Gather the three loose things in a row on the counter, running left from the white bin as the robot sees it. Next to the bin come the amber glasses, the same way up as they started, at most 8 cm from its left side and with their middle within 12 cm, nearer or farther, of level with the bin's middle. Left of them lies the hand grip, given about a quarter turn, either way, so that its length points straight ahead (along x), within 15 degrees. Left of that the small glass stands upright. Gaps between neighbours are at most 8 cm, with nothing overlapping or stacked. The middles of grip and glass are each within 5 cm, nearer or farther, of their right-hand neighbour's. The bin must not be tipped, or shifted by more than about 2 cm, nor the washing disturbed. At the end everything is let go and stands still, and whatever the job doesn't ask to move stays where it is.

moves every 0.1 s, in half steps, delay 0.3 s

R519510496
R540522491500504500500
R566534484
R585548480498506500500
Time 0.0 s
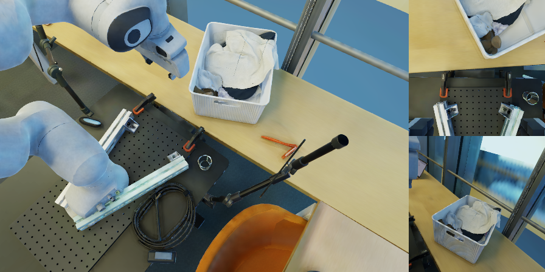C563 R470648381500600500579500438078e398561291

R592552477498506502500
R594554479496506501500
R597554480496506501500
R599552480496506501500
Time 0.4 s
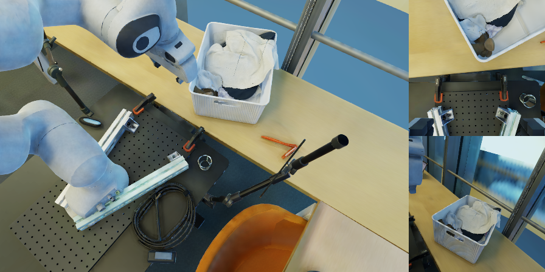C563 R477651379501600502576501436078e400559295

R576540488
R578540486496504501461
R582542485496504499461
R594546479496506499477
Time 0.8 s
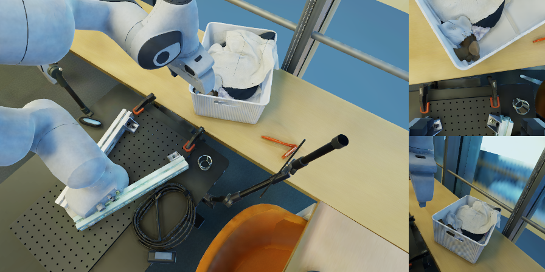C563 R489657375500600502573501432078e408556302

R575540482
R579542480496504499510
R583544481496504499500
R592546477496506499500
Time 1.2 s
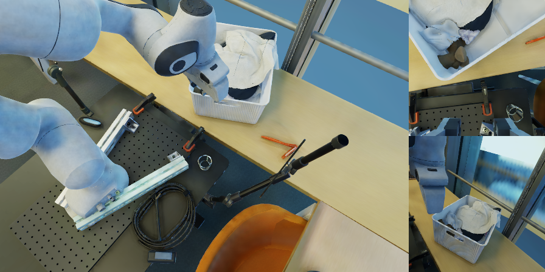C563 R499662373500600502570502429035e415554309

R575538482
R577542480496504501500
R581542479496504501500
R592546477498504500500
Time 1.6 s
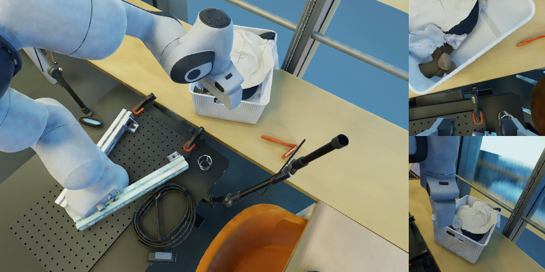C563 R509666370500600502567501426039e423554315

R575538482
R577542482500504502500
R581544481
R592546479500504502500
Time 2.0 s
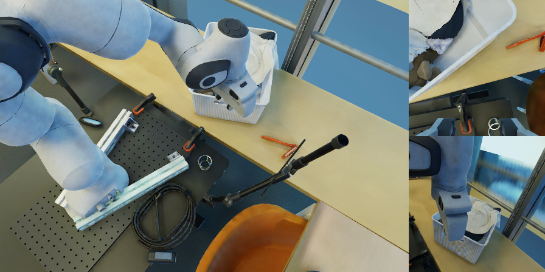C563 R519670367501600500565500424039e431555320

R575538482
R577542480
R581544479
R590546476
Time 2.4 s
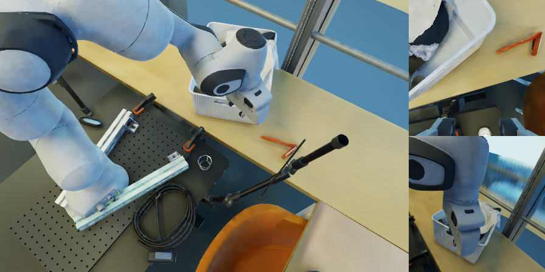C563 R529674363500600500564500423039e439557325

R573540479
R577542478
R581544479
R592548475
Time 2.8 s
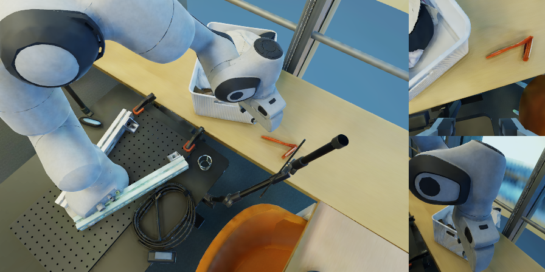C563 R539679360500600500563500422039e447560330

R575540480
R577546478
R579548478
R588552476
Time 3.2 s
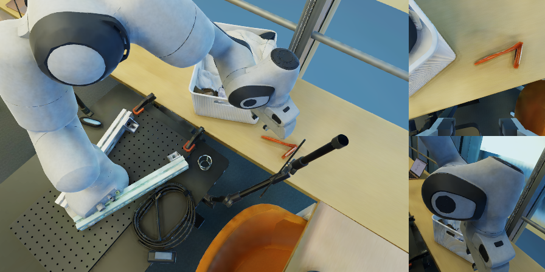C563 R549683356500600500563500422039e455564333

R570544483
R572552483
R572558483
R576562484
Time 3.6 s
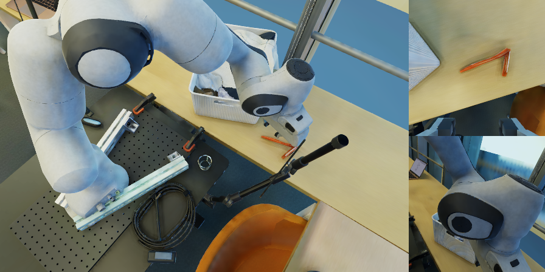C563 R559688352501600499563499422039e463569335

R559550489
R552552494
R543550498
R539548499
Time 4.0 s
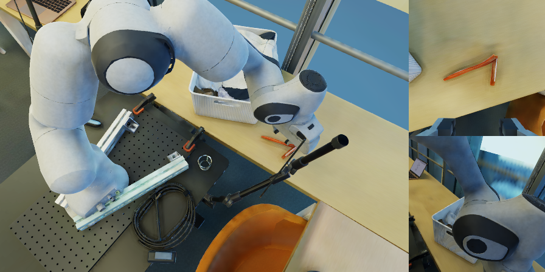C563 R568693348501600499563498422039e470576337

R535544498
R529536499
R524534501
R518530503
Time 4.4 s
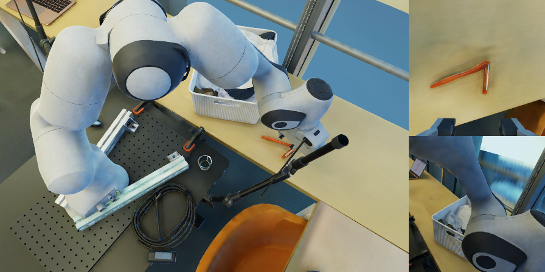C563 R573699347501600498563498422039e476581338

R516530503
R514530503
R514532503
R514530503
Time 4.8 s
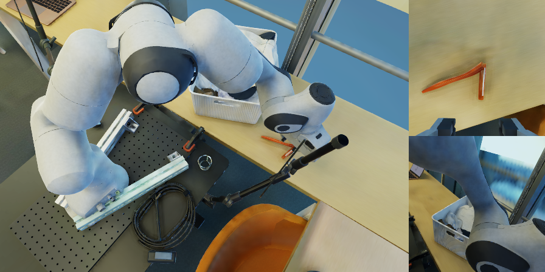C563 R575703346501600498563498422039e479584338

R514526503
R511520504
R511514504
R509512504
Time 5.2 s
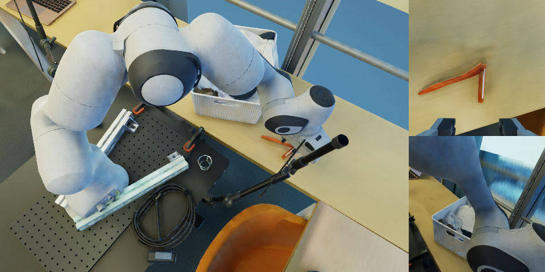C563 R576705346500600498563499422039e480586338

R509512504
R507512503
R508512501
R508512501
R508512501
R507512503
R507512503
R507512503
R506510501
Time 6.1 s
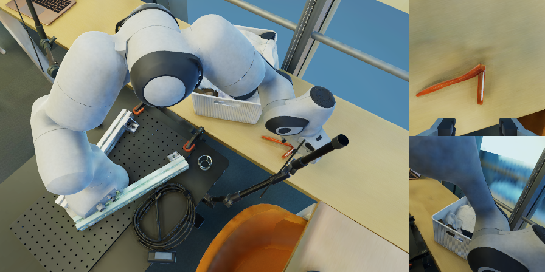C563 R576706346500600498563499422039e481587339

R506508501
R506508501
R506508503
R506508503
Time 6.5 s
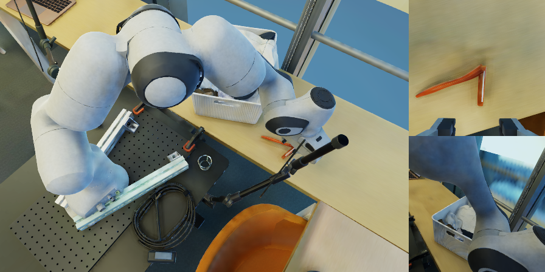C563 R577706347500600499563499423039e481587338

R506508503
R506508501
R506508501
R504508501
R504506501
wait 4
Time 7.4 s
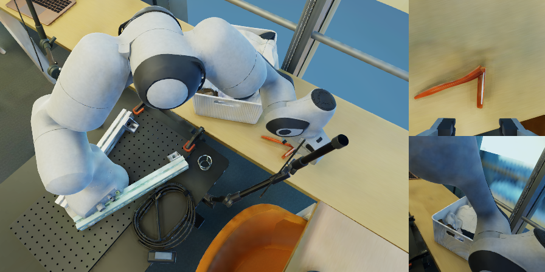C563 R577707346499600500563500423039e482588338

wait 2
R502524500500504500500
R506548499500508500500
R511568498500512500500
R515574497500514498500
R516566499498512498500
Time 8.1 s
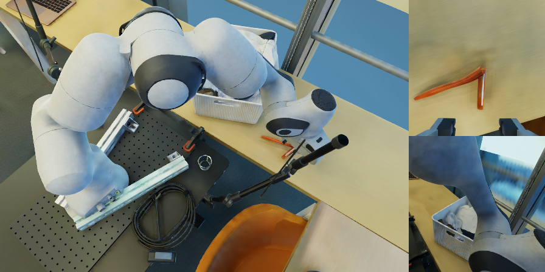C563 R577708347499600500563500422039e482589338

R514554501498510498500
R512542502498508498500
R509532504498506498500
R507526503498506498500
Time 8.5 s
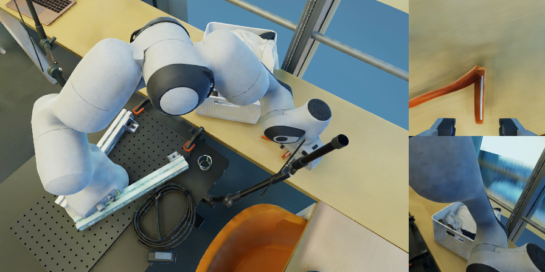C563 R578718346499600500560501420039e486595339

R507522503500506498500
R506520503500506498500
R506518501498506498500
R506518501
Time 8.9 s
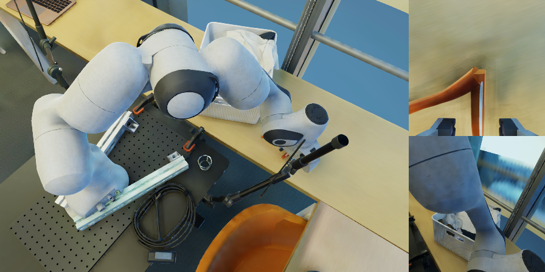C563 R578724346499600500560501420039e488599340

R506514503
R506510503
R506504503
R506502503
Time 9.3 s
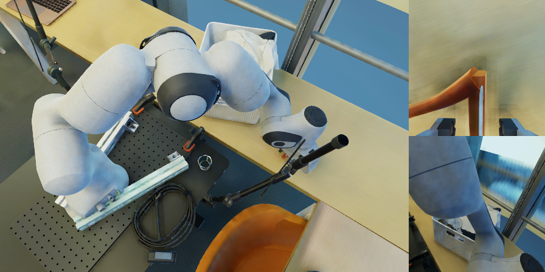C563 R579727346499600500559501420039e489601340

R504500503
R504500503
hold
hold
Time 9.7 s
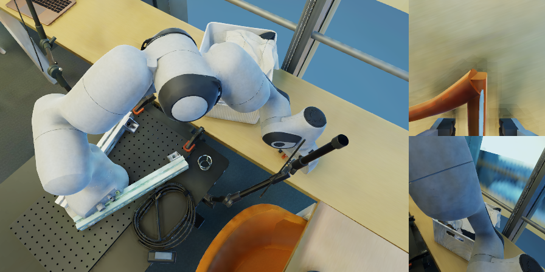C563 R579727346499600500559501420039e489602340

hold
hold
hold
hold
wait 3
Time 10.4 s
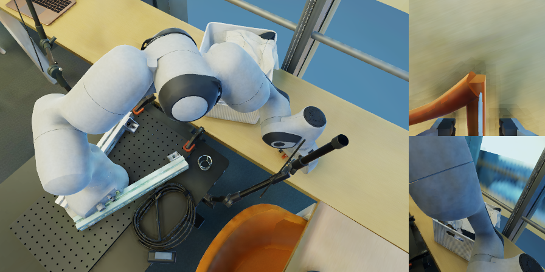C563 R579727346500600500558500418039e489602340

R500500500500498500495
R500500500500498500495
R500500498500498500493
R500500498500498500493
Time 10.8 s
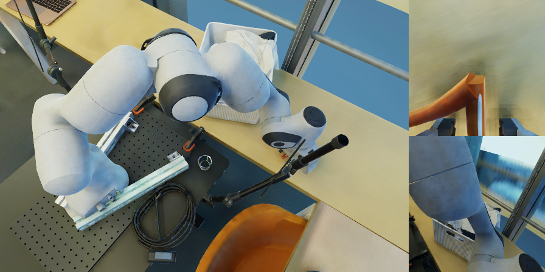C563 R579728346500600500557500418037e489602340

R500500498500498500495
R500500498500498500493
R500500498500498500493
R498500498500498500493
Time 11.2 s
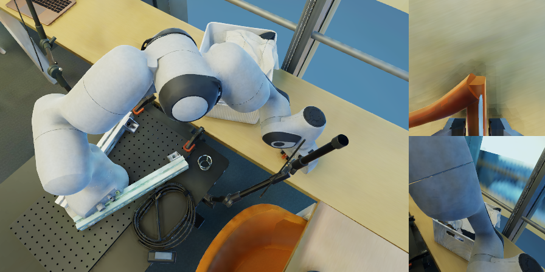C563 R579728347500600500557500418022e489602340

R498500498500498500495
R498500498500498500494
R498500498500498500495
R498498498500498500495
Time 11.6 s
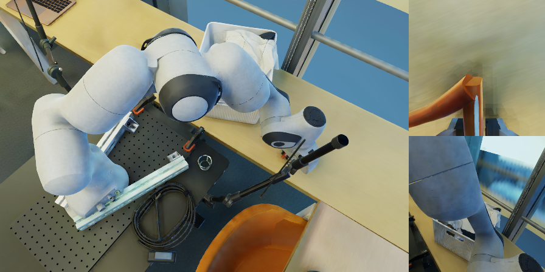C563 R579728347500600500557500418012e489602340

R498498498500498500495
R498484498500498502506
R498468498
R498436498
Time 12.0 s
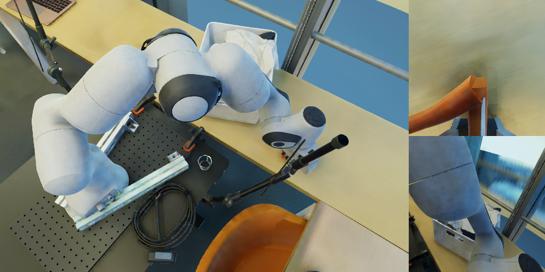C563 R579728347500600500557500418010e489602340

R496406497
R491382496
R483370493
R476400489497502506500
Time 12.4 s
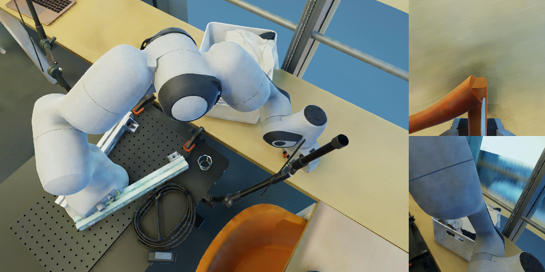C563 R581725347501600501558500418010e489600340

R469436490497502506500
R465470489497502507500
R465490491495502507500
R469494492495502507500
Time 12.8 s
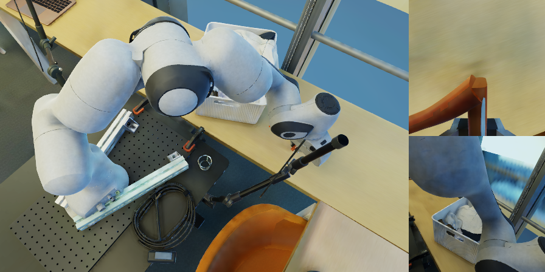C563 R584710348503600502558500419010e485593338

R473492493495502507500
R477488494497502506500
R479488492497502506500
R479488492497502506500
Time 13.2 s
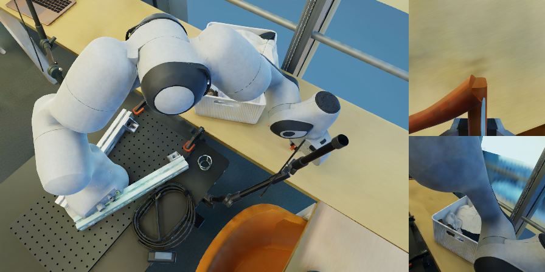C563 R582709347502600502559500419010e484591338

R479488492497502506500
R479488492497502506500
R479488492497502506500
R479486494497502506500
R482486497
R488490500
R492494500
R494498499
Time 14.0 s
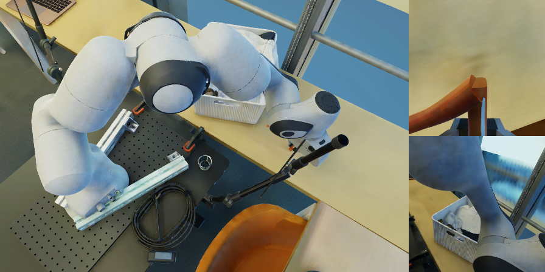C563 R580709346500600501558501419010e484591338

R496498499
R496498499
hold
hold
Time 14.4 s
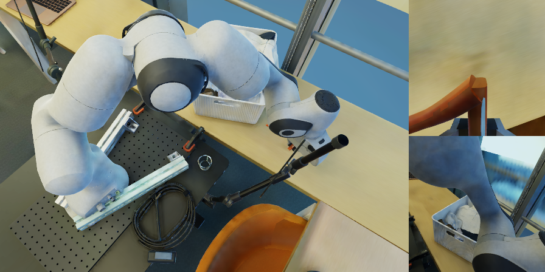C563 R579708346500600501558501419010e483589338

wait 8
R491472504500494500500
R480444508500488500500
R453412524500478500500
R426390537500468498500
R400386554502458498500
R382390565502454500500
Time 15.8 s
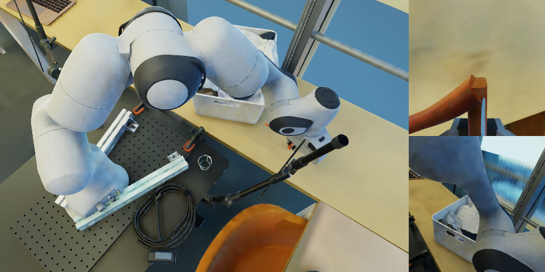C563 R578704347499600499560500420010e480587338

R386412564502456500500
R399432560504460501500
R412448555504462501500
R436466539504470501500
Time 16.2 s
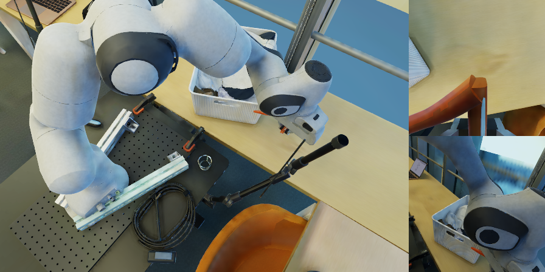C563 R567688355500600499573499431010e469575337

R443470542502470500500
R444470548502468500500
R440468560502464498500
R449472553502470498500
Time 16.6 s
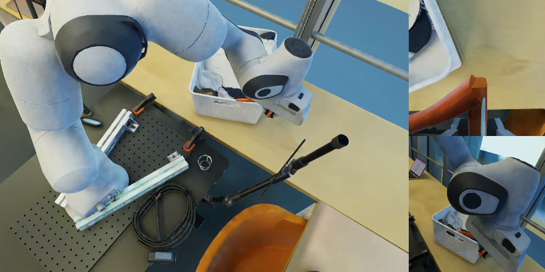C563 R554680364500600499582500443010e458566335

R448472557502468498500
R450474560502466500500
R447474567502464500500
R457478557502470500500
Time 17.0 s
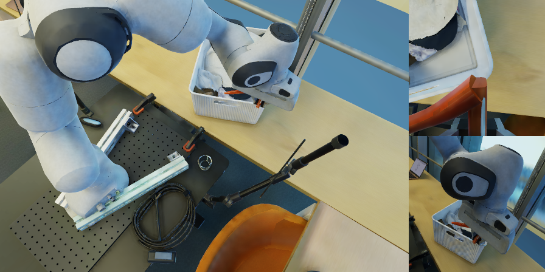C563 R546676372500600499589500455010e452563334

R456480561502468498500
R455480563502466498500
R450480570502462500500
R460484560502468500500
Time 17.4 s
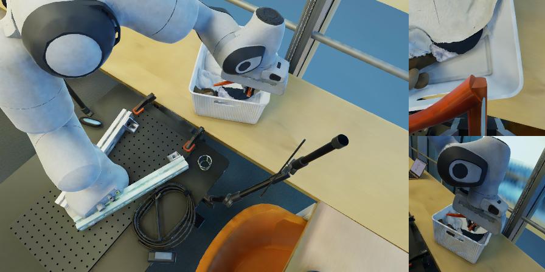C563 R538673381500600499595500468010e448561334

R459486564502468500500
R459486567502466500500
R455486575502462500500
R466488563502468500500
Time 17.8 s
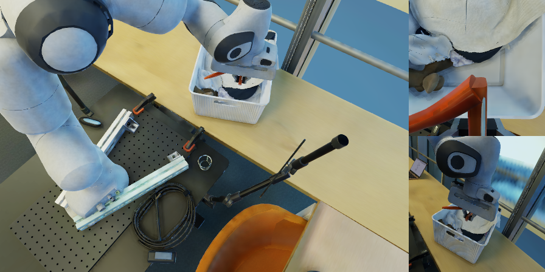C563 R531671391500600499598500482010e445560335

R465490567502468500500
R466490571502466500500
R464490583502462500500
R472490572502468500500
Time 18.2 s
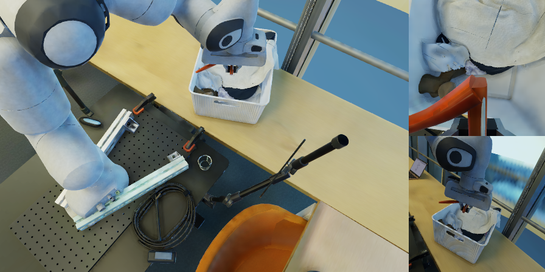C563 R524670400500600499600500496010e443560336

R473492576502466500500
R474496581502466500500
R473500590502462500500
R481502580502468500500
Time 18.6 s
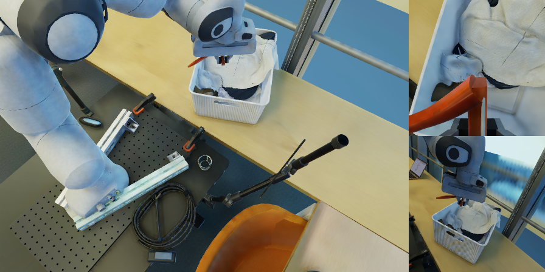C563 R517669409500600499599500511010e441560338

R482508586500468502500
R481512590500466502500
R477514599502464502500
R483514588502468502500
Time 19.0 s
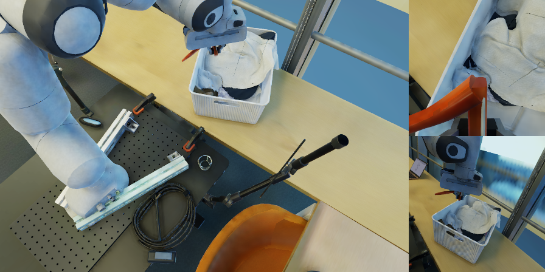C563 R510667419500600500597500525010e441561340

R481516590502468502500
R480520594502466502500
R477522601502464502500
R483520590502470502500
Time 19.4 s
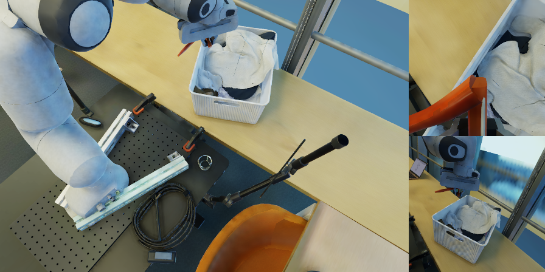C563 R504668429501600500592500538010e442562344

R484526593502470502500
R484530595502470502500
R481536602502466502500
R485532591501472504500
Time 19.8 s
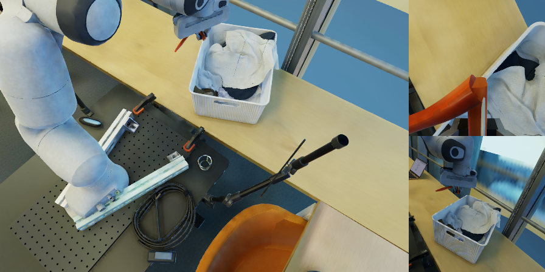C563 R499670440501600500586499551010e443565350

R485540591501472504500
R486546593501470504500
R485554599501468504500
R489548588501474504500
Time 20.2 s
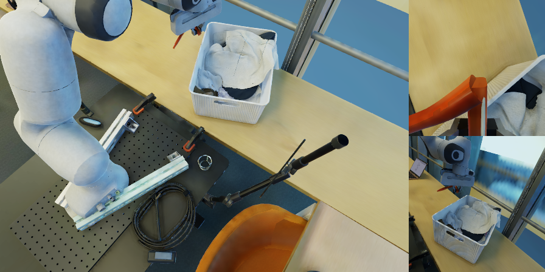C563 R494674450501600499579499561010e445569356

R492556586501474504500
R494564584502472502500
R493574588504470503500
R498564577503476505500
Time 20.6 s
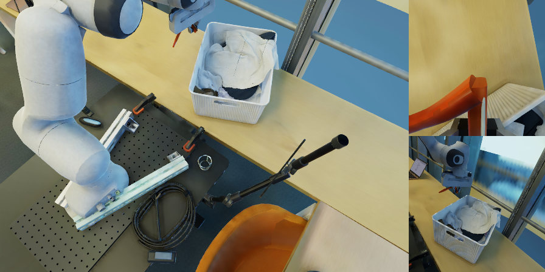C563 R490680459501600499571500570010e448575363

R500572575505478505500
R502580574505480505500
R504588574506478503500
R503578568507482503500
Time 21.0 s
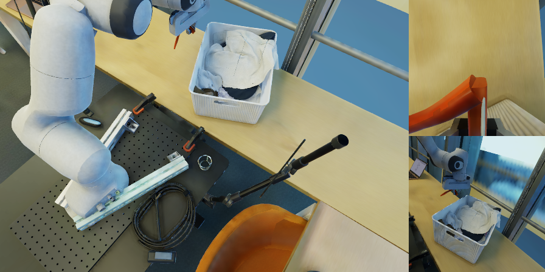C563 R488689467501600497563501578010e450582370

R506584564507488503500
R509590559509492504500
R510598557510494502500
R511580549510494502500
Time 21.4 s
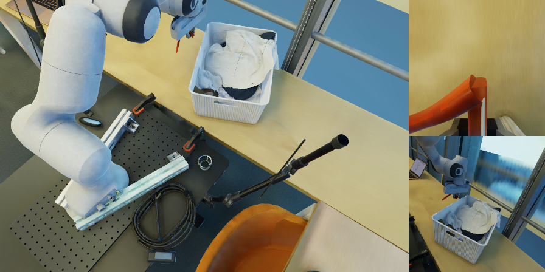C563 R486699472501600496557503582010e452590376

R512576543508496501500
R515568538508496501500
R516564536508496500500
R516558534508496500500
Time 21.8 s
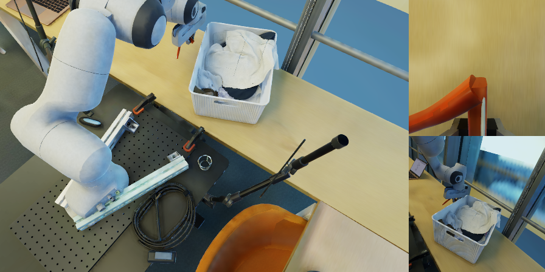C563 R486711475500600496556503583010e454598380

R514552531508496500500
R512546531510498500500
R512538531510498500500
R513534529508498500500
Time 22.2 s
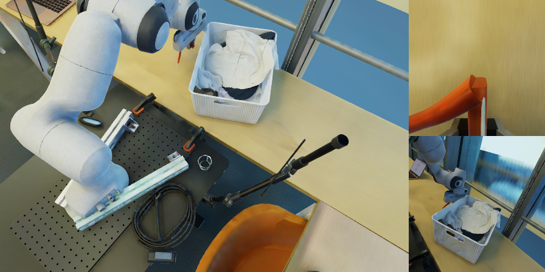C563 R486718476500600496555504583010e455604382

R513532527508498500500
R513526527508498500500
R513526527508498500500
R513526527508498500500
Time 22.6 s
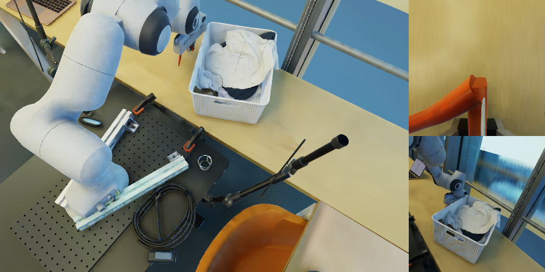C563 R486722476500600496555503583010e455607384

R513524527508498500500
R511522527508498500500
R511520527508498500500
R511516527508498500500
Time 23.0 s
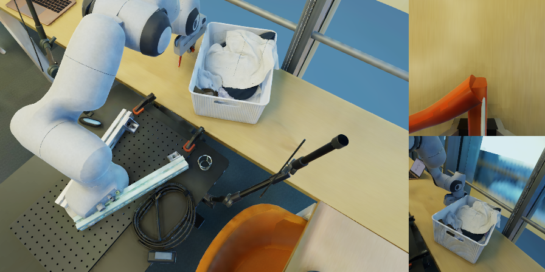C563 R486724476500600496555504583010e455608384

R511516527510498500500
R514514525510498500500
R512514525508498500500
R512514523508498500500
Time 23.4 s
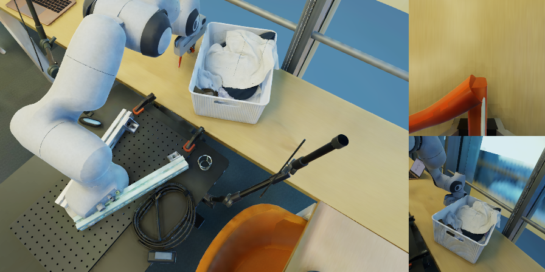C563 R486725477500600496555504583010e455609384

R512514523508498500500
R512514523508498500500
R512514523508498500500
R512514523508498500500
R510514520506498501500
R508512514
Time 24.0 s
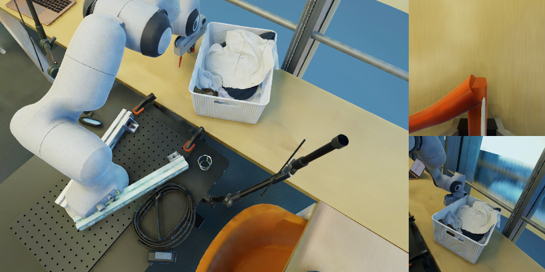C563 R486725477500600497555503583010e455609385

R504506509
R503502507
R501498506
R501498504
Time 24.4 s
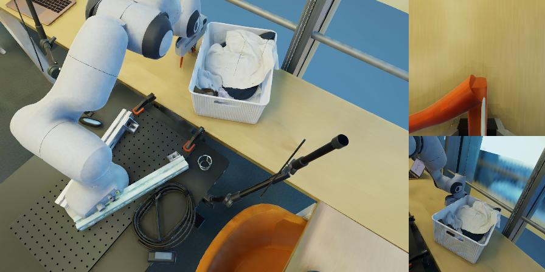C563 R487727479500600499555501584010e456611385

R499498504
hold
hold
hold
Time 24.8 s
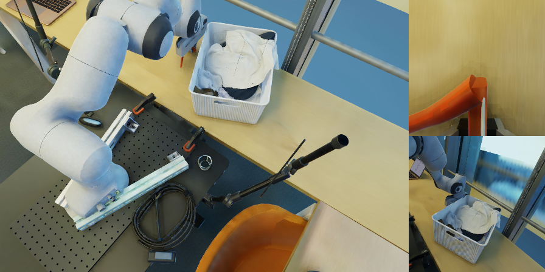C563 R488727480500600499555501584010e456612385

hold
hold
R498500500502500502526
R498500500502500502526
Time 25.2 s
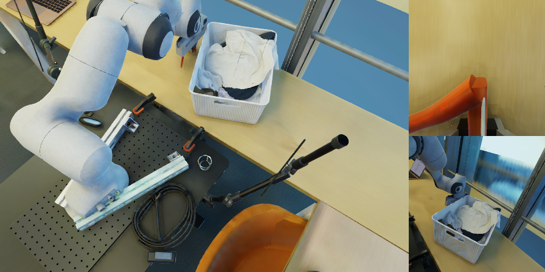C563 R488727480500600499554500584010e456612385

R498498500502500502517
hold
hold
hold
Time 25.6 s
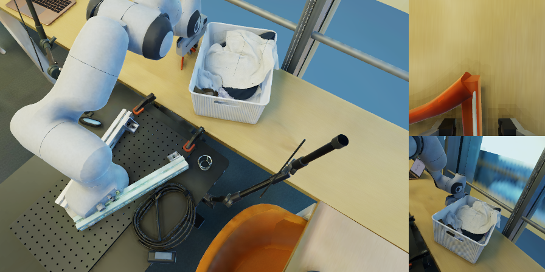C563 R488727480501600499554500584038e456612385

hold
hold
hold
hold
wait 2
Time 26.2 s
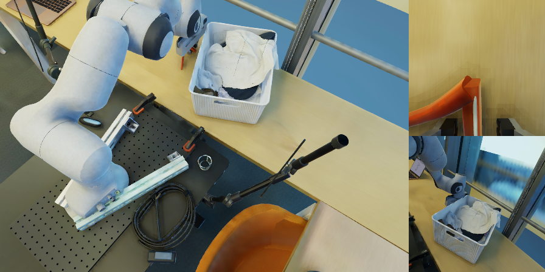C563 R488727480500600500554500584035e456612385

hold
hold
hold
hold
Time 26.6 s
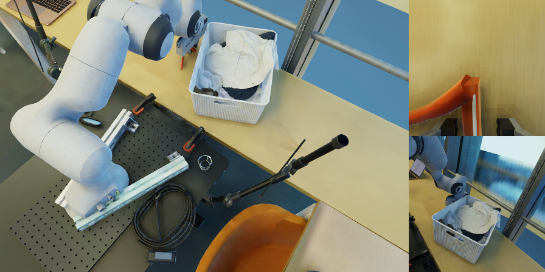C563 R488727480499600500554500584035e456612385

hold
R498482498
R498464498
R494426497500506500500
R491394492498510500500
R474374479498526500500
R454368465496542499500
R434378449494552499500
R420392438493556497500
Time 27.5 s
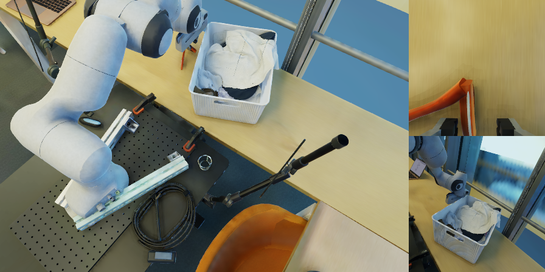C563 R487719482499600503556498583035e455608384

R413408433493558497500
R416418429493560495500
R422426426493560495500
R428430427495560493500
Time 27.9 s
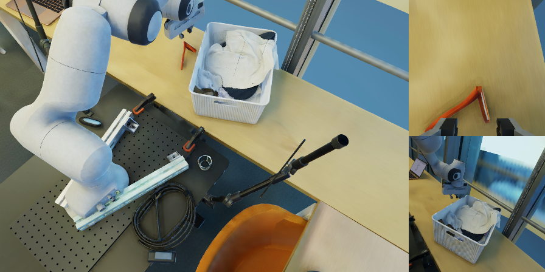C563 R479703480499600504573498568035e450594379

R433436426497560493521
R435440426499562494521
R435446425499562494510
R437448423499562494500
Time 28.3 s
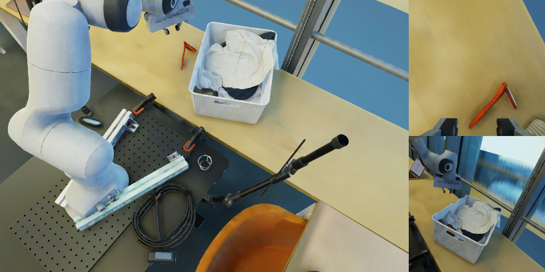C563 R467693473500600502589499546040e442582373

R440454419499562494500
R442458418499562494500
R445466414499560494500
R447472413499560494500
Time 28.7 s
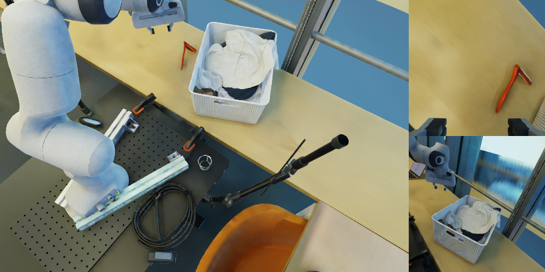C563 R456687464502600501598498519055e435573366

R450478409499562494500
R452484409499562494500
R454490408501562494500
R456496410501560494500
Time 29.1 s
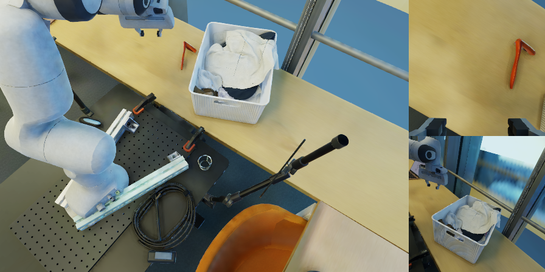C563 R448683454503600499600496491055e429566358

R458500411501560494500
R458504411499560494500
R458506413499560494500
R457508415499560494500
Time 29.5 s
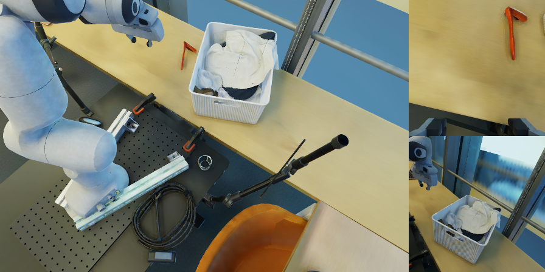C563 R440684443504600497593495463055e426562351

R457510416499560494500
R455512416499560494500
R454514418501560494500
R453516418501560494500
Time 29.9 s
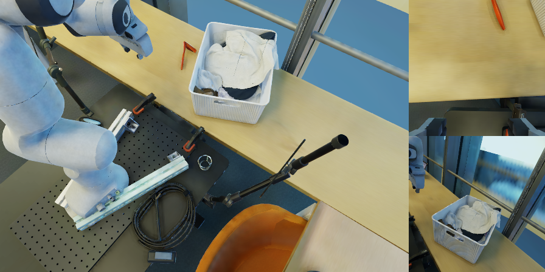C563 R433686432504600494579493439055e423559346

R450518419501560494500
R446518419499560496500
R444518418499560496500
R442520420498560498500
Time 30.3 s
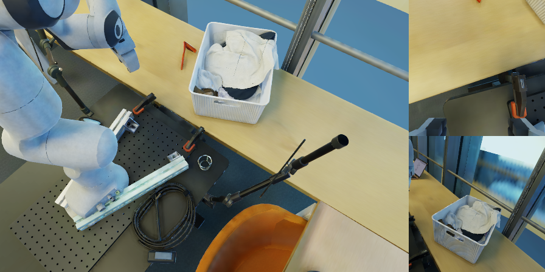C563 R427690421504600492558491419055e421558341

R442522418500560498500
R442522418501558496500
R459514439501542496500
R457514439501542496500
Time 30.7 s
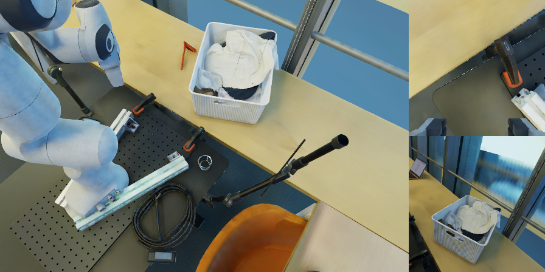C563 R419695410503599489533488406055e419557338

R455516438500546498500
R461512448500538498500
R456518441498540498500
R453520438498542498500
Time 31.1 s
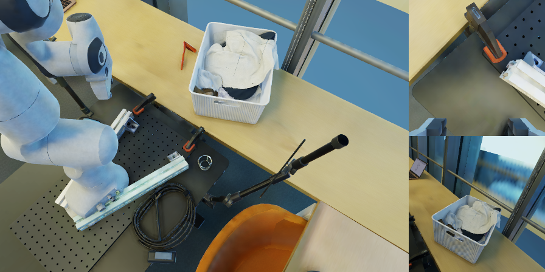C563 R412699400501599488512488401055e417556336

R456518443500538498500
R456518445500534498500
R461516450500532498500
R465514457500528498500
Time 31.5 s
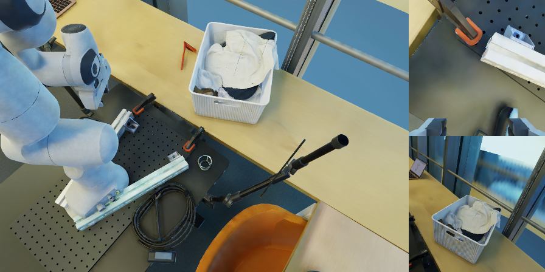C563 R407702392498599487493486401055e415556335

R468514463500524498500
R475510473498518498500
R478510477498516498500
R479510480498514498500
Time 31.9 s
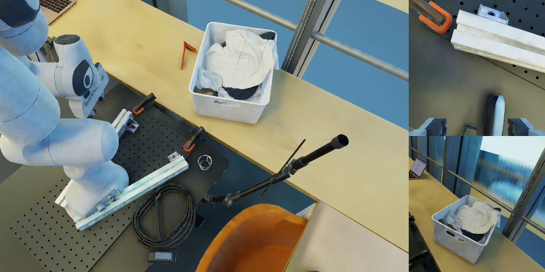C563 R402705385496599487479487403055e414556335

R479510480500514500500
R479512480500512500500
R479512480498512500500
R481512480498510500500
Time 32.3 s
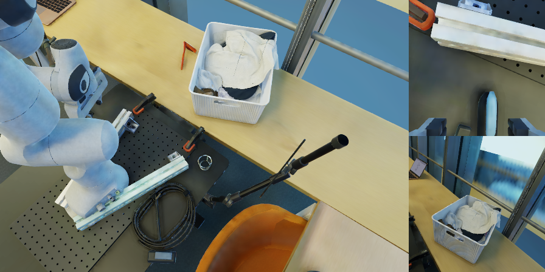C563 R399706382496599487473486405055e412556334

R484510487498508498500
R487508491498506498500
R489506494
R489506494
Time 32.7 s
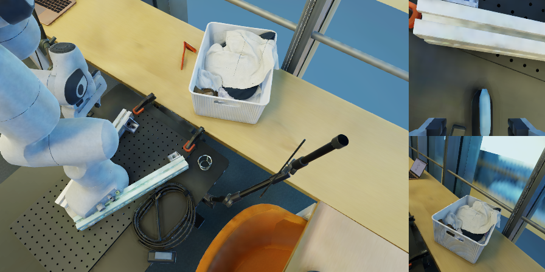C563 R398707380495599487469486406055e412556335

R489506496
R489506496
R489504496
R489504496
R489504496
R489504496
R489504496
R491504496
R494504497
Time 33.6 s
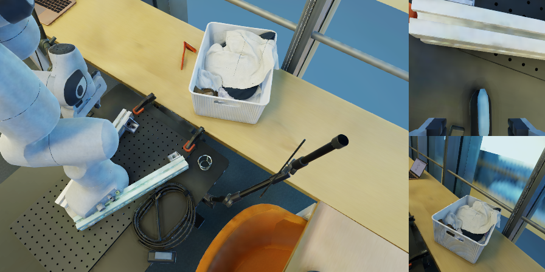C563 R398707379495599487468486406055e411557335

hold
hold
hold
hold
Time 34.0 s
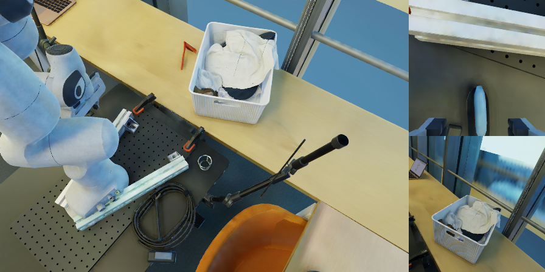C563 R396707379495599487467486407055e411557336

hold
R502518498
R501534494500498500500
R502550488
R501556484498496502500
R501552486
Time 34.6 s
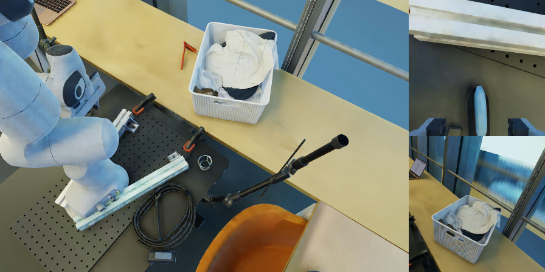C563 R396708379496599487466487407055e411557337

R501546492
R502538500e488532565
R501532506e490528555
R499528508
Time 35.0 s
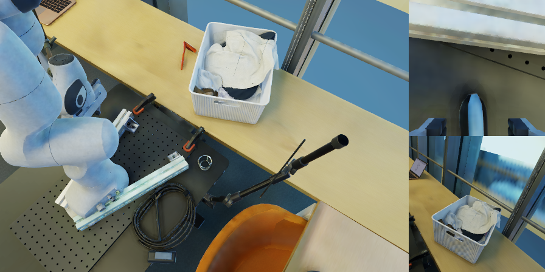C563 R396715376497599487467487406055e409561347

R497524507
R497524506
R497524504
R499520506
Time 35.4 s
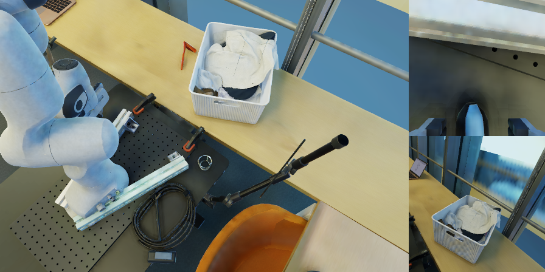C563 R397719375496599487467486407055e408564354

R501514506
R502510509
R502506509
R502504509
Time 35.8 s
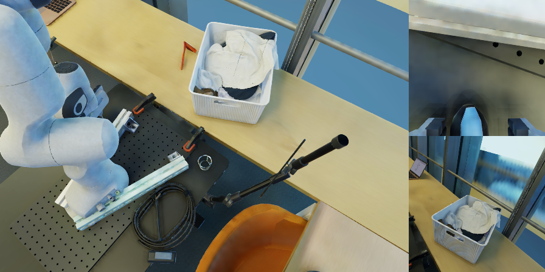C563 R396721375496599487468486406055e408566358

R502502509
R504502509
R504502509
R504502509
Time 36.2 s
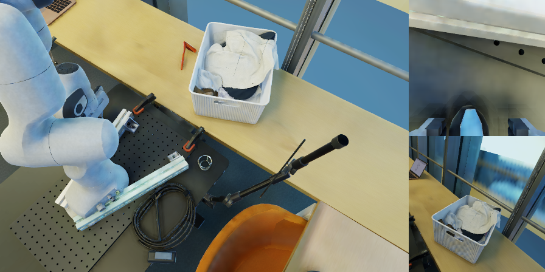C563 R396722375496599487467486406055e408567360

R504502509
R504502509
R503502507
R501502504
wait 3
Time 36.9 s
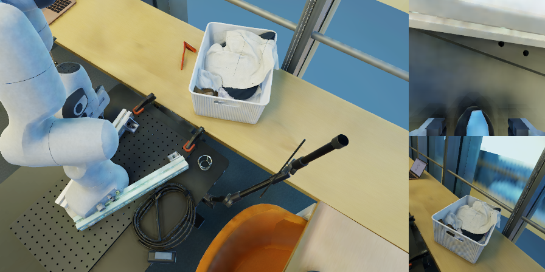C563 R396722376496599487467486406055e408567360

hold
R498500500500498500494
R498500500500498500494
R500500500500500500489
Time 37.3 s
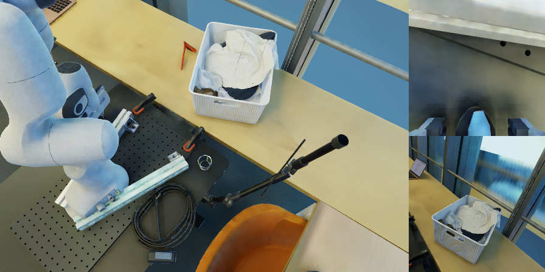C563 R396722376495599487468486406055e409568360

R500500500500500500489
R500500500500500500494
R498500500500500500489
R498500500500500500489
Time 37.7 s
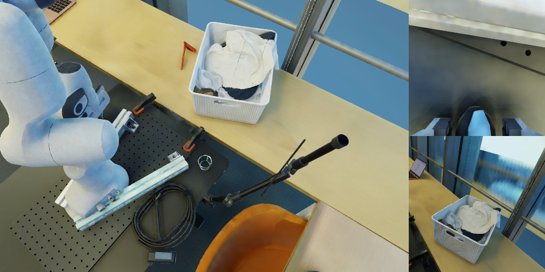C563 R396722376495599487468486406039e408568360

R500500500500500500489
R500498500500500500494
R500498500500500500494
R500486500500500500494
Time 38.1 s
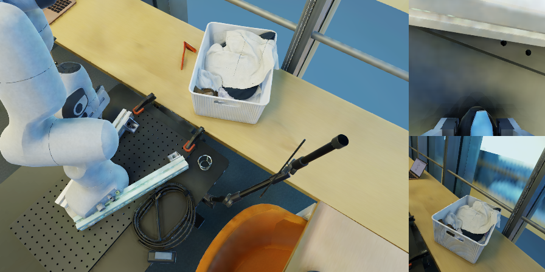C563 R396722376495599487468486406033e408568361

R500474500500500500504
R500448500
R500422498
R501400496
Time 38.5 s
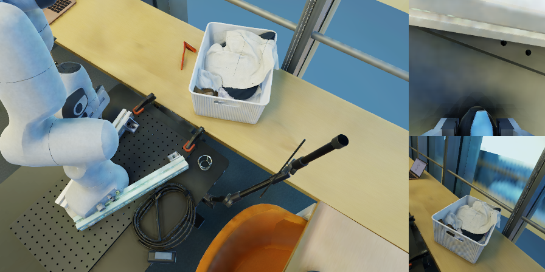C563 R396722376495599487468486406033e408567360

R501386492
R503408486
R508434481
R510462478
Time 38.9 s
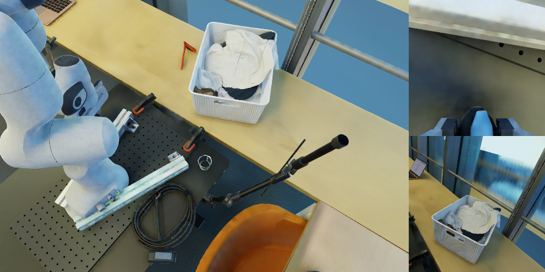C563 R396716378494599486469485406033e408562350

R510480478
R508488479
R505490483
R505488485
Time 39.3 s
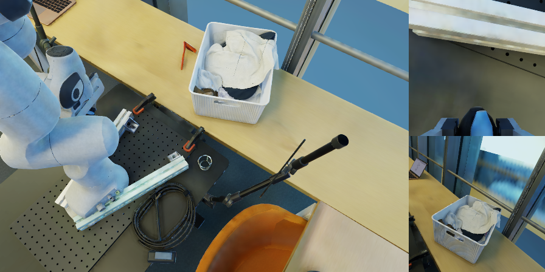C563 R395708378494599488469486406033e410557336

R505488485
R505488485
R507488487
R507488487
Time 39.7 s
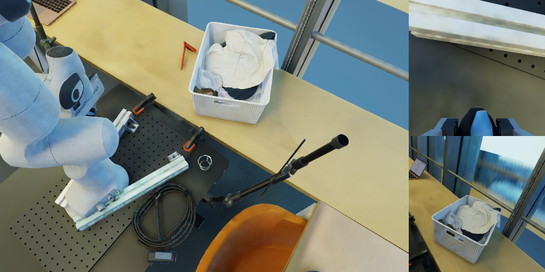C563 R395708377494599488469486406033e410557335

R507488487
R507488487
R507488487
R507488487
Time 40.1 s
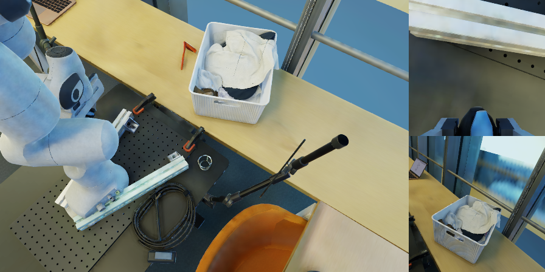C563 R395708377494599487469486406033e410557335

R507488487
R531484500499496496500
R557478513499490496500
R580474527499482496500
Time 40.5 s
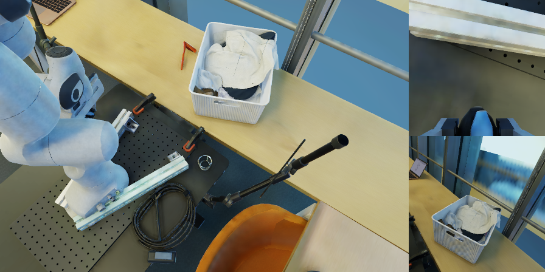C563 R395708377494599487469486406033e410557335

R595470536499478496500
R598470543498474498500
R593472548498472498500
R588474551498470498500
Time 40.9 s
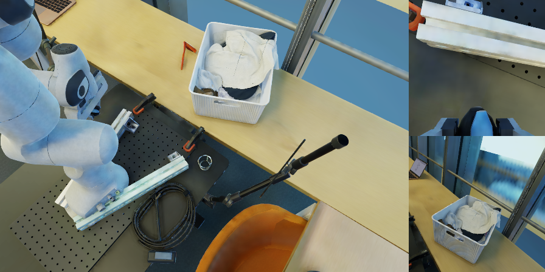C563 R402706380495599488474487404033e412556334

R586476553498468498500
R562480536496476497500
R557486541496476497500
R556490549496472497500
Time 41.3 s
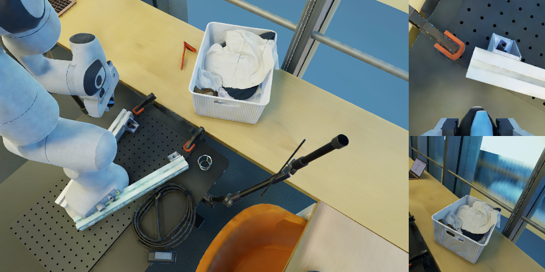C563 R415703388497599489487488401033e417556334

R564492561494468497500
R554496547494476497500
R553500553494474497500
R550502560494470497500
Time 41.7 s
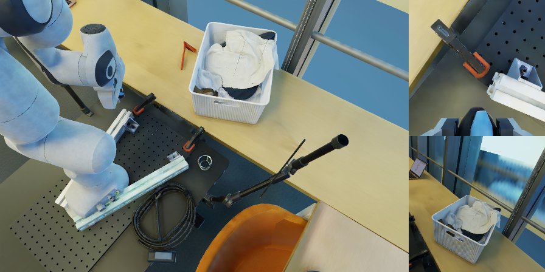C563 R423701396499600490500490400033e419556336

R551502573494466497500
R542500557494476497500
R541502561495474495500
R542504567495470495500
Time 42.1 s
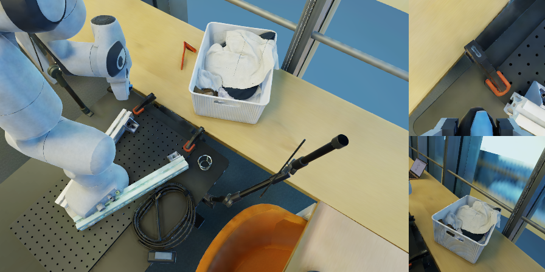C563 R429701405500600491513491401033e423558341

R544504578495466495500
R546504588495466495500
R548504593495464495500
R545506596495464495500
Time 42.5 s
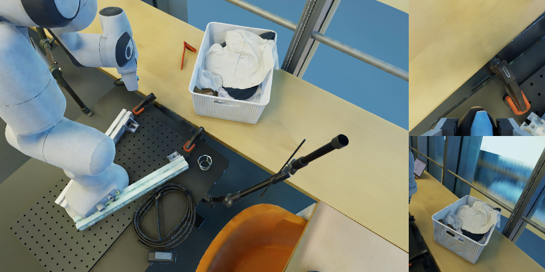C563 R434701415501600492527492404033e426560347

R536504568495474495500
R536504568495474495500
R537502572495472493500
R541500585495468493500
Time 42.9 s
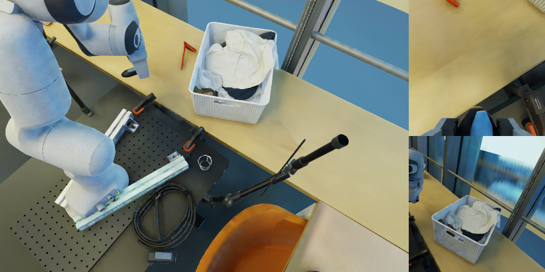C563 R438702428502600493542493410033e429564355

R536498566495476493500
R538498570495476493500
R541498575495474493500
R542496587495470493500
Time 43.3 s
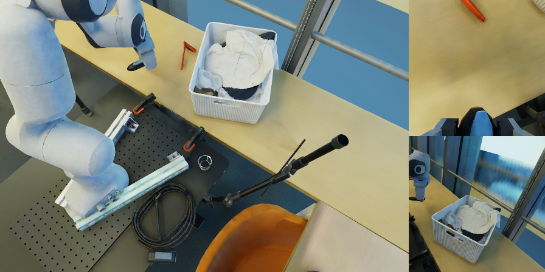C563 R441703439503600494554493416033e432569361

R538496568495476493500
R537496572495478493500
R538498577495476493500
R540496589495474493500
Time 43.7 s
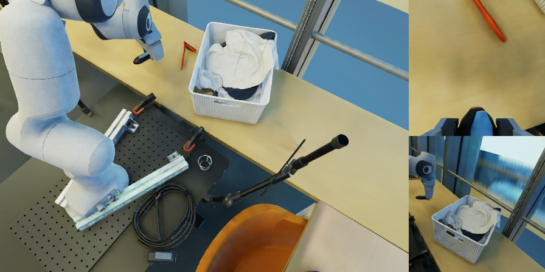C563 R445703450503600494563494423033e435573367

R533496571495480493500
R535498574495484493500
R536502578495488493500
R540502589496488491500
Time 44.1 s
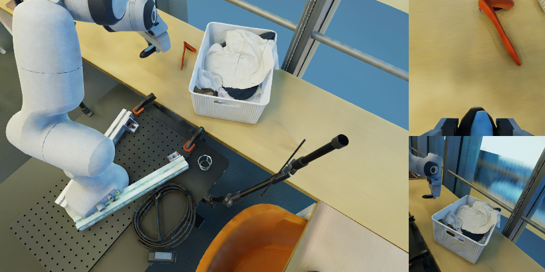C563 R449704460504600495571494430033e437579372

R535500574496492491500
R534508576496494491500
R536514580496496491500
R538520591496496491500
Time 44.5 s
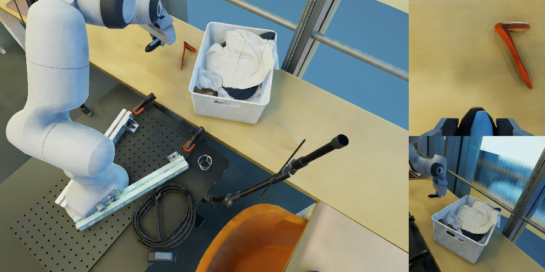C563 R453706471504600495575494434033e439586378

R534536588496498491500
R532550579496498491500
R525544560496498491500
R520544543496498489500
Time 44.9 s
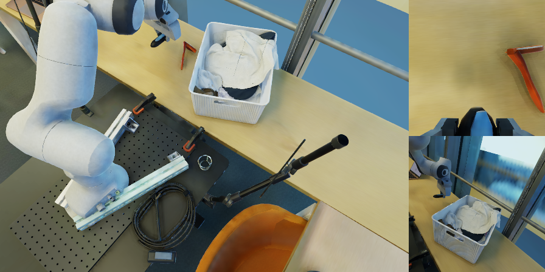C563 R457709481503600495576494435033e441595383

R515538529496496489500
R514530521496496487500
R513518517496496487500
R513512515498496487500
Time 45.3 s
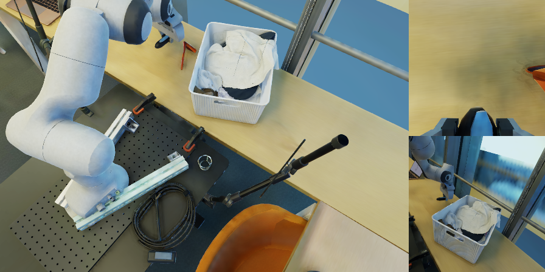C563 R459719487502600495576495435033e443606389

R513506515498496487500
R513502515499496485500
R513500515499496485500
R513498515501496486500
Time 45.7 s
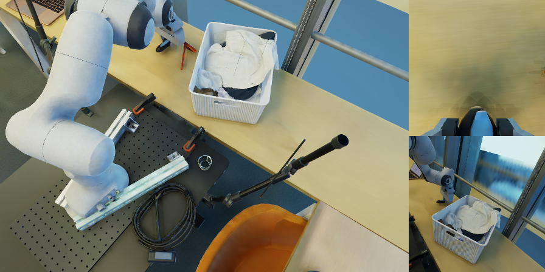C563 R458726488501600494576495435033e443612391

R513496515501496486500
R513496515501498486500
R513496515501498486500
R513498515501498486500
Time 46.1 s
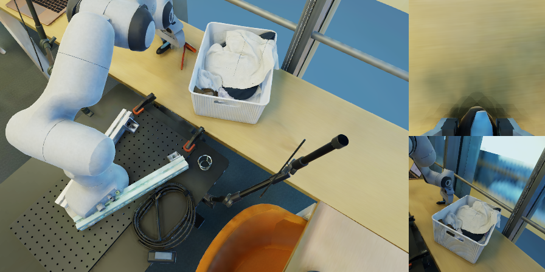C563 R458728488501600493576495435033e443614391

R513498515501498486500
R513498515501498486500
R513498515501498486500
R513498515501498486500
R513498515501498486500
R513498515501498486500
R513498515501498486500
R513498515501498486500
R513498515501498486500
R513498515501498486500
R513498515501498486500
R513498515501498486500
R513498515501498486500
R513498515501498486523
R513498515501498486523
R513498515501498486516
R510494512500498490500
R506492509501500492500
R507492503
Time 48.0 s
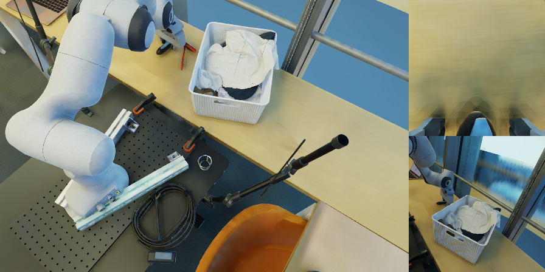C563 R459729488503600493577493436057e442615392

R506492501
R506492501
R506492501
R506492501
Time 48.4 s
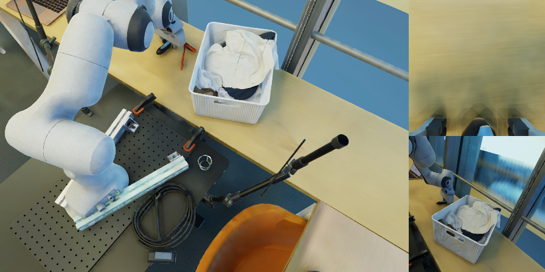C563 R460729490505600494577492437055e442616392

R506492501
R506492501
R504492501
R500494500
R498494500
R498494500
R500494498
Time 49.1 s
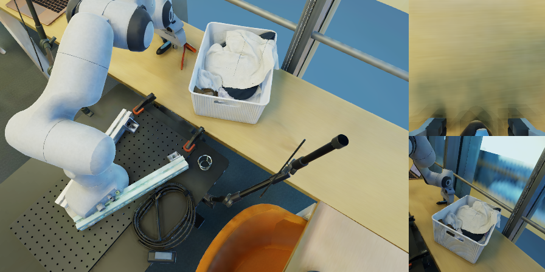C563 R460729490507600494577491437055e441616392

R500494498
R503496496
R501496496
R501496496
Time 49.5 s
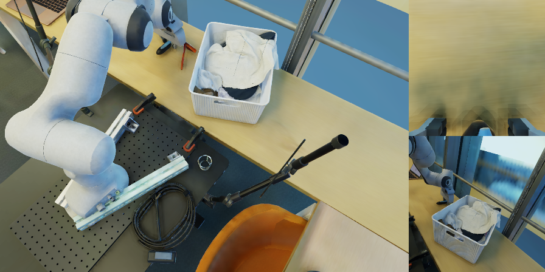C563 R460729490508600494576490436055e441616392

R500496498
R500496498
R498478498
R498458498
R499424494
R496394487
R500378455
R501374421493500503500
R507384379491500504500
R513394346491502506500
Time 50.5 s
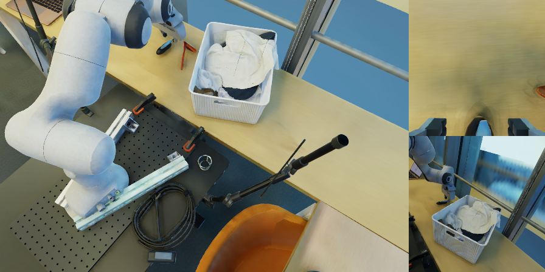C563 R461720493509600497576491436055e441611391

R507428367491500506500
R504444372495500507500
R498456382497498507500
R496462379499498508500
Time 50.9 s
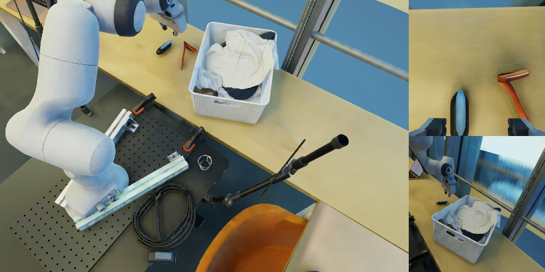C563 R464704483511599495575489435055e441595384

R495468399499498508500
R497466396500502508522
R500466394500506508522
R504464385500510510511
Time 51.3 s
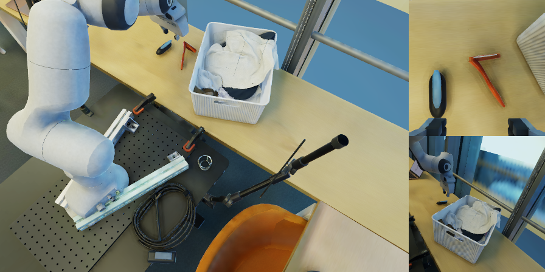C563 R467698470511599494574488434055e441584375

R501470400500510510500
R501468398502512509500
R502470394502514509500
R502468384502518509500
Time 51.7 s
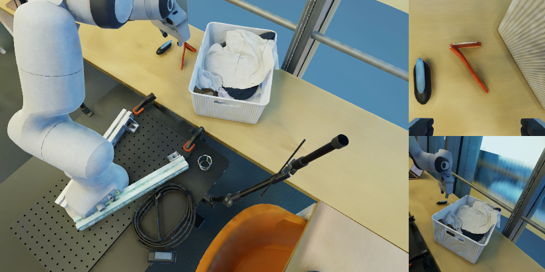C563 R469694459510599493571488431077e440576368

R498474402503514507500
R501472398503516507500
R499472396503520507500
R503472387503522507500
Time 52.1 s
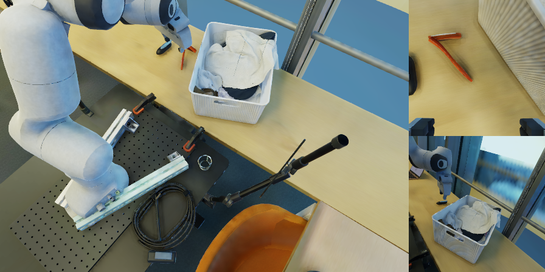C563 R472690448508599493566490426076e439570360

R500476404503518507500
R501474400503520507500
R501474398503522507500
R504472391503524505500
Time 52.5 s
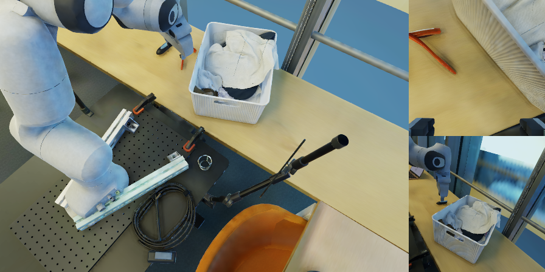C563 R475687436507600493560491420076e437565352

R499478406503520505500
R500478404505520505500
R501478400505522505500
R504476391505526505500
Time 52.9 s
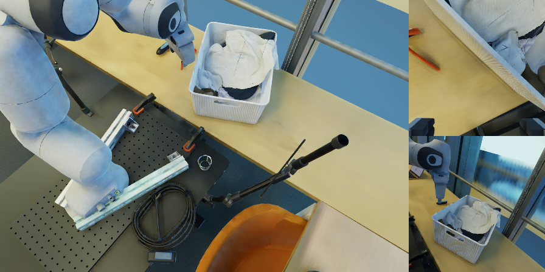C563 R478683425505600493551491415076e435561345

R501482409503522505500
R502484405505522505500
R502486403505522505500
R504488393505526505500
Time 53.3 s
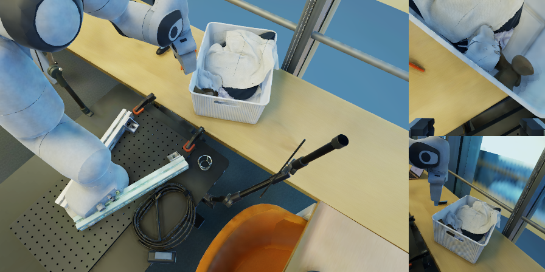C563 R482680414504600494542493410076e432558337

R501492411505520505500
R499496408505522505500
R500502404505522505500
R504508395505526505500
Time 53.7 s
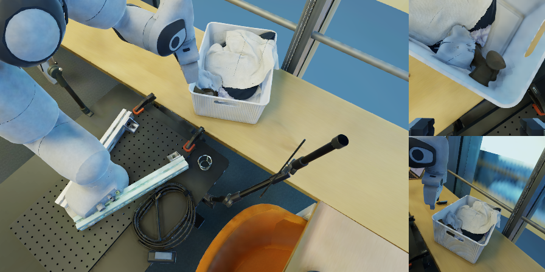C563 R486677403504600494532494406076e429556329

R500508413505520505500
R500514413506520503500
R499520410506520503500
R500528402506522503500
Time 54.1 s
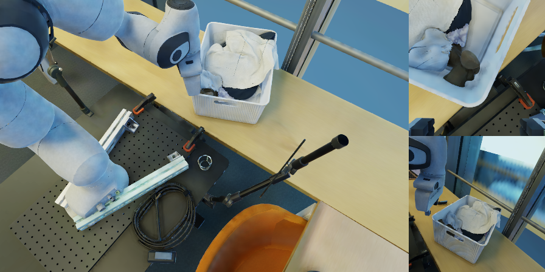C563 R489677391502600495522495402076e426555323

R498524416504518503500
R498528416504518503500
R498532414504518503500
R502540405504520503500
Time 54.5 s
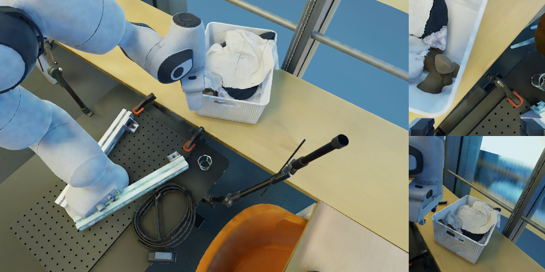C563 R493679380501600497511496401076e425554320

R497534420502514502500
R497538418502514502500
R499544418502512500500
R503552409502514500500
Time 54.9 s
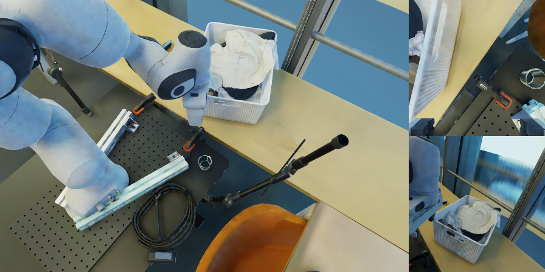C563 R496683369501600498499498400076e426554318

R500546423502508502500
R501552421500508502500
R501554421500508502500
R502558417500510502500
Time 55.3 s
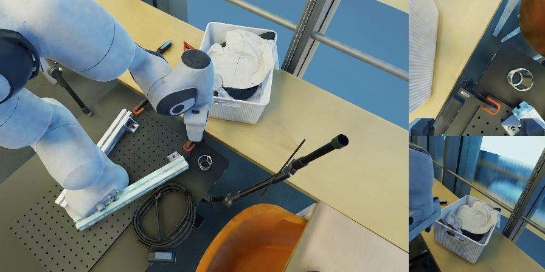C563 R498687359501600500490500401076e427554317

R497550432499506504500
R495546440
R494542448
R493540452
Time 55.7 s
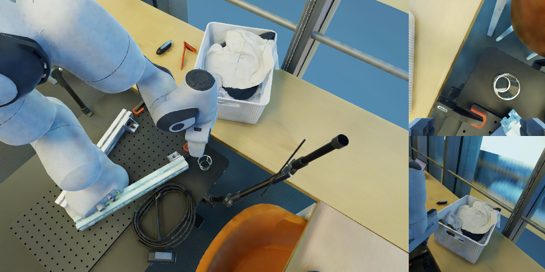C563 R501693348502600500483500402076e432555319

R491538453
R489532461
R488528467
R487524471
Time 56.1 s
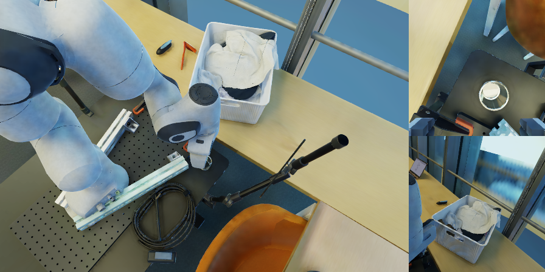C563 R502697342501600499482500402076e437556321

R489524473
R489524473
R489524471
R489522471
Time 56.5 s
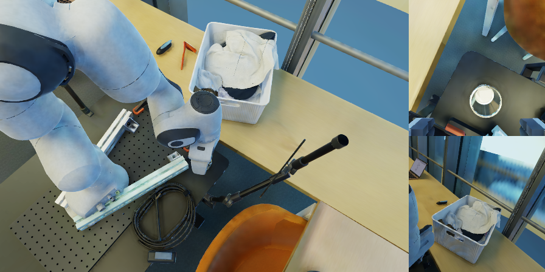C563 R503700338501600499482500402076e440557322

R488518477
R487516483
R488512488
R488512490
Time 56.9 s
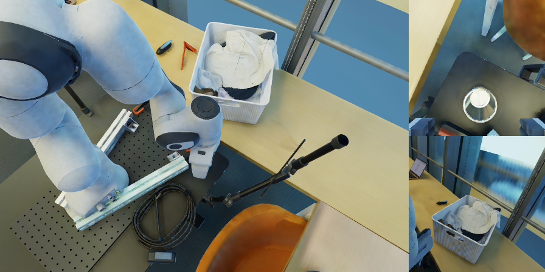C563 R503702336501600499482500402076e441557323

R488510490
R488510490
R488510490
R488510490
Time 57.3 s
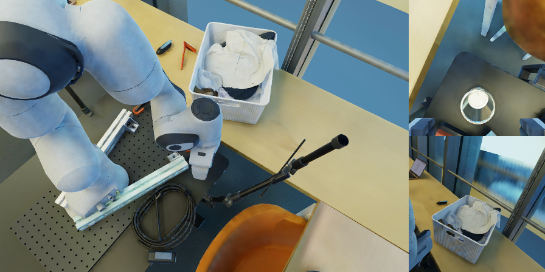C563 R503702335501600499482500402076e442558323

R488510490
R487510491
R489508494
R490504498
R491502502
R491500502
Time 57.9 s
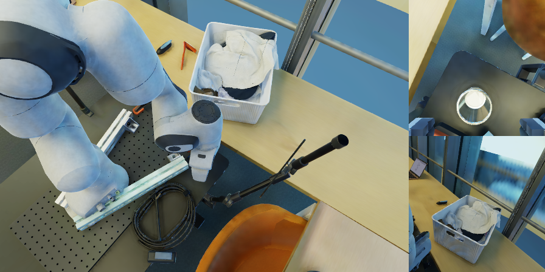C563 R503703334500600499482499402076e443558324

R493500503
R493500503
R493500503
R493500503
R493500503
R493500503
R493500503
R494500501
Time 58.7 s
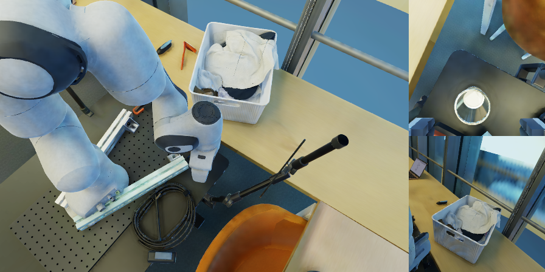C563 R503703334500600499482499402076e443558324

hold
hold
hold
hold
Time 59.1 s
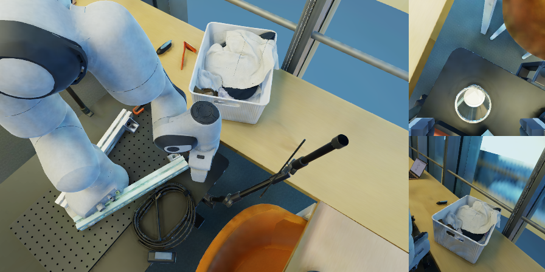C563 R502704334500600499483499401076e443558324

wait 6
R503518505
R505540507
R507560507
R507572503
R512572502
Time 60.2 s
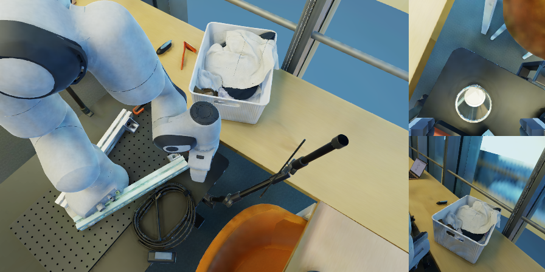C563 R502704334500600501482501402076e444558325

R516566503
R518558503
R516550503
R516544503
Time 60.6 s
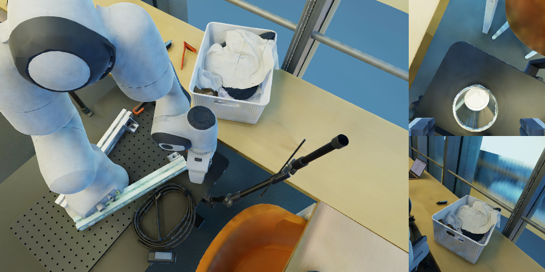C563 R501711335501600501482501402076e451561329

R513538505
R513536505
R513534507
R513534507
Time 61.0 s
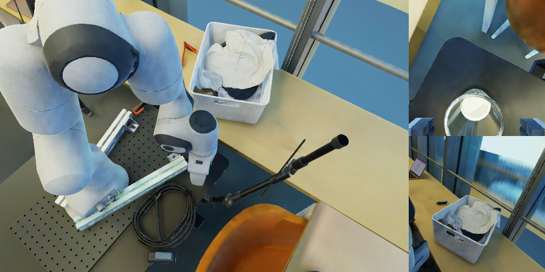C563 R501716335500600500483500402076e457565331

R513530507
R511524504
R511520504
R511518504
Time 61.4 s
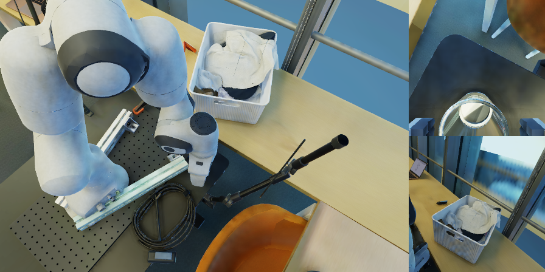C563 R501718335500600500483500402076e461567331

R511516506
R511516506
R511516506
R511516506
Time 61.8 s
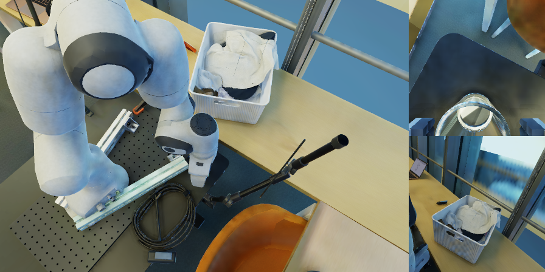C563 R502719335500600500483500402076e462568331

R511516506
R509514504
R507512503
R504508501
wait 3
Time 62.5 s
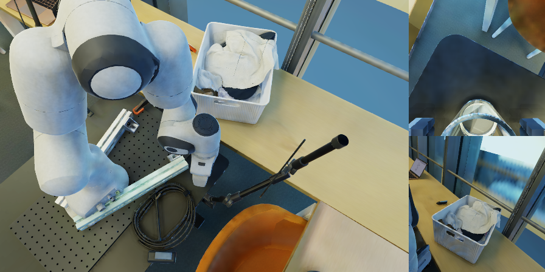C563 R503721335500600500483500402076e464569331

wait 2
R500498500500500500495
R500498500500500500495
R500498500500500500491
R500498500500500500491
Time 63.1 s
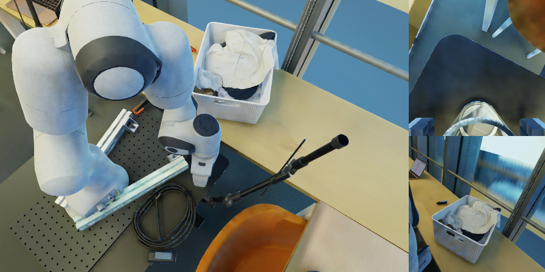C563 R503721335500600500483500402075e465570332

R500498500500500500495
R500498500500500500491
R500498500500500500491
R500498500500500500491
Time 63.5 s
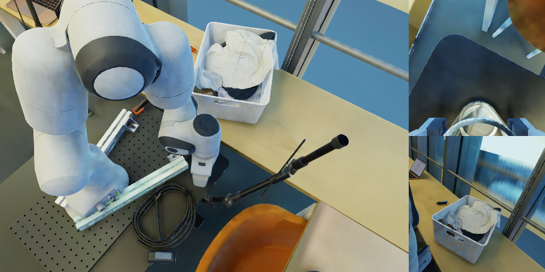C563 R503721335500600500483500402057e465570332

R500498500500500500491
R500498500500500500491
R500498500500500500491
R500498500500500500495
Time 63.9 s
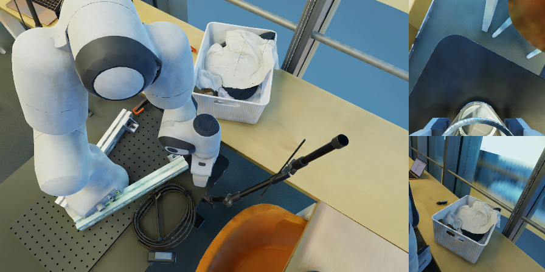C563 R503721335500600500483500402047e465570332

R500498500500500500495
R500484500500500500495
R500470500500500500506
R498440500
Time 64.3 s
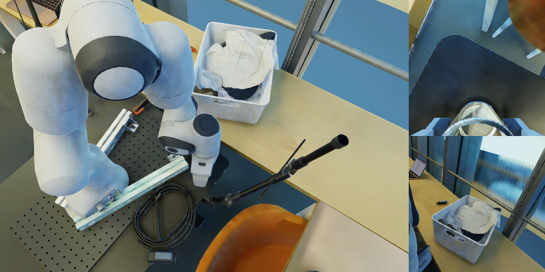C563 R503721335500600500483500402045e464569332

R493412503
R489392504
R480382508
R472412509
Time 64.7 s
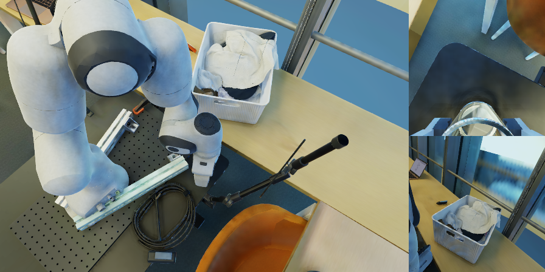C563 R505718335501600499483499401045e461567332

R466444506506504503500
R467474504503504505500
R471492501
R478500500
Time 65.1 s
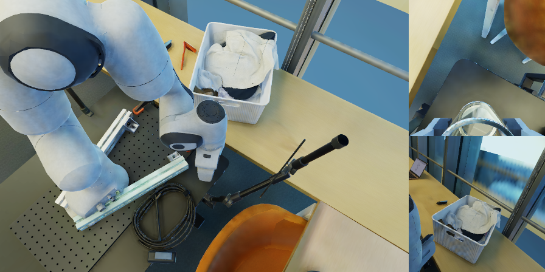C563 R507704335502600499484499401045e447560328

R482500501
R482500501
R482500501
R484500499
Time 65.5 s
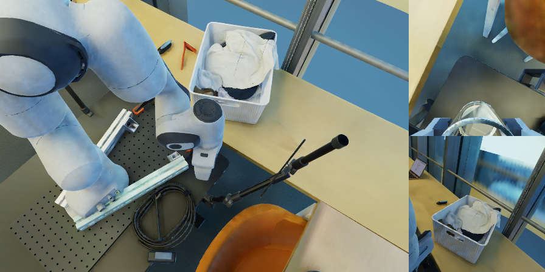C563 R505702335502600501483501401045e443558325

R484500499
R484500499
R484500499
R484500499
R486498499
R489498502
R493496503
R496496501
R498496502
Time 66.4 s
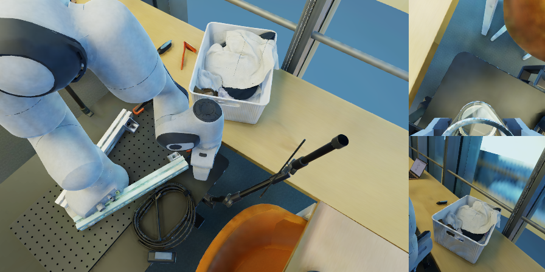C563 R504703335500600499483499401045e443558325

hold
hold
hold
R481488523
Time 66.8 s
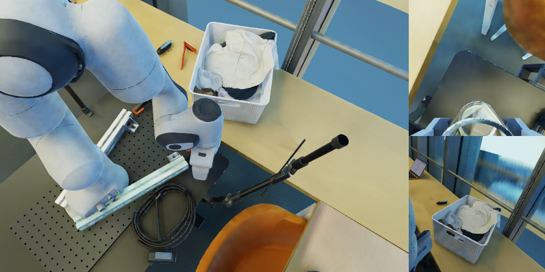C563 R503703335500600500483500402045e442558324

R465480544
R451472566
R443468577
R442464581
R456472559
R458472559
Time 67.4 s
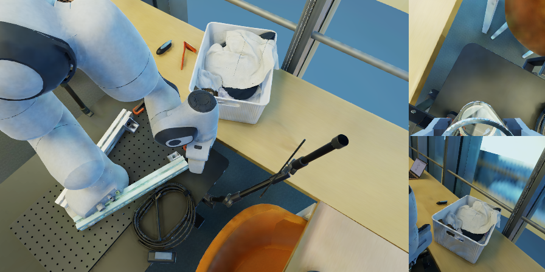C563 R499701341499600499483498401045e439557322

R457474563
R451472574
R462478562
R461478564
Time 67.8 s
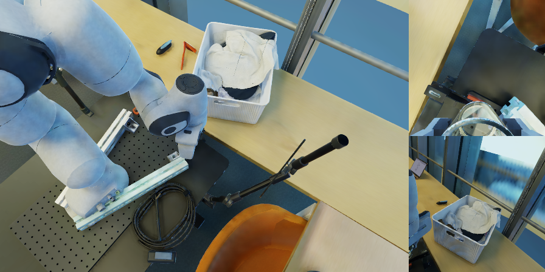C563 R492697351499600499483499402045e432555319

R461478566
R457476577
R466480563
R467482569
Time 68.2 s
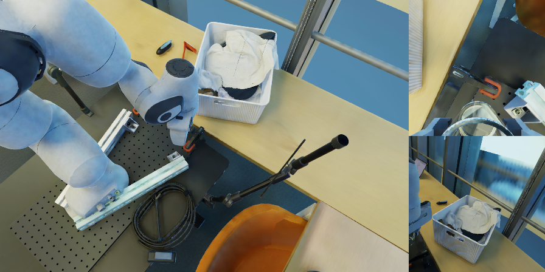C563 R486693361500600500483500402045e428554317

R469482576
R467480589
R475484577
R476486581
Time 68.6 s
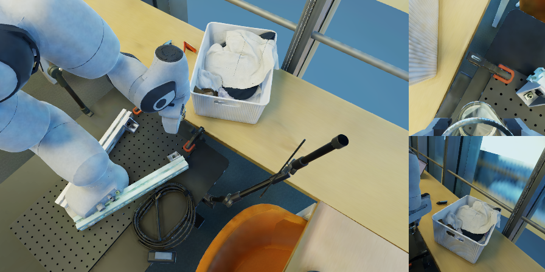C563 R480691370501600499484499401045e425554316

R478490585
R475492597
R480498584
R481504588
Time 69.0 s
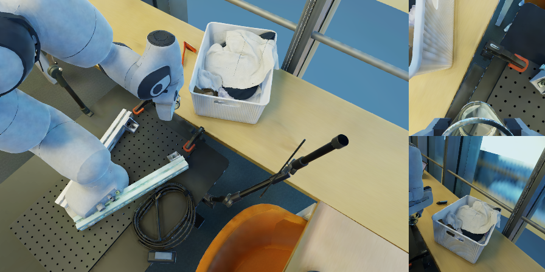C563 R475688380501600500484500401045e424554318

R482508592
R480510604
R485512589
R484516595
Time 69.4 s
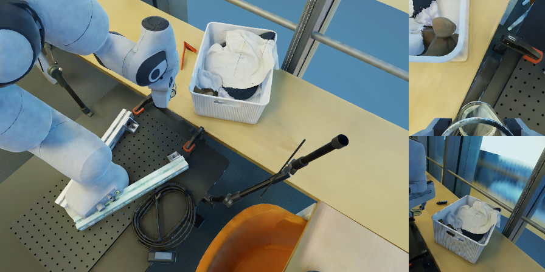C563 R472686390502600500484501401045e424554321

R483518599
R481520608
R484520593
R482522596
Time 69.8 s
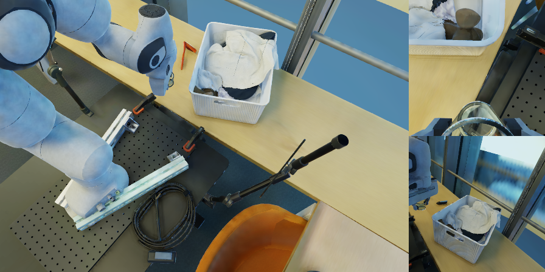C563 R469685401502600500484501401045e426555328

R481526600499502506500
R479526610
R480524592
R480528596499502506500
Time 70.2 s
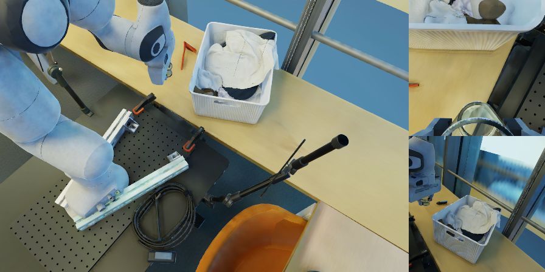C563 R467686413502600500484501401045e428557335

R479530600
R475530609
R479528592
R476532595
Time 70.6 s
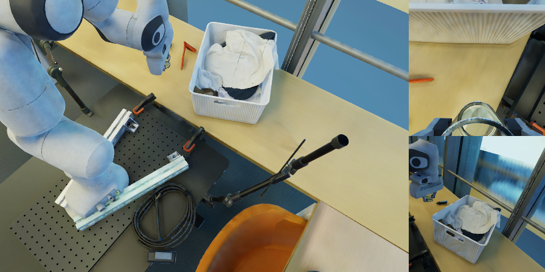C563 R465687424502600500483501401045e430559343

R475532597
R471534609
R475530591
R472534594
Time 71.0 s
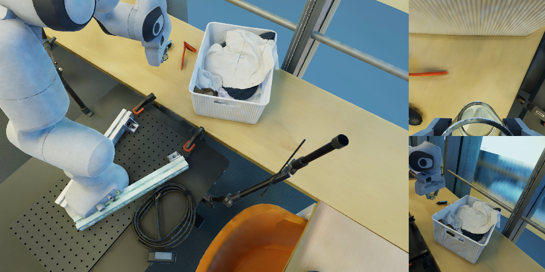C563 R462689435502600500483501401045e432563350

R472536596
R470538606
R475534591
R472538592
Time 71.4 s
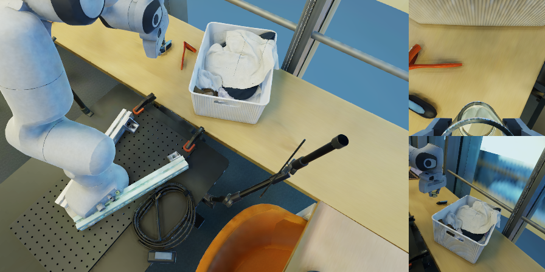C563 R458691447501600500483501402045e432567358

R470540596
R466542605
R471538590
R468542592
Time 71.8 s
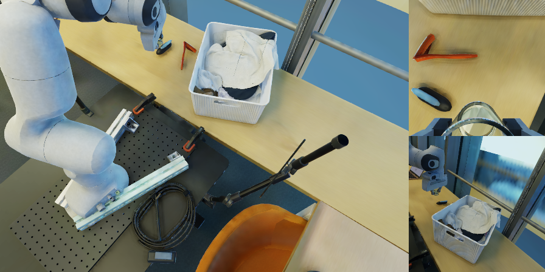C563 R454693457501600500482501402045e432572365

R468546594
R464548603
R469544588
R469552590
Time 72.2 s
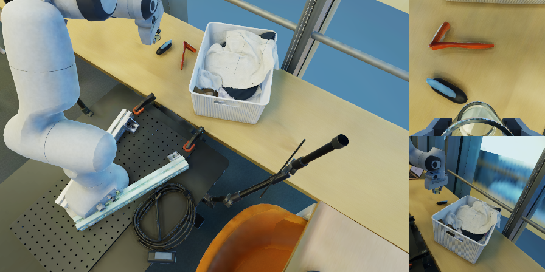C563 R450696468502600500483500402045e432578372

R468558592
R465562599
R472556584
R473568580
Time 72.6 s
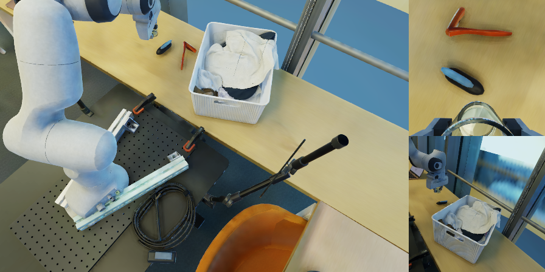C563 R446700478502600500483500402045e431585379

R474578574
R476580571
R483586556
R488584542
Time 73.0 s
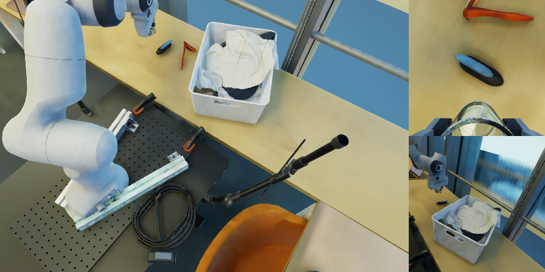C563 R442705488502600500483500401045e430594386

R494576531
R497562526
R497552524
R498546522
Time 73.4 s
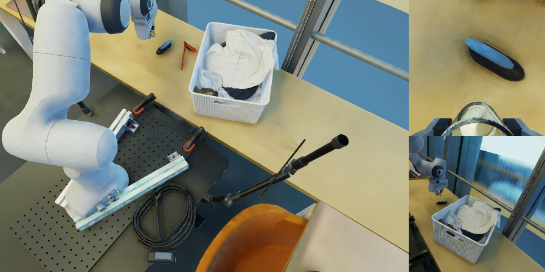C563 R440715493501600499483499401045e429603391

R496542522
R496542520
R496540520
R496540520
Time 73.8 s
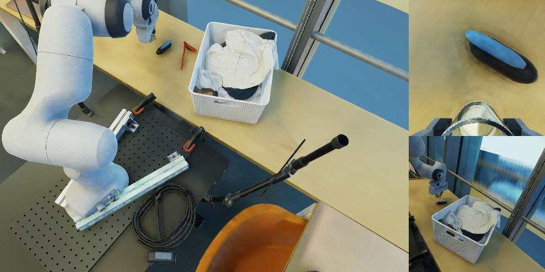C563 R440720493501600498483498401045e430608392

R496538520
R496536520
R496532520
R496528520506500501500
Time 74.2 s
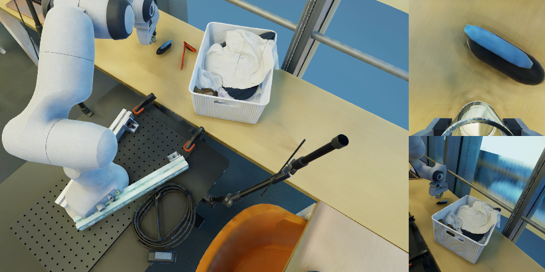C563 R440723493501600497483498402045e430610393

R496524520506500501500
R496522520506500501500
R497522518506500503500
R497522518506500503500
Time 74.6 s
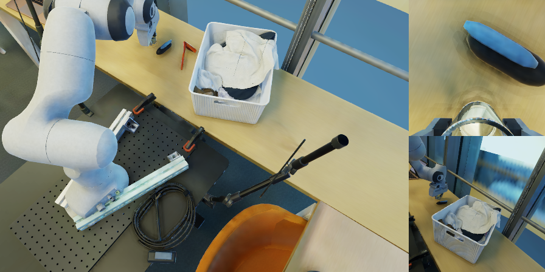C563 R440724493501600497483497401045e430611394

R497524518506500503500
R497524518506500503500
R497524518506500503500
R497524518506500503500
R497522518506500503500
R497522516
R496516511
R496510509
R497504507
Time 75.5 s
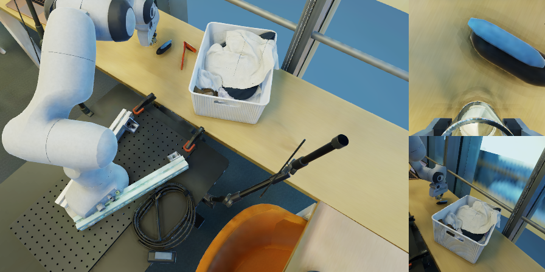C563 R440726494501600498483498401045e430613394

R497502507
R495502507
R495504505
R495504505
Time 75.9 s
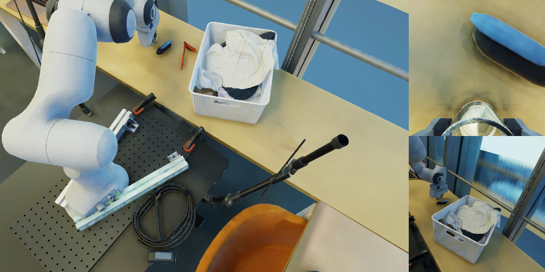C563 R440727495501600499483499401045e430614394

R495504505
R495504505
R495504505
R495504505
R495504505
R495504503
R496504501
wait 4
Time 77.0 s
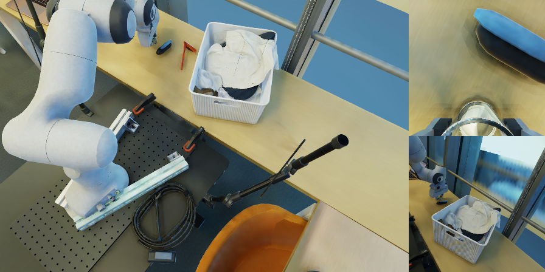C563 R439727496501600499483500401045e430615395

R500498500500500502531
R500498500500502502531
R500498500500502502521
hold
hold
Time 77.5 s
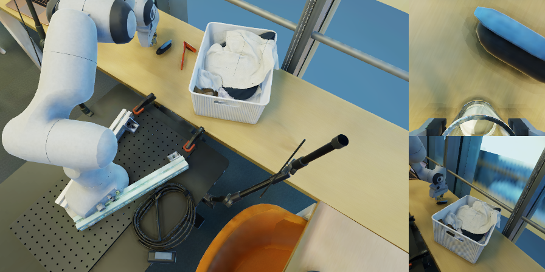C563 R439727496501600500483500401065e430615395

hold
hold
hold
R501490496
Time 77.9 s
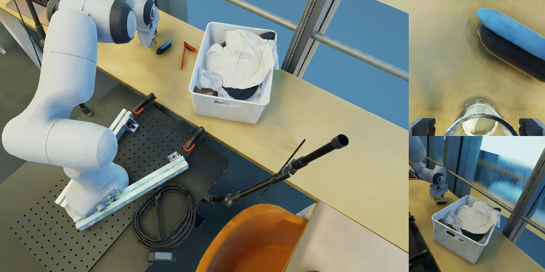C563 R439727496501600500483500401075e430615395

R499478496
R499456496
R499434496
R499406494
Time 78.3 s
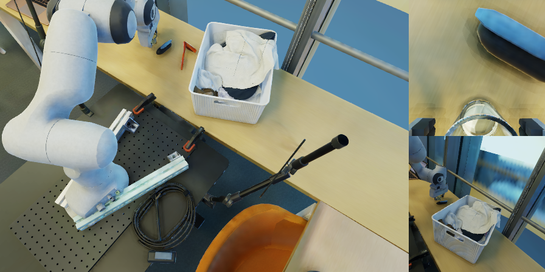C563 R439727496500600500482500402075e430614394

R498388487
R497376481
R497374475
R495408471
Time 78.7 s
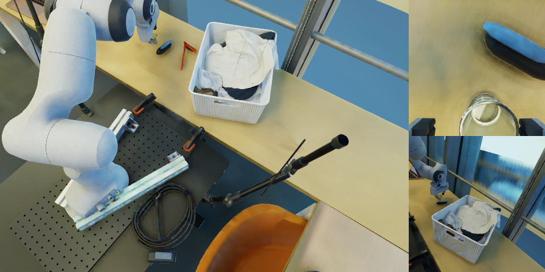C563 R440720498500600502482502402075e430611394

R496446469
R496478467494498501500
R498496469494498501500
R497498471
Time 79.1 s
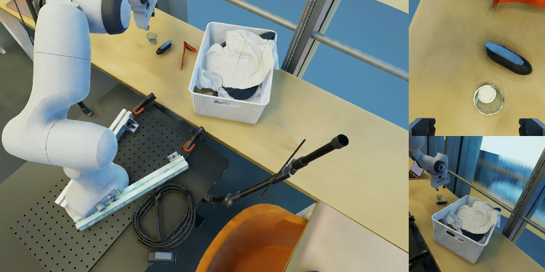C563 R440704500500600502482502402075e429603391

R499494475
R498492479
R500490480
R500490480
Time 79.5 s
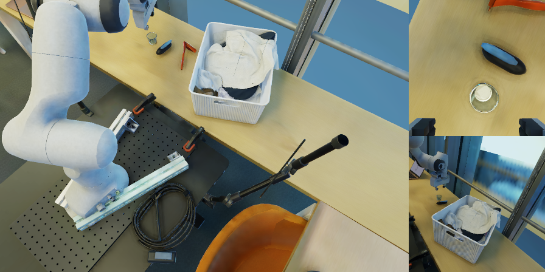C563 R439703498500600501482501402075e429601390

R500490480
R498490479
R498490479
R497490481
R499490484
R499490484
R499492485
R500494488
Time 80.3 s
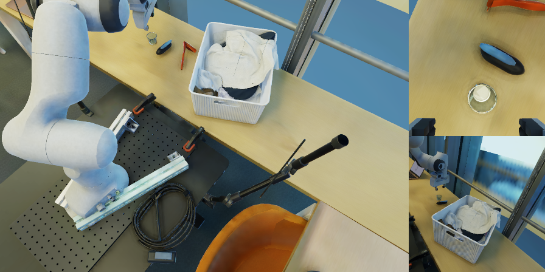C563 R439703498500600501482501402075e429601390

R500494490
R500494490
R500494490
R500494490
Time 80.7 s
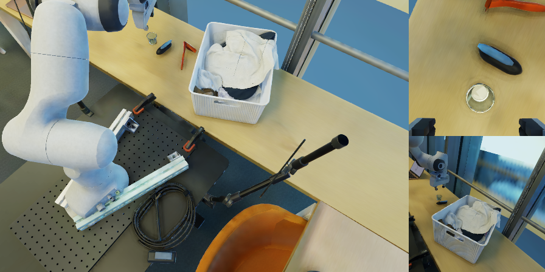C563 R439703497500600500482500402075e429600389

R500496492
R500496492
R500496492
R500496492
R499496494
R501496494
R501496494
R501496494
R501496494
R499496494
R499496494
R499498494
R501498496
R501498496
hold
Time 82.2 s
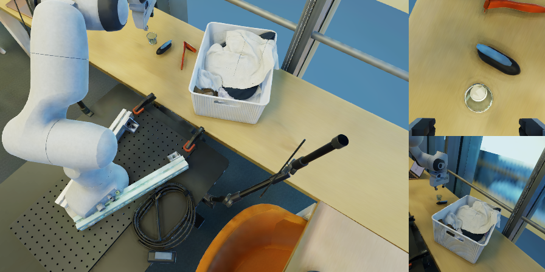C563 R439702496500600500482500402075e429599389

hold
hold
hold
hold
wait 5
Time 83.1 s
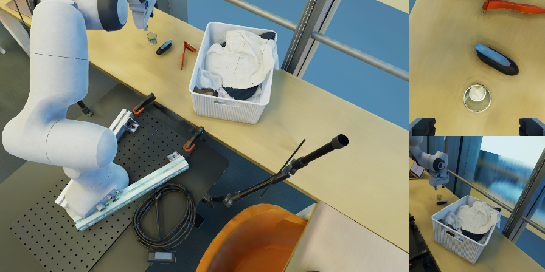C563 R439702496500600500483500402075e429599389

hold
hold
hold
hold
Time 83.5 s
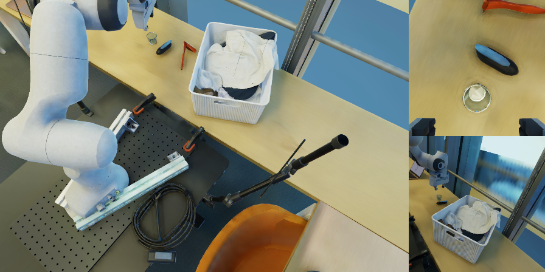C563 R439702496500600499483499402075e429599389

hold
hold
hold
hold
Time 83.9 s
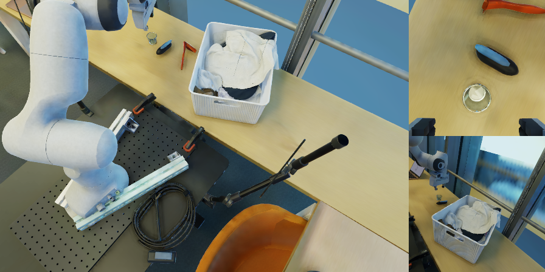C563 R439702496500600499483499402075e429599389

hold
hold
hold
hold
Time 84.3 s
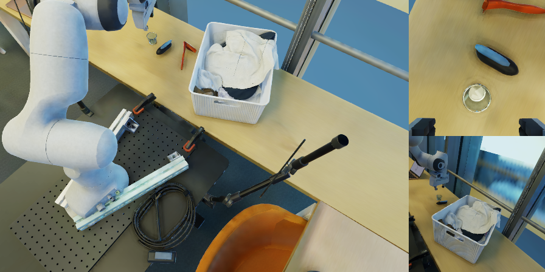C563 R439702496500600499483499402075e429599389

done
